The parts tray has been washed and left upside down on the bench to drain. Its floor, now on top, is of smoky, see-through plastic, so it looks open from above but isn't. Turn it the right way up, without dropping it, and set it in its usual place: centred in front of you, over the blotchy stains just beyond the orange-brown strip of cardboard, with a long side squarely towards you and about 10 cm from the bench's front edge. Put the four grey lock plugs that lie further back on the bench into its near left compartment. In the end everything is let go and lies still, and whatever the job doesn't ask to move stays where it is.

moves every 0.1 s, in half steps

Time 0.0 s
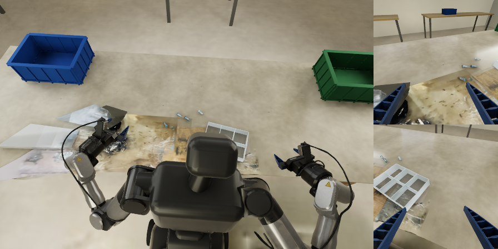C559 R618737355476558577595499531101e608714245 L413738393542525587590497457101e415750285

L504500504500500498500e500500502
L519502511497504492500e499502510
L538502523495508484500e498504522
L559502536494512476500e496506534
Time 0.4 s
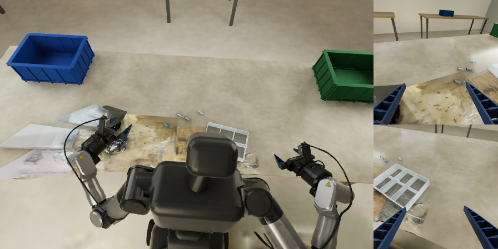C559 R618737355476558577595499531101e608714245 L419739397547523585588488455101e414750288

L577502543492516470500e497506542
L593502548486520467500e496506552
L610500551481522463500e496504560
L626500548479524461500e498504566
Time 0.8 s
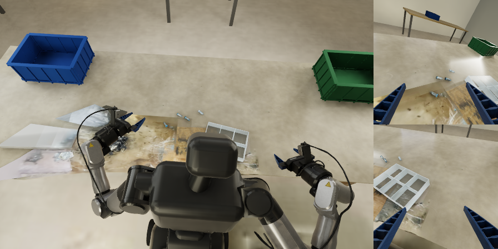C559 R618737355476558577595499531101e608714245 L439740406563518575575461446101e414751299

L639502543473528462500e501500570
L649502536467530464500e499496578
L654504526464532466500e501492580
L655510515458532471500e505488580
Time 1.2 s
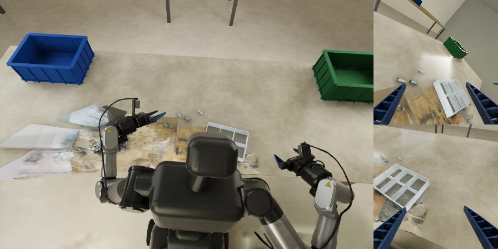C559 R618737355476558577595499531101e608714245 L469741413582515556548430448101e414750314

L653516506454530479500e508482582
L648522494453528485500e507478580
L639530485449526491500e509474576
L627540477448524498500e511470573
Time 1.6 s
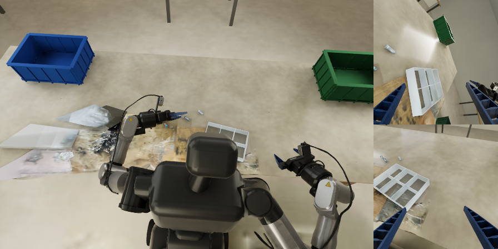C559 R618737355476558577595499531101e608714245 L499746411592522532532410472101e416746330

L612546472450520503500e513466569
L594554470451514509500e512464563
L576560471453510515500e512464557
L558564472457508519500e512462553
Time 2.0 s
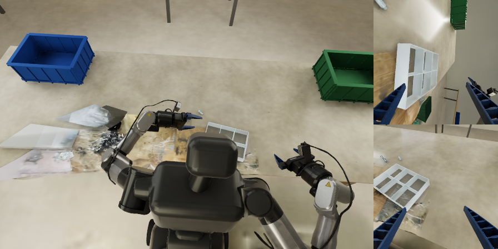C559 R618737355476558577595499531101e608714245 L518758405592537512537407503101e418739342

L541564477461504521500e511462547
L525564482465498522500e509464540
L513560489471496522500e508466534
L503554492475494520500e508468530
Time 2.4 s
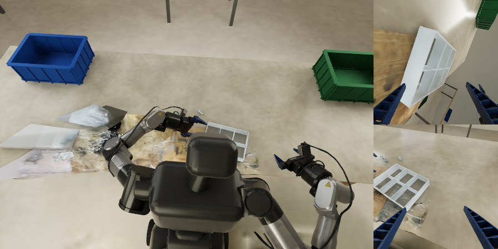C559 R618737355476558577595499531101e608714245 L523771401586552503549417526101e421732350

L498544496479494517500e506472524
L494536498485494515500e505478518
L492526503491494511500e503484514
L494516502494498506500e503490508
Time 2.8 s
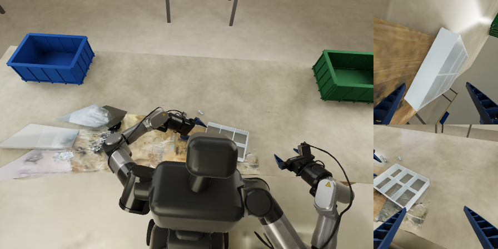C559 R618737355476558577595499531101e608714245 L522777400580559500555425536101e421728353

L496506502e502494504
hold
hold
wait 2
R498502502500500504500e502502504
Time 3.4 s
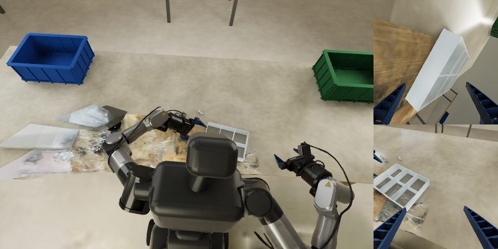C559 R618737355475558577595500531101e608715246 L522778401580560500556426537101e422728354

R495512510497502514500e509510511
R490524523494506530500e520520527
R480534535491506543500e527530540
R471544544486506553500e534536552
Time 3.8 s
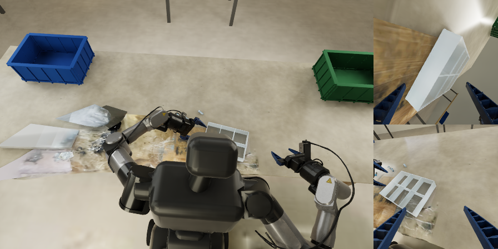C559 R616743360465555575593525525101e612719251 L522778401580560500556426537101e422728354

R461550551478506560500e536538564
R454556553472506562500e537536574
R448560554464506563500e536532582
R443566552456504559500e536526588
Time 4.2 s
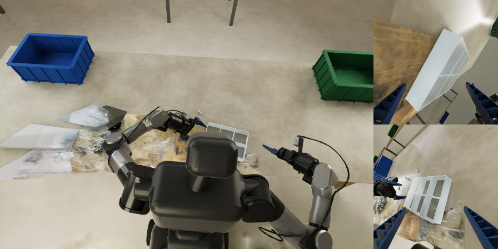C559 R607754369447552567576564511101e619725264 L522778401580560500556426537101e421728354

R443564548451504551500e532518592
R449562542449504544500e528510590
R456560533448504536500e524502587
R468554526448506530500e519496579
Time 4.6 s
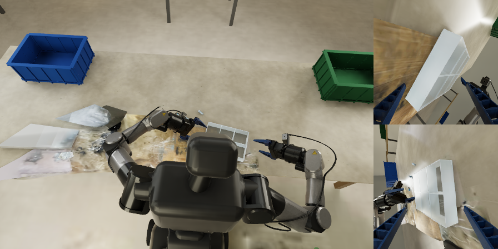C559 R596769377430554548547584474101e625727283 L522778401580560500556426537101e421728354

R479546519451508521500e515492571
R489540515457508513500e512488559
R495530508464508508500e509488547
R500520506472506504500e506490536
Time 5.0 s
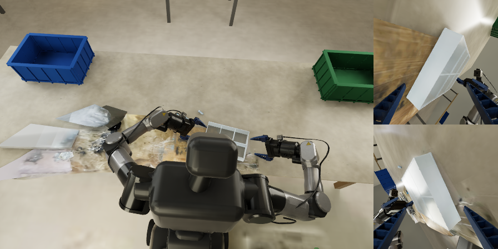C559 R594777380427559535536576447101e627725294 L522778401580560500556426537101e421728354

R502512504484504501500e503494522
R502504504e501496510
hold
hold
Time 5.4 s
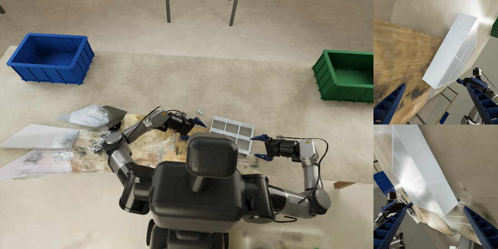C559 R594778380428560533536574443101e627725297 L522778401580560500556426537101e421728354

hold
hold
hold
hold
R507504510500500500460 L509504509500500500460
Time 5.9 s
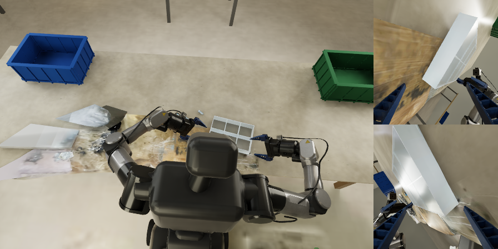C559 R595778380428561534535574443094e627725297 L522778401580560500556426537094e422728354

R513506517500500500460 L517508517500500500460
R513508521500502502460 L525506516500500500460
R511508521500502502460e504490524 L523508516500500500460
R513510521500500500460e504484526 L523508518500500500460
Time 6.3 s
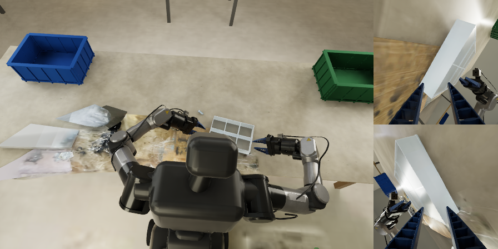C559 R598780384428560534534574442031e627724302 L525780405580560500556426537031e427729357

R519510521500500498461 L523508516500500500461
R511506515500502500476 L519504513500500500477
R501508516500502500494 L517508511500500500495
R499514520 L519514515
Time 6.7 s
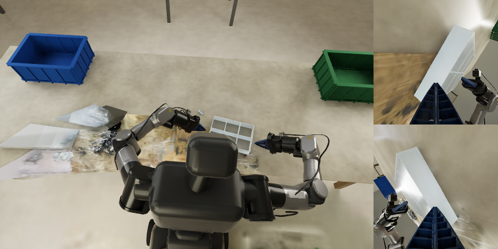C559 R600781388429561535534574442000e627724306 L529781408580560501556426537000e432729359

R498514524e496496526 L521516515
R498514524e498494526 L521514515
R501516522500502500500 L523512514
R500514524 L523512516
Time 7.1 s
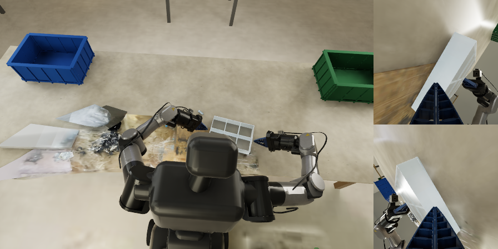C559 R600784393429560536533574442000e626724312 L532785412580561501556426537000e438730361

R496516522 L523512516
R495508514 L515508509
R490500507 L516498499
R486498503e504490502 L518494493500502498500
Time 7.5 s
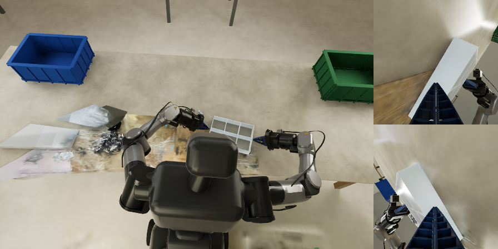C559 R599785396429560537532574442000e624725315 L535786413580561500556426537000e443730362

R482498501500496502500e504490504 L523492490
R484500499 L521494491500504496500
R480496501502496502500 L525492486
R474494504502494504500 L533488482498504496500
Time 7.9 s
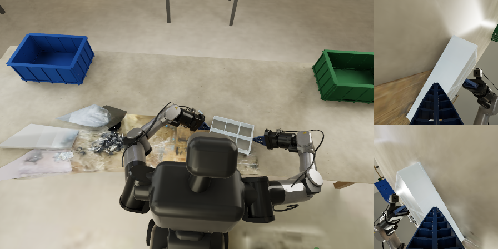C559 R599786396429561536534574442000e625723315 L536786413580561500556426537000e442730362

R450478499510482501500 L502470472508510495500
R425460495518470499500 L473454462516518495500
R411446492520464499500 L459444461520518495500
R415446494520464499500e508478505 L459442459520518493500
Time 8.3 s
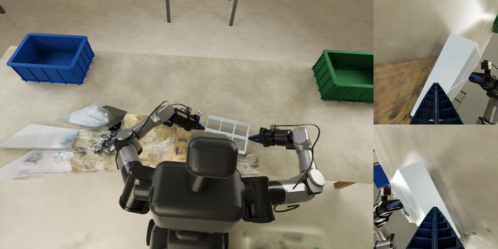C559 R590780395426561529546577456000e626721315 L526780409579561500560423523000e431728359

R413446494522464499500e507478510 L457442459520520493500
R413444494522466499500 L457444461518518493500
R415444494522464501500 L457442463520518493500
R415444494522464501500 L457444463520518495500e442472474
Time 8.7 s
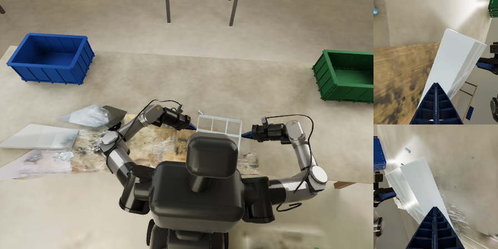C559 R577771394423561521557579479000e627718317 L512771403580561500561421504000e418724353

R413446494522466501500 L456444465520516495500e446470472
R413446490520464501500 L454446467520516495500
R413446490520464503500 L454446465520516495500
R413446492522464502500 L452446467520516495500
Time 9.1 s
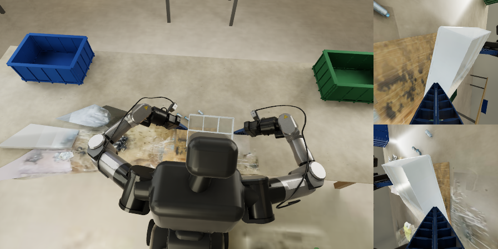C559 R566763393422561513561579501000e626717321 L501763399579561500560421487000e408718347

R439464492542456499500e495492520 L478464477540532495500
R466480494564446498500e498496506 L505480490560546494500
R480490493566448498500 L519486491566552494500
R480490493564448498500 L522488493566552494500
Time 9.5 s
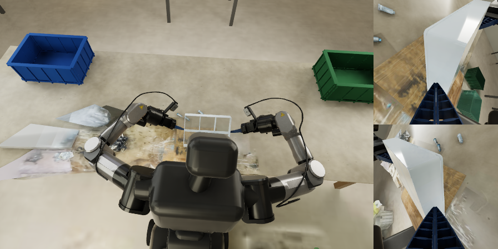C559 R561760393421561511555561558000e625716323 L496760397579561500547440435000e405719344

R479492491564446498500 L522488493566550494500
R478492494566448498500 L520486493564550494500
R478492494566448500500e500504496 L519486491566552494500
R479492491566446500500e502500498 L520486493566552494500
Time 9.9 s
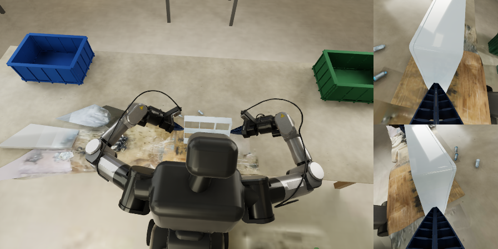C559 R560760393421560510526518595000e625718322 L495760397579561500514482403000e406721343

R481492493564448498500 L522486493566552494500
R481490493564450498500 L522488495566550494500
R480492493566448498500 L520490493566550494500
R480492493566448498500 L519488491566550494500
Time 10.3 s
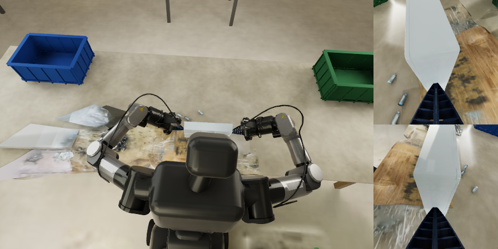C559 R561760393421561510488469594000e625720321 L496760397579561500476531408000e407724342

R480492493566448498500e500500498 L518488493566550494500
R480492493566448498500e502496498 L519488491566552494500
R479492491536470500500 L521488491536530494500
R479490491506490504500 L522486493508508493500e500498502
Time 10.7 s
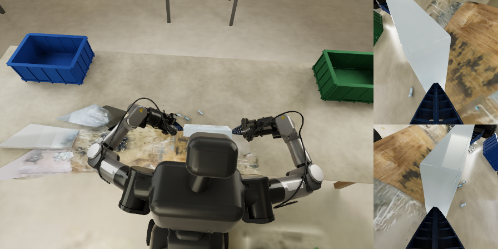C559 R561760393421561511464441572000e625720320 L495760397579561500455559433000e407726341

R480490493500494506500 L522486493500502494500e500496504
R480490495500496506500 L522484493500502494500
R478490496500496506500 L520486493502502494500
R478490494500496506500 L520486493502504494500
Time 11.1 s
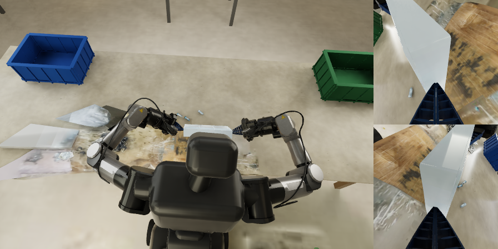C559 R561760393421561510464441572000e625720320 L496760397579561500455559433000e406725341

R478490494500496506500 L520486495502502494500
R478490494500496506500 L520486495500502494500
R475500492512488505500 L514496493512510493500
R471510490522480502500 L505506492522518493500
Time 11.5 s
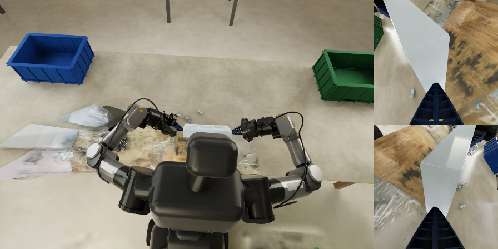C559 R560761393421560510461437567000e625720320 L495761396579561500452563439000e406726341

R473510490518482503500 L505506492516514493500
R471510492518482503500e500500500 L506506494518516495500
R469516492524478502500e500500500 L505510492526520494500
R475510490516484503500 L509506491516514495500
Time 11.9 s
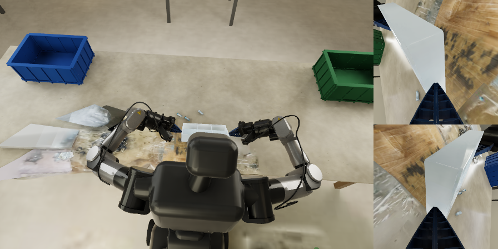C559 R558765392421560510452429552000e624721320 L493765396580561500446571455000e406728338

R473508492518484503500 L508508493516514495500e497502492
R469514490526478502500 L504512494526520494500e495504490
R469508490516484503500 L506510494516512495500
R469508492516484503500e498504502 L505510492516512495500
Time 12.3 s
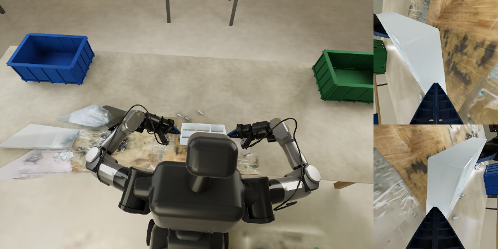C559 R556769392421561510446424536000e624723319 L491768395580561499442576472000e405729337

R467512492524478502500e496508502 L504512494524518494500
R473506490516484503500 L508506495516512495500
R471508492518486505500 L508508493516514495500
R469516492524480502500 L505512492526520494500
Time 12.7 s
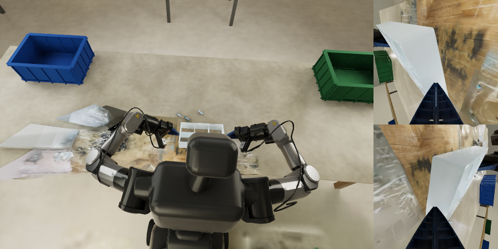C559 R554772392421560510442421517000e623725319 L489772395580560500440579491000e405731335

R471510490516484503500 L506510494516514495500
R471508492516484503500 L506508494516512495500
R469516490524478502500 L506512494524518494500
R471510492516484503500 L508508493516514495500e500502496
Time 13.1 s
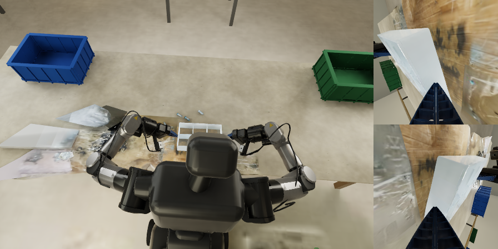C559 R552776391421561510439421499000e621728319 L487776394580560500440579509000e405733332

R471510492516486503500e496508502 L508508493516514495500e500502496
R469514492526480502500e494510500 L506512494526520494500
R473508490516484503500 L508508493516514495500
R471510490516484503500 L508508493516512495500
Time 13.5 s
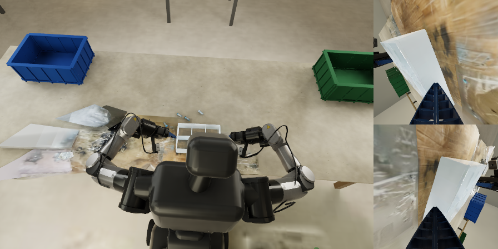C559 R550780390421561510439423481000e621729319 L485780394580560499442577527000e405734331

R467514490524478502500 L506512494526518494500
R469510490516484505500 L508508493516514495500
R476510494504494506500 L514508495504506494500
R480516495 L520512497502502494500
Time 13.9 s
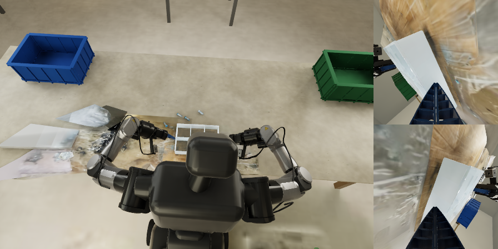C559 R548783390421560510440426469000e619732319 L483784394580560500444574538000e406735330

R481510493 L520506495e502500502
R479504491498496506500 L520502495e500498504
R478502494500496506500 L518502495
R486500495500498504500 L508502497
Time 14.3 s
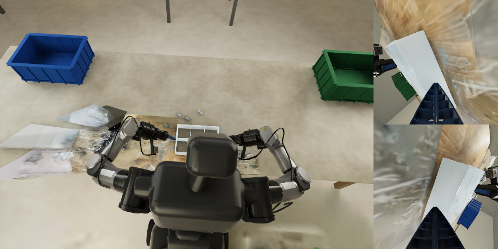C559 R549786390421560510440426470000e618733319 L484786394580560500445574538000e405735330

R494500494 L502502498498500498500
R500502494500498500500 L496504496
R506504496 L492504499500500502500
R508474495 L490476501
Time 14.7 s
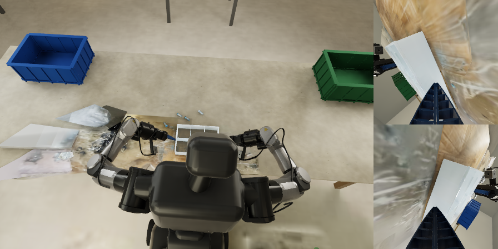C559 R549785389421560509440426470000e619732319 L483785393580560500445574538000e405735330

R510446499 L490446501
R506458500 L494460500
R502486500 L498486502
hold
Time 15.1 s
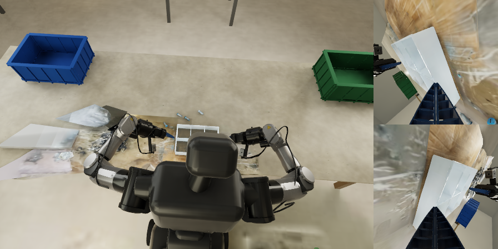C559 R550779390421560510440426469000e621729319 L482779394580560500444574538000e403732330

hold
R504488498500500500534 L500494500500500500534
R510478497500500500534 L498488500500500500534
R514474499500500500524 L498484500500500500524
R512476497500500500505 L498484502500500500506
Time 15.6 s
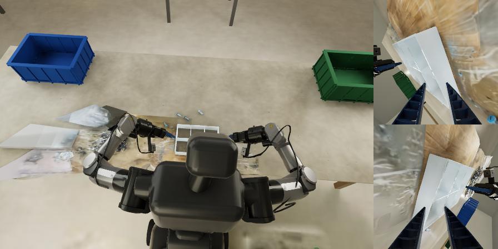C559 R552775390421560510440426469033e622727318 L481778393580560499444574538033e403731330

R512474497 L498484502
R512474497 L498482502
R512478499 L498484500
R508484499e510476501 L498488502e490484501
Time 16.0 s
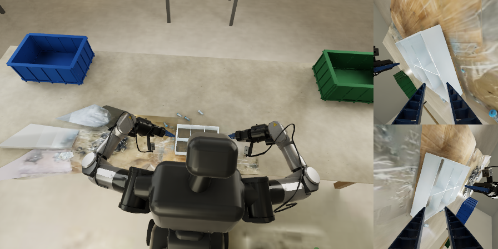C559 R555770389420560510440426470033e624724318 L481775393580560499444574538034e402729331

R508486499e510476501 L498490502e492482503
R510488497 L498494500
R510486497 L500494500
R510484499 L500492500
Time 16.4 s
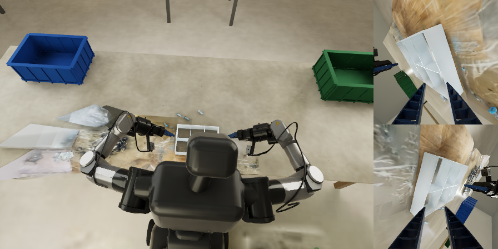C559 R556768389421560510440426470033e625721317 L480773393580560499444574538034e401727331

R508488499 L498492502
R508488499 L498492502
R508490499e508480501 L500492502
R508490499e508478501 L500492502
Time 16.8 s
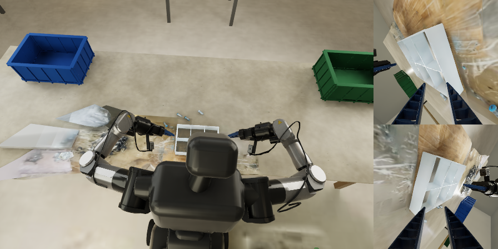C559 R558765389420560510441426469033e626718317 L480772394580560499444574538034e400726331

R508494499 L500492500
R506494500 L500494500
R506494500 L500496500
R506494500 L498496500e494486500
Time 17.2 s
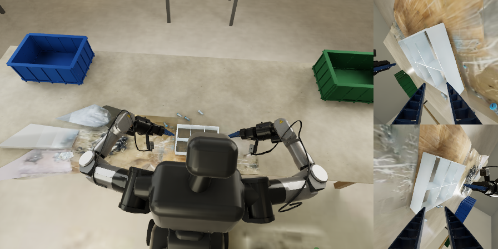C559 R559764389421560510440426469033e627717317 L480771394580560499444574538034e400726331

R504494502 L498494500e494486500
R504494500
R506494500 L502498500
R506494500e504482502 L502496500
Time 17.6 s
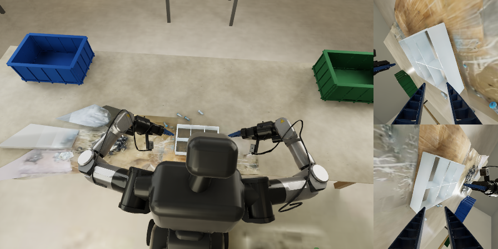C559 R560763389420560510440426469033e627716317 L479771393580560499444574538034e399724331

R506496500e504482502 L500496500
R506496502 L500496502
R504496500 L500496502
R504494500 L500496502
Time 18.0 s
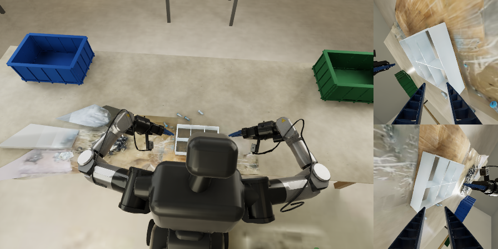C559 R561762389421560510440426469033e628714317 L479770393580560499444574538034e399724331

R504496500 L498496502
hold
hold
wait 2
L502502502498498500500e500500502
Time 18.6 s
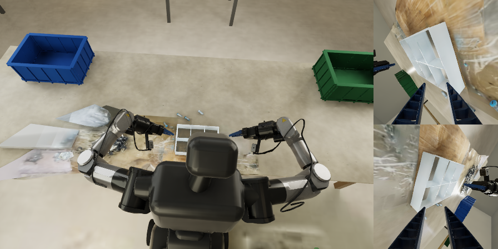C559 R561761389421560510440426469033e628713317 L479770394580560499444574537034e399724332

L504506504492496503500e505498510
L507514508486494507500e509498519
L507522512481492511500e516496531
L511528515475490516500e521492541
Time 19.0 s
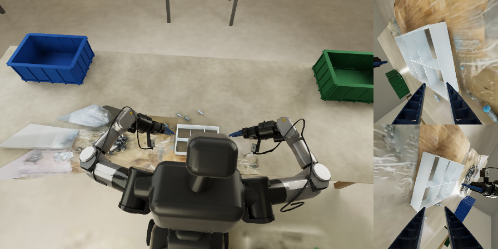C559 R561761389421560510440426469033e628713317 L480773396576565497438574524034e401723336

L509530519473488520500e525486548
L508530524474484524500e530482552
L502530526472480528500e532478554
L494528530472478530500e536472556
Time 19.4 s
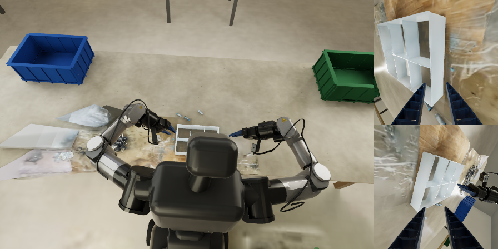C559 R561761389421560510440426469033e628713317 L480779400566575492425566502034e406719345

L486522537476474534500e540466555
L479516542480472537500e540462551
L473508546485470539500e541458549
L467500548491468539500e541456543
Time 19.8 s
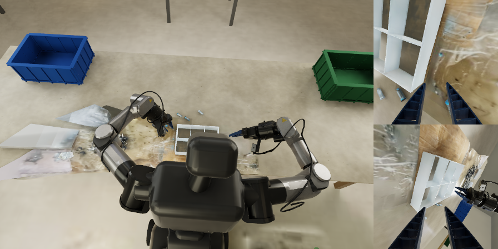C559 R561761389421560510440426469033e628713317 L474782410543590492413539471034e415711356

L463492551494468536500e538456535
L461486549498470532500e536458532
L463480545500472528500e532462524
L466480536502476524500e525468518
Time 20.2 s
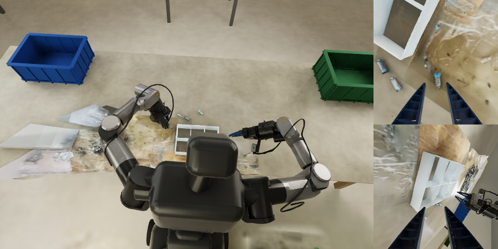C559 R561761389421560510440426469033e628713317 L466779420523597498415519450034e421703362

L476482528503482518500e519476513
L487490517503490510500e511486507
L496498506e506494504
hold
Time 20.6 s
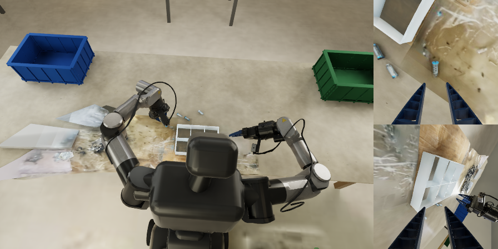C559 R561761389421560510440426469033e628713317 L463777423517599500418514445034e424700364

hold
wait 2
L508530499e508514503
L518582501500502500500e520540507
L516598495e524550506
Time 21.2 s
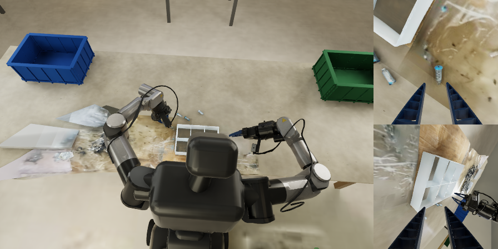C559 R561761389421560510440426469033e628713317 L466786423517598501418515445034e426703364

L507556489e514528503
L500514496
hold
hold
hold
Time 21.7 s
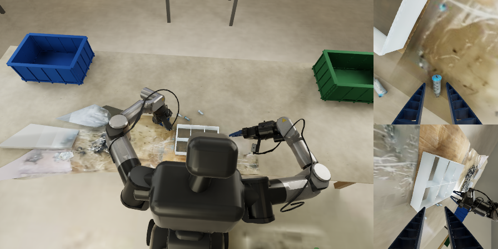C559 R561761389421560510440426469033e628713317 L466790423517599500417515445034e427706365

L500502500500502502466
L500502500500502502466
L500502500500500500481
L500502500500500500489
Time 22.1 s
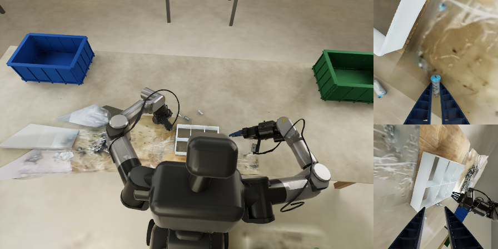C559 R561761389421560510440426469033e628713317 L466791423517599500417514446011e427705365

L500502500500500500489
L500502500500500500490
L500472500
L500442498e492456501
L500422504e492444501
L498424504
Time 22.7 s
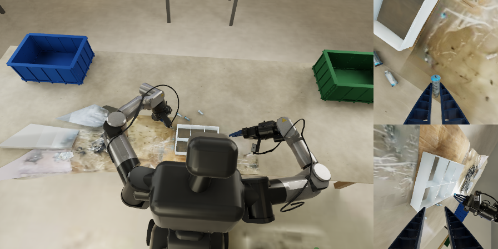C559 R561761389421560510440426469033e628713317 L466780422517599500417514446011e426699365

L498456502
L500484502
hold
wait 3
L531496484498512500490e512494505
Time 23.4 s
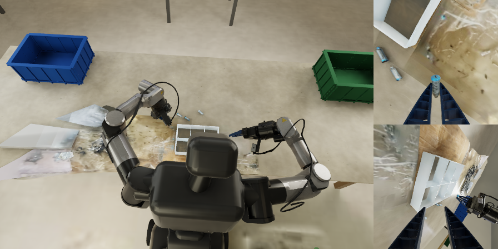C559 R561761389421560510440426469033e628713317 L467776422517599500417514447011e427696365

L594494441492542503490e539480517
L644498384484572507490e570462527
L638500344479584511490e584448524
L586504348479576517490e577448517
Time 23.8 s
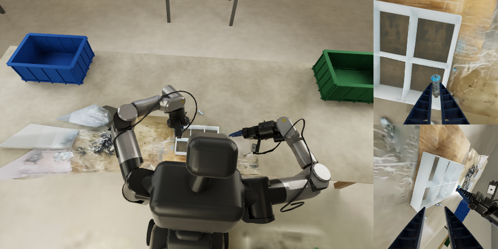C559 R561761389421560510440426469033e628713317 L490776401510598484401507485011e437690369

L535504397487548515490e553462508
L505502460497518508490e522482502
L498502494
hold
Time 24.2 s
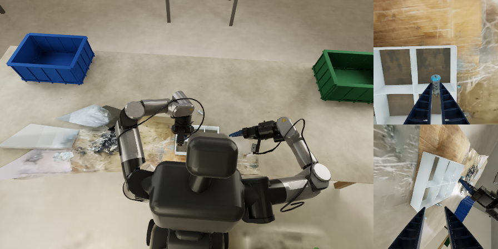C559 R561761389421560510440426469033e628713317 L494776388499597477400500506011e443685370

hold
hold
L500528500e504514504
L501576492e509540507
L497590484e509548507
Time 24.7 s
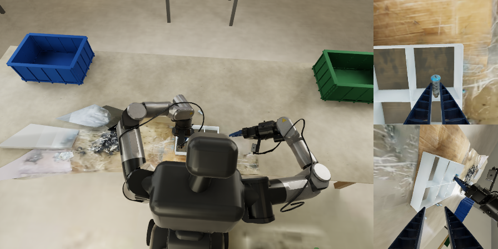C559 R561761389421560510440426469033e628713317 L494785387499598478400500506011e444689370

L495550486e504528504
L498512498
hold
hold
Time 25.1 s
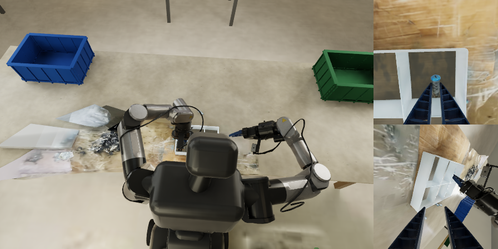C559 R561761389421560510440426469033e628713317 L494789386499597478400500506011e445691371

hold
hold
L502502500500500500516
L502500500500500500516
L500500498500500500513
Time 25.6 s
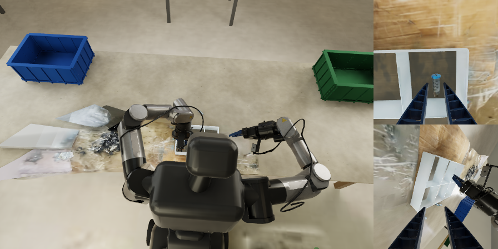C559 R561761389421560510440426469033e628713317 L494789386499597478400500506025e445692371

L500498500
L500470500
L500442500
L502426504
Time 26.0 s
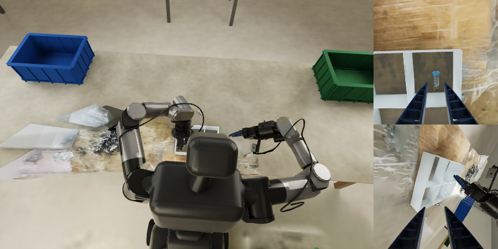C559 R561761389421560510440426469033e628713317 L494782386498597477400500506027e444688370

L502426502e497444490
L500456502e501460492
L496486504
hold
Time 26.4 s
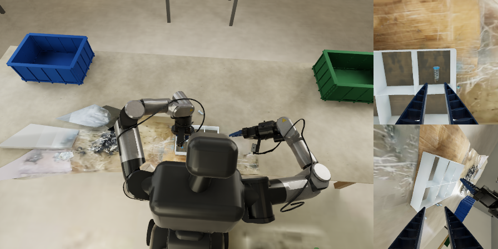C559 R561761389421560510440426469033e628713317 L494774386499597478400500506027e444682369

hold
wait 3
L505500512502498500500e502504502
L519502541510490499500e510516505
L535506574520480497500e521530509
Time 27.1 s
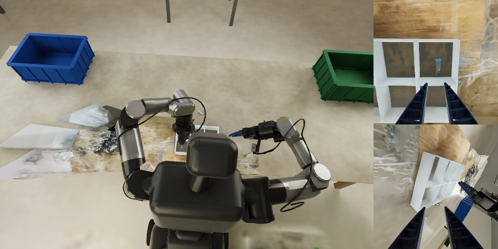C559 R561761389421560510440426469033e628713317 L496774393500599484400500500027e445684370

L547508599526470496500e529544512
L548508617528458494500e537554512
L542510617526448492500e539562509
L524516611521440491500e538566505
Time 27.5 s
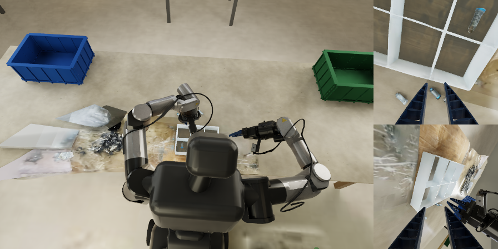C559 R561761389421560510440426469033e628713317 L504776418505600506406507468027e452694372

L508526594517438491500e536564502
L489536575512438493500e534560498
L479542550504446496500e532554496
L476540530500456498500e526542494
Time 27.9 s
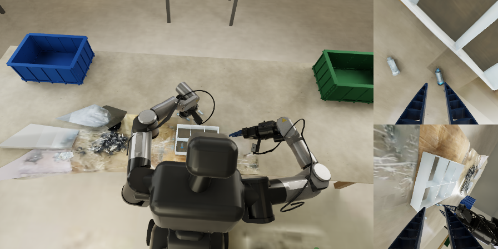C559 R561761389421560510440426469033e628713317 L501782433504599516427514433027e458705371

L485528511498472498500e514526495
L494512500498490500500e504510498
L500504498
L502502498
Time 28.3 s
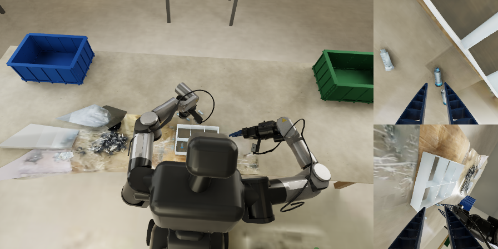C559 R561761389421560510440426469033e628713317 L500784434503599516433514427027e460708371

L500502498
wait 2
L498514500e500508498
L496538502500504500500e506518496
L498546502500506500500e506522496
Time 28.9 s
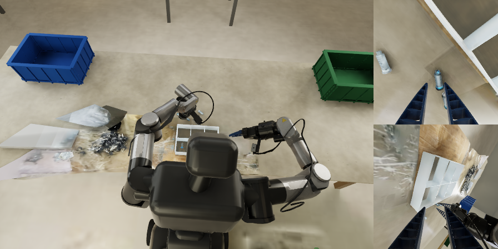C559 R561761389421560510440426469033e628713317 L500788435504599517431514429027e461709371

L496528498e504514498
L500508498
hold
hold
hold
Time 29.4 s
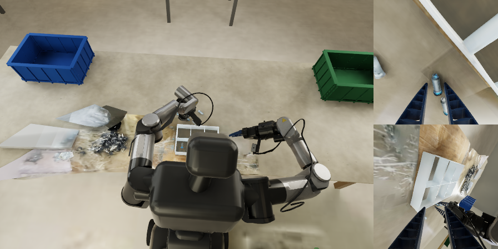C559 R561761389421560510440426469033e628713317 L499790434503599516431514429027e461711370

L500502498500500498473
L500502498500500498473
L498502500500500500487
L498502500500500500488
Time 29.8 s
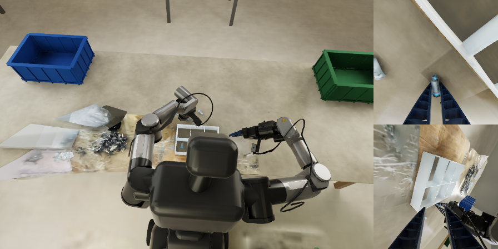C559 R561761389421560510440426469033e628713317 L500791434504599516430514430012e461711370

L498502502500500500489
L500502500500500500489
L500460500
L500418500e487442509
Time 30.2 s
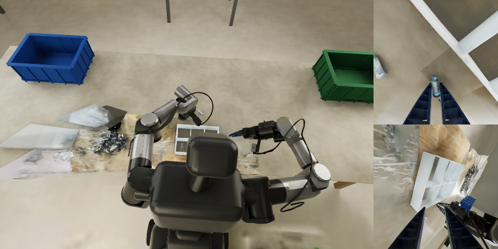C559 R561761389421560510440426469033e628713317 L499789433504599515430513430012e460710370

L501432508e491450509
L495476508
L496502498
hold
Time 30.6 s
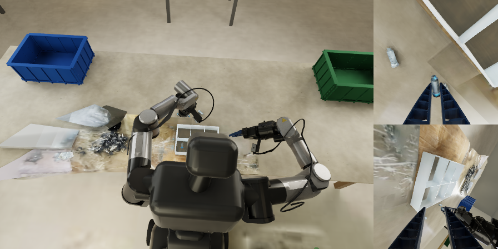C559 R561761389421560510440426469033e628713317 L500780434504599516430515430012e459704371

hold
L496500502
hold
hold
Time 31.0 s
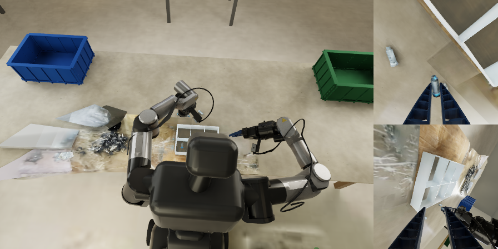C559 R561761389421560510440426469033e628713317 L500781434504599516430515430012e459704371

hold
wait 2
L504498496e500498500
L509492489e496492500
L516484477498504498490e488484501
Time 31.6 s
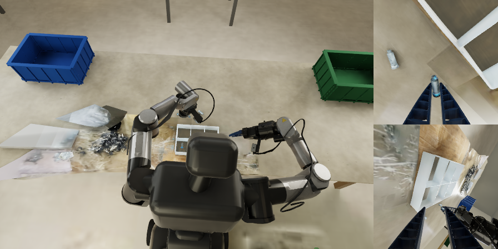C559 R561761389421560510440426469033e628713317 L501780432505599516430514430012e458703372

L518480465496506498490e480478501
L517480449496506500490e474472502
L511484433494508500490e468468500
L502488418490508503490e466466498
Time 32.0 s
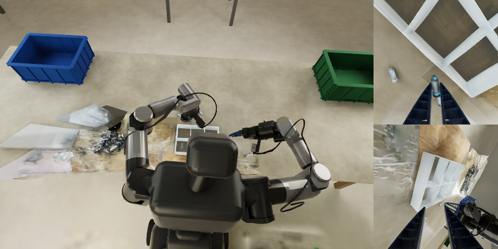C559 R561761389421560510440426469033e628713317 L505777420506599510427511433012e452697372

L489494404486506505490e466464496
L479498393482506507490e466464494
L467502392483504509490e466466494
L459502393483502511490e467468492
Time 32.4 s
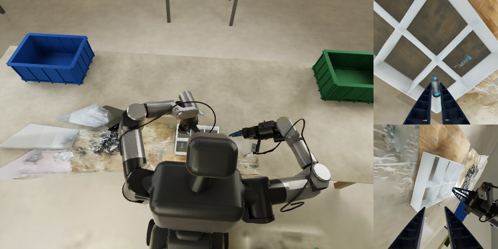C559 R561761389421560510440426469033e628713317 L500777397500600497425498434012e445690371

L457502399483500511490e471472492
L458500413485498509490e475476492
L465500434489498509490e480482493
L477500461494500504490e490490497
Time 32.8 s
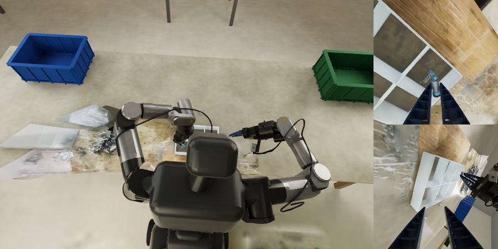C559 R561761389421560510440426469033e628713317 L492777381494599487426487434012e441686369

L491500485e494494498
hold
hold
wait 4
L498518500e504510502
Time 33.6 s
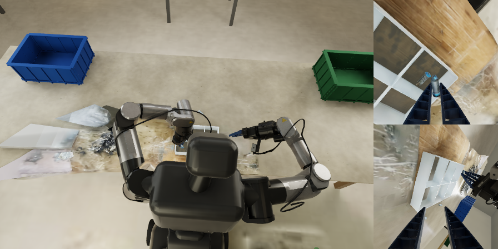C559 R561761389421560510440426469033e628713317 L492777380494599487426487434012e440686369

L498556496e506530506
L495568490e509538507
L495540490e506522504
L500510498
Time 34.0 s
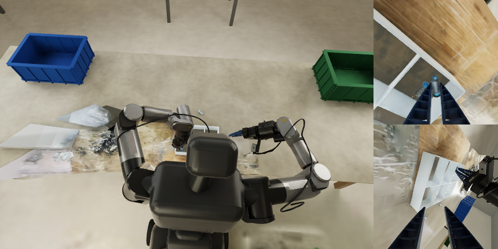C559 R561761389421560510440426469033e628713317 L491786379494599487426487434012e441690370

hold
hold
hold
L502502500500500500516
L500500500500500500516
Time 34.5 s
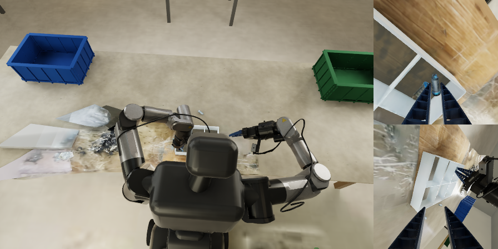C559 R561761389421560510440426469033e628713317 L491786379494599487426487434020e441690370

L500500500500500500512
hold
L500462500e504462496
L500426500e501438490
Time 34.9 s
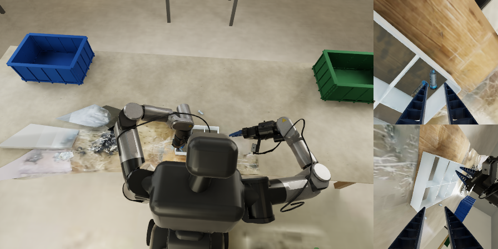C559 R561761389421560510440426469033e628713317 L491782378494599486426486434027e441687369

L501446508
L498484504
hold
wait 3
L505500510e504504502
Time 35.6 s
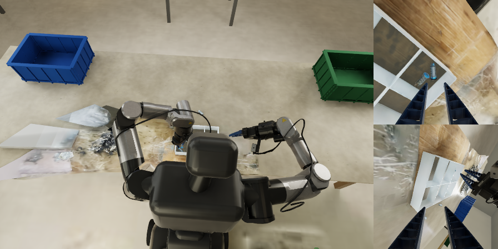C559 R561761389421560510440426469033e628713317 L491777379494599487426487434027e441683369

L519500541508500495500e506512504
L537502580515498489500e511524507
L546502609521496485500e513536509
L543500631525492482500e515546509
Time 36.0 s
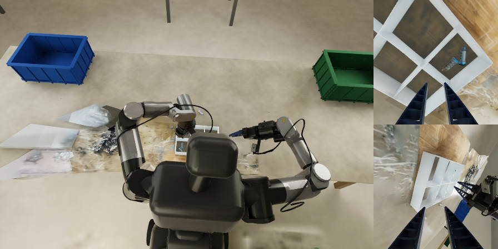C559 R561761389421560510440426469033e628713317 L498777398501600500426501433027e443688370

L532500640525490484500e517552509
L512504642523486486500e520556507
L487512631519480491500e518558505
L464524615514478495500e518556501
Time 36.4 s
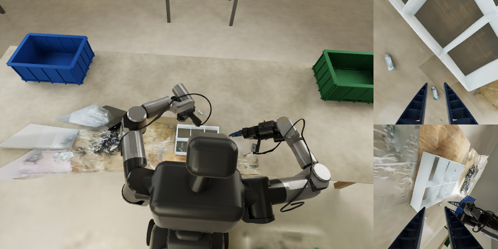C559 R561761389421560510440426469033e628713317 L498777427508598518434518427027e447698371

L448532588508478497500e516552499
L442536562504480500500e510544497
L450536537502484502500e508534497
L469526518500490502500e506522498
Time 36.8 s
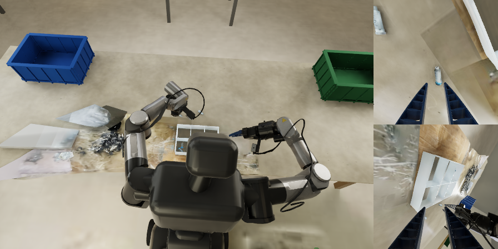C559 R561761389421560510440426469033e628713317 L487783440505597522443521420027e449706371

L490512507e502510498
L500504500
hold
hold
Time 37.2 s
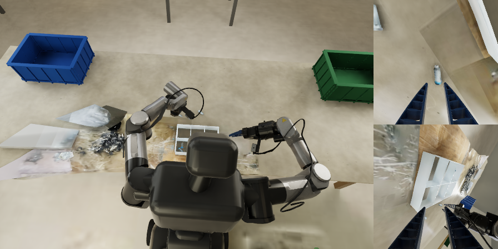C559 R561761389421560510440426469033e628713317 L487784440505597522444521420027e450707371

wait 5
L502514502e504506500
L504536504e514518499
L502544504e516522497
L498526500e506512498
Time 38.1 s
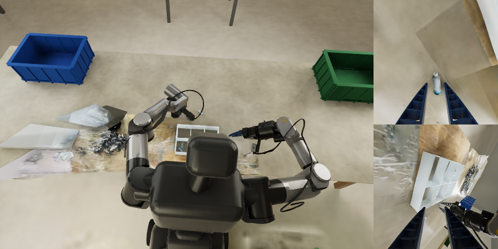C559 R561761389421560510440426469033e628713317 L487790441505597522444521420027e452710370

L498506500
hold
hold
hold
L500500502500498500473
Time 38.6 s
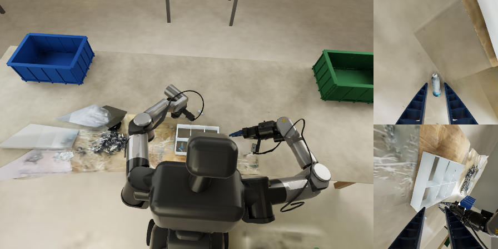C559 R561761389421560510440426469033e628713317 L487790441505598522444520420020e452710370

L500502502500498500473
L502502500500500498487
L502504500500500500489
L500504500500500500489
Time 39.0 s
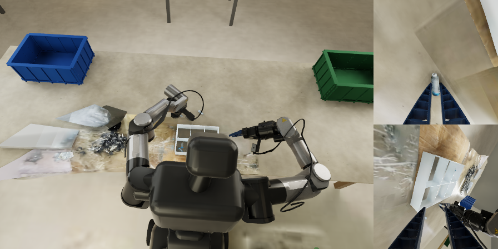C559 R561761389421560510440426469033e628713317 L487791441505597522445521419012e452710370

L500504498500500500489
L500456498
L500408498
L503424508
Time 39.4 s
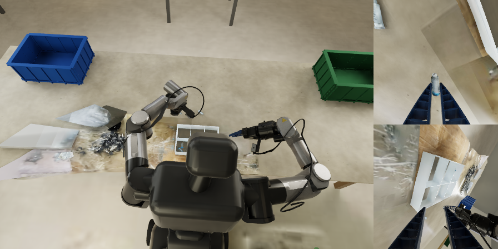C559 R561761389421560510440426469033e628713317 L487781441504598522445520419012e450706371

L504472506e496478502
hold
L498496502
hold
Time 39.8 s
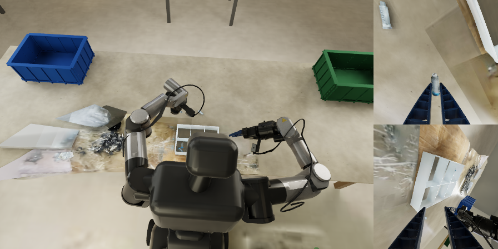C559 R561761389421560510440426469033e628713317 L487779440505598522445521419012e450703371

hold
hold
L506496498e498496500
L523490484500506498490e496490500
L544482465498514498490e494478500
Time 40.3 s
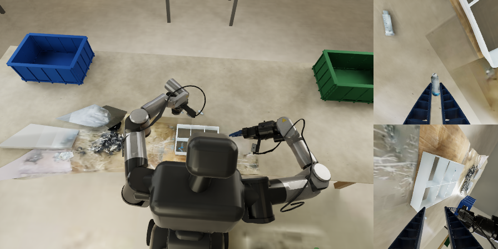C559 R561761389421560510440426469033e628713317 L490778438506598521443521421012e449702371

L556480440494518498490e494468500
L556482416490520501490e494462500
L545488395486520505490e492458499
L528496376480520507490e492456497
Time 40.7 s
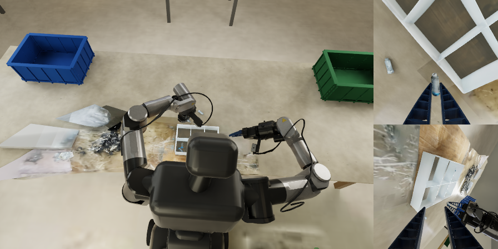C559 R561761389421560510440426469033e628713317 L501775418508599511432513427012e447694371

L507502363477518512490e490454495
L485506363477512514490e488456495
L469506368477510516490e487460493
L462504386479508515490e489466493
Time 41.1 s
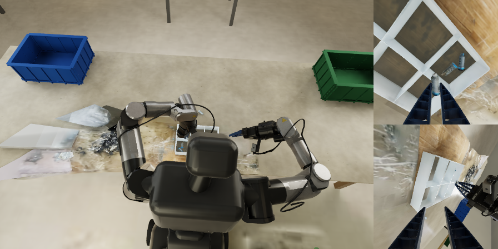C559 R561761389421560510440426469033e628713317 L498777390499600492426494433012e445686370

L466502414485504513490e494474494
L475500450491502509490e496484496
L489500481e498494498
hold
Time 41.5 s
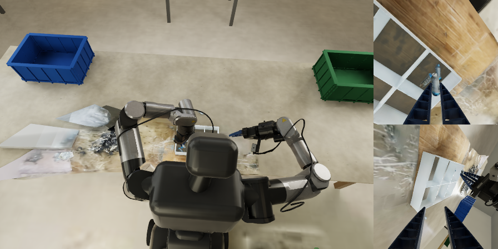C559 R561761389421560510440426469033e628713317 L494777380493599486426486434012e444683369

hold
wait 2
L500518500e502508502
L498552496e506526506
L497562492e507534508
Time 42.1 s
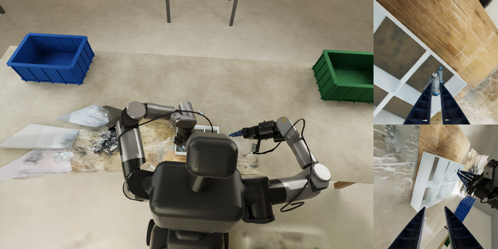C559 R561761389421560510440426469033e628713317 L494783380493599487426487434012e444685370

L495536492e502520504
L500510498
hold
hold
hold
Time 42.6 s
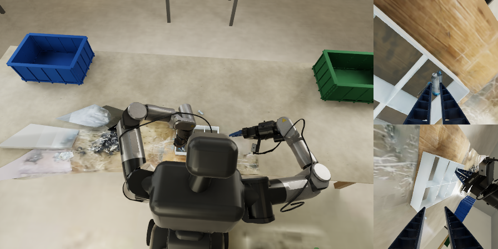C559 R561761389421560510440426469033e628713317 L493786380493599487426486434012e445687370

L502502500500500500516
L502500500500500500516
L500500500500500500512
hold
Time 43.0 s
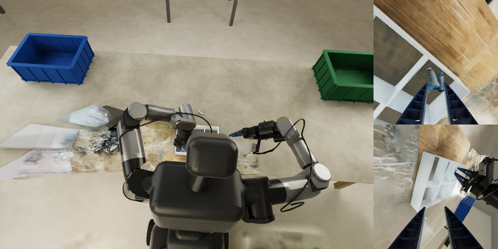C559 R561761389421560510440426469033e628713317 L494786380493599487426486434027e445687370

L500466500
L500432500
L504448504e497458492
L504482504e504478496
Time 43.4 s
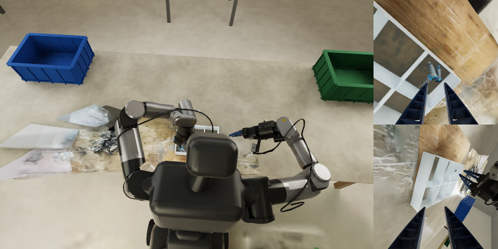C559 R561761389421560510440426469033e628713317 L494777380494599487426486434027e444682369

hold
hold
hold
L491496511502498498500e488498497
L465490540506492494500e459500491
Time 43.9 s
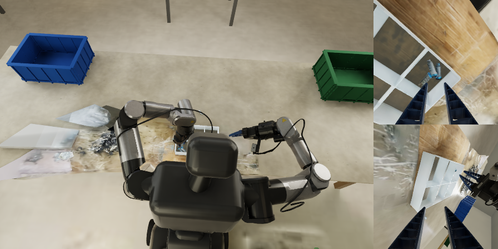C559 R561761389421560510440426469033e628713317 L493777380494599487426487434027e444681369

L427482577509484491500e423504481
L387474600513476491500e400506467
L347470603516472493500e386504452
L318470589518470497500e390502439
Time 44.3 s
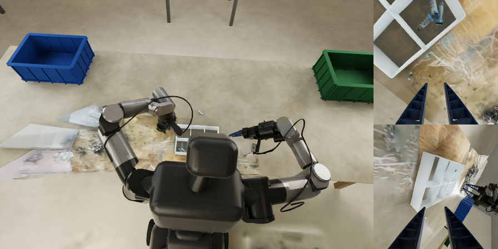C559 R561761389421560510440426469033e628713317 L466771401501600498437499422027e423682361

L314470563516472501500e403500434
L340474537512476505500e428498443
L399484517506484504500e459498463
L460494505e485500485
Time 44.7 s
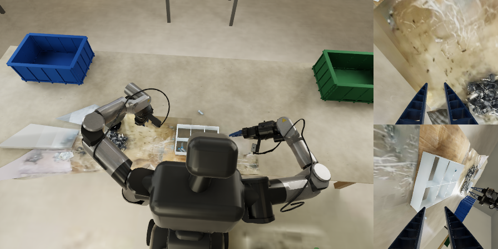C559 R561761389421560510440426469033e628713317 L440767409499600505448504415027e409681351

L492498501
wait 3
Re500500502
R500502504496502500500e498502502
R501504510494506498500e496504504
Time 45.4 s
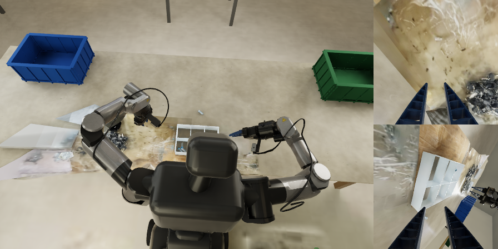C559 R562762389421561510440426472033e628714318 L439767409499600505449504414027e409681351

R499506514494510498500e494508506
R497506520492512501500e495512508
R496508522490512501500e491514513
R498510528488516501500e489516515
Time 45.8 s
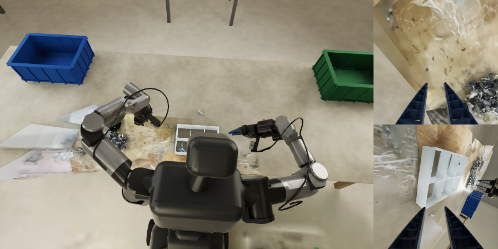C559 R562764394423562513437424483033e627716319 L439767409499600505449504414027e409681351

R496510530486518501500e487518517
R496512536484522501500e485518519
R495512538482524501500e483520521
R493512543482524501500e482520523
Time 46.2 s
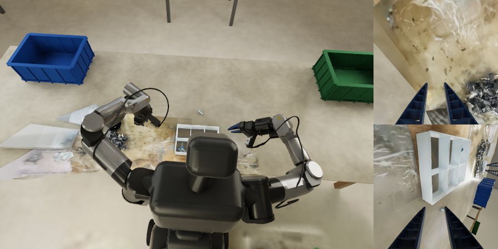C559 R562767401425564517436424504033e624719323 L439767409499600505449504414027e409681351

R491512545480526501500e480520525
R491514545478528503500e478522526
R489514545478530503500e476522526
R487514547476532504500e474522528
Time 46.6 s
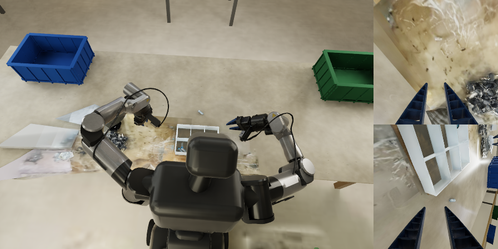C559 R560770410429567522440426531033e619724328 L439767409499600505449504414027e409681351

R483512549476534506500e470520530
R481512549476534508500e470520530
R481512547474536508500e466518530
R479514548474536508500e464518533
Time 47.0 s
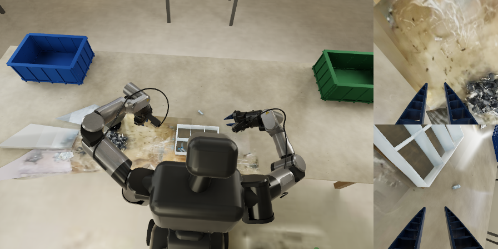C559 R558774420433569528456433560033e613727334 L439767409499600505449504414027e409681351

R475514546474536508500e462516533
R471514546472538508500e460514533
R469510544475538510500e458512533
R467510540475536510500e458510531
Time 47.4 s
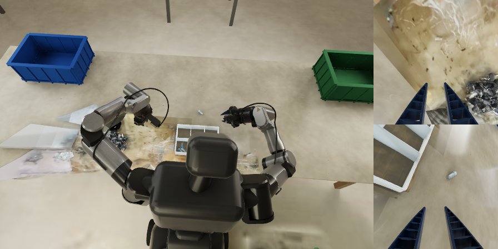C559 R553778429438572532480446582033e605730340 L439767409499600505449504414027e409681351

R467512538475536510500e458508531
R462510535475536510500e456506529
R462510533475536510500e456506527
R460508531477536510500e456504527
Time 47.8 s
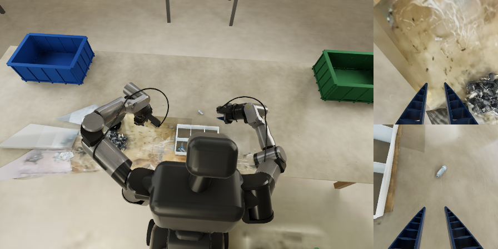C559 R547781436443574535508463593033e596731346 L439767409499600505449504414027e409681351

R460508527477534510500e456502525
R457508523479532509500e455500523
R457508521479532509500e455500521
R457506519481532509500e457498519
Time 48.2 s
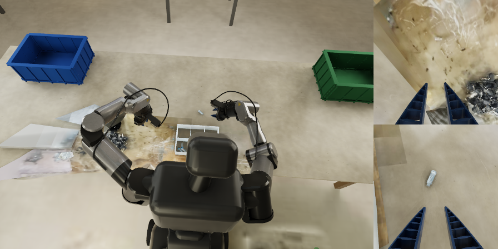C559 R541783440447577536531478592033e588732350 L439767409499600505449504414027e409681351

R457504517481530509500e459496519
R459506513482528507500e459496517
R461504511484526505500e461496515
R462504509484524505500e463494513
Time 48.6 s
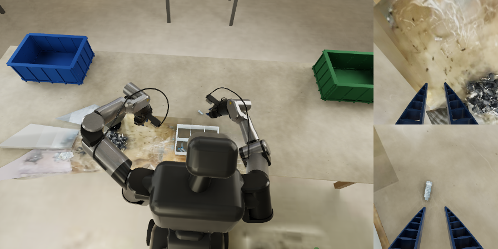C559 R532785443452579537554494584033e580731353 L439767409499600505449504414027e409681351

R464502508486522507500e465494512
R466502506488520505500e471496510
R470502504490518505500e472496508
R474500502492514505500e476496506
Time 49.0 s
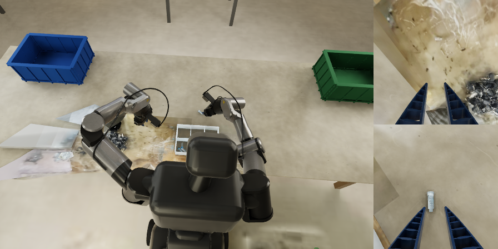C559 R527785444454581537566503575033e574730355 L439767409499600505449504414027e409681351

R478502501492512503500e480496505
R482502501494510502500e482494505
R484500501496506502500e488498503
R490500501e492498503
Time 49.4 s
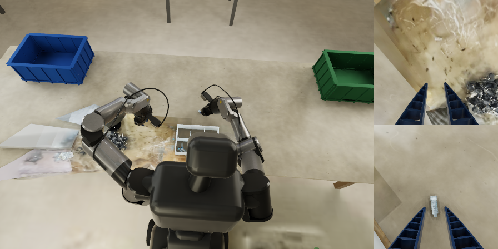C559 R524786444456582537571507571033e571730356 L439767409499600505449504414027e409681351

R494498500e496498500
hold
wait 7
R500506504e492496503
R501518508500492500500e479486509
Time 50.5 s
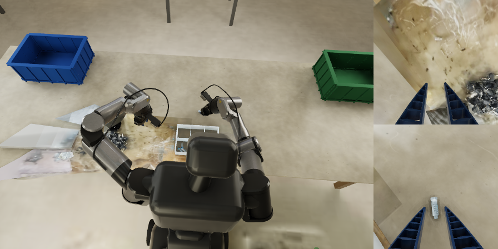C559 R524787445455582536570506572033e570729356 L439767409499600505449504414027e409681351

R494528504500484500500e467476514
R490524499498488500500e471478512
R492510499e484486507
hold
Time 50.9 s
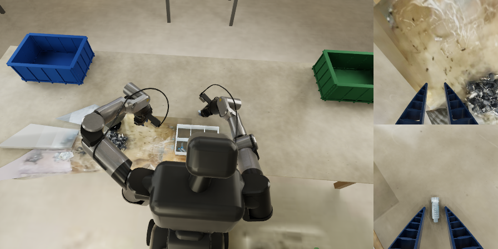C559 R523791445453582533565507576033e566726358 L439767409499600505449504414027e409681351

hold
hold
hold
R500500500500498500466
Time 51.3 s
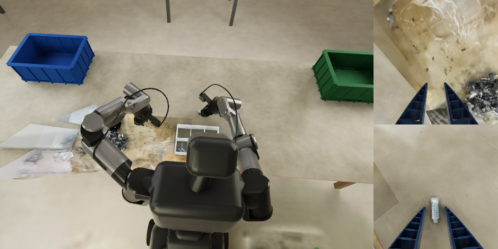C559 R523790445453582533564507576026e566726358 L439767409499600505449504414027e409681351

R500500500500498500466
R500500500500500500481
R500500500500500500489
R500502500500500500489
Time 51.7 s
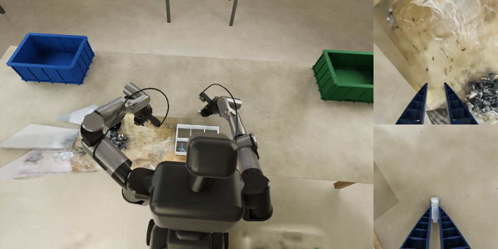C559 R523790445453582532564507577011e566725359 L439767409499600505449504414027e409681351

R500502500500500500489
R500458500
R500416500
R504438506
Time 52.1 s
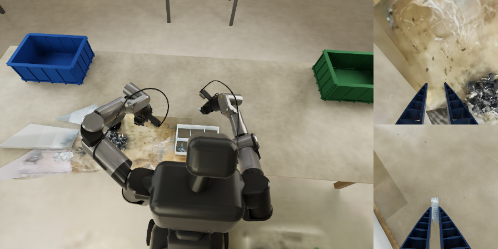C559 R522781445452582532564507577011e567725359 L439767409499600505449504414027e409681351

R504480504e518494501
R504502500e514498501
R508502501
hold
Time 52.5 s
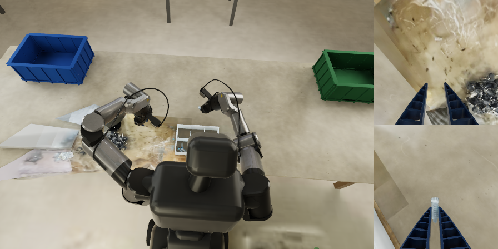C559 R522780445452582532564507577011e569724359 L439767409499600505449504414027e409681351

hold
R504502500
R504502500
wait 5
R498494500502498500490e504502498
R488478497508492499490e510504497
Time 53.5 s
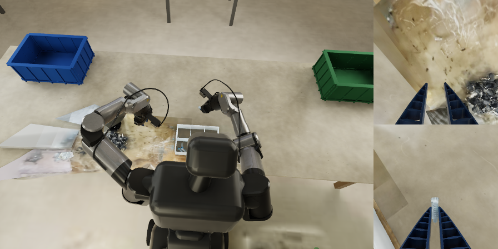C559 R522779445452581533563506578011e570724359 L439767409499600505449504414027e409681351

R471460488512480501490e520504497
R454452471516468499490e526502496
R444454448518460497490e534504494
R432466416516452495490e540506491
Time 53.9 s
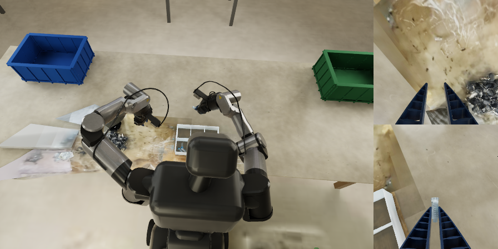C559 R511769437444578529542496591011e576725358 L439767409499600505449504414027e409681351

R430486382510446493490e541504489
R436504354503442492490e541504489
R451520335497442492490e539504487
R466530330493446492490e537504487
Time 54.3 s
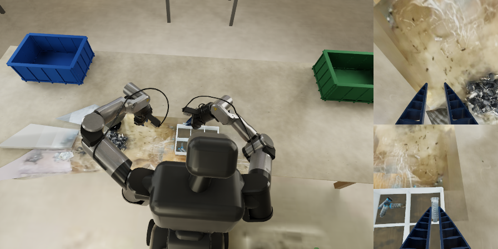C559 R499770406440580506502494600011e584726355 L439767409499600505449504414027e409681351

R481532343491452493490e531502488
R493526374492464495490e523502490
R501516422494480496490e516500493
R502508470498492498490e506500498
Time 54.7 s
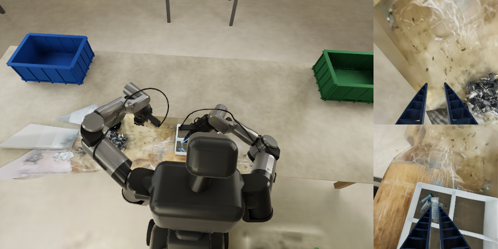C559 R497774384443582489481500598011e588726354 L439767409499600505449504414027e409681351

R502502494
hold
hold
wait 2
R490524501e490510499
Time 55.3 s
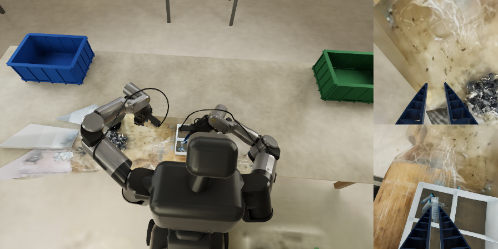C559 R497775384444582489480499598011e588727353 L439767409499600505449504414027e409681351

R476570498e477532492
R471584490e473538488
R485548487e483522493
R496510496
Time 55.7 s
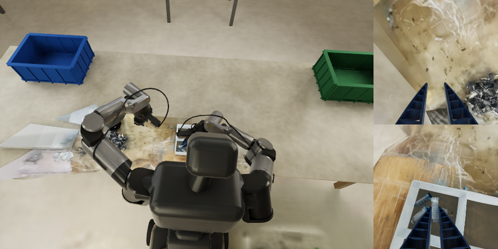C559 R494786383444582489480500598011e585731352 L439767409499600505449504414027e409681351

hold
hold
hold
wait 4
R498498500500500500516
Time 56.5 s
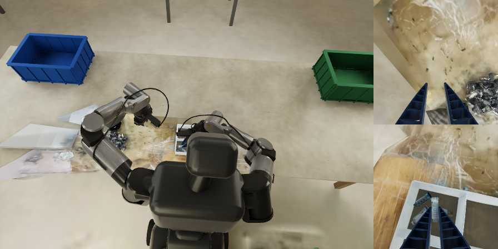C559 R494786383444582489480500598012e585731352 L439767409499600505449504414027e409681351

R498498500500500500516
R500498500500500500512
hold
R500462500e509466515
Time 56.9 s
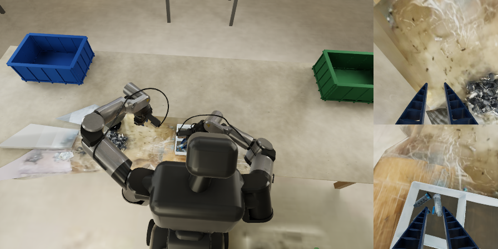C559 R493786383444582489480500598026e585731352 L439767409499600505449504414027e409681351

R500426500e514446525
R503446508
R502484504
R504500500
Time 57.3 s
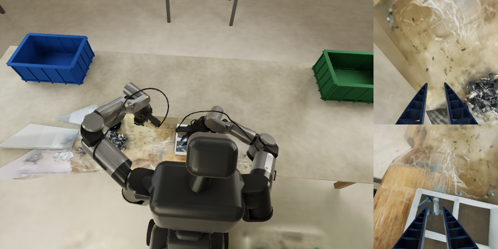C559 R493777383443582489480500598026e588725354 L439767409499600505449504414027e409681351

R504500500
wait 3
R530500524498508500500e516498495
R608496583496528500500e555492478
R710492642496554498500e599484455
R791478655496570498500e624472433
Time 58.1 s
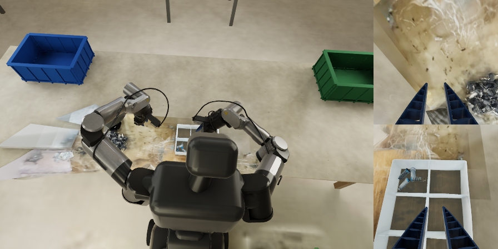C559 R522774402442582501505502600026e599722349 L439767409499600505449504414027e409681351

R690484587498544500500e577480455
R693476561502540500500e567474451
R720458549504542500500e572466441
R703462540504540496500e561466448
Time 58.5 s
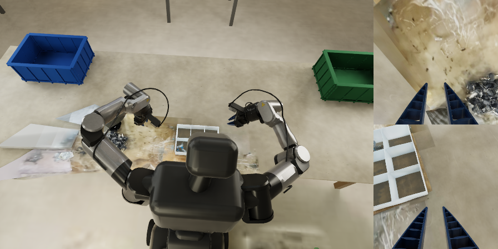C559 R561768415446582518532500595026e615716339 L439767409499600505449504414027e409681351

R577484511502516500500e523486478
R516500501
hold
hold
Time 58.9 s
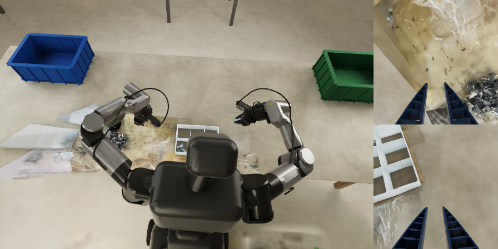C559 R571766416447582523539500592026e617714337 L439767409499600505449504414027e409681351

hold
hold
hold
hold
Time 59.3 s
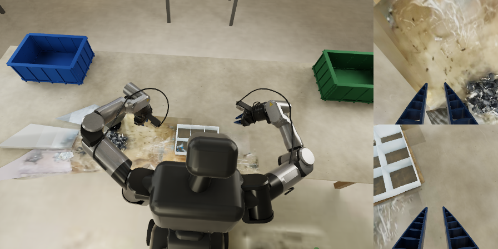C559 R571766416447582523539500592026e617715336 L439767409499600505449504414027e409681351

hold
hold
hold
hold
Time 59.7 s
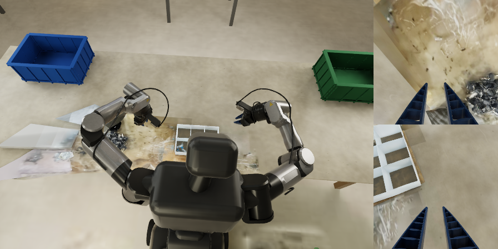C559 R571766416447582523539500592026e617715336 L439767409499600505449504414027e409681351

hold
hold
hold
hold
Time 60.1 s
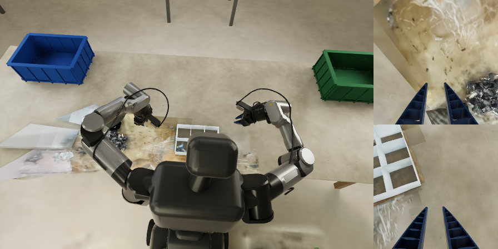C559 R571766416447582523539500592026e617715336 L439767409499600505449504414027e409681351

done
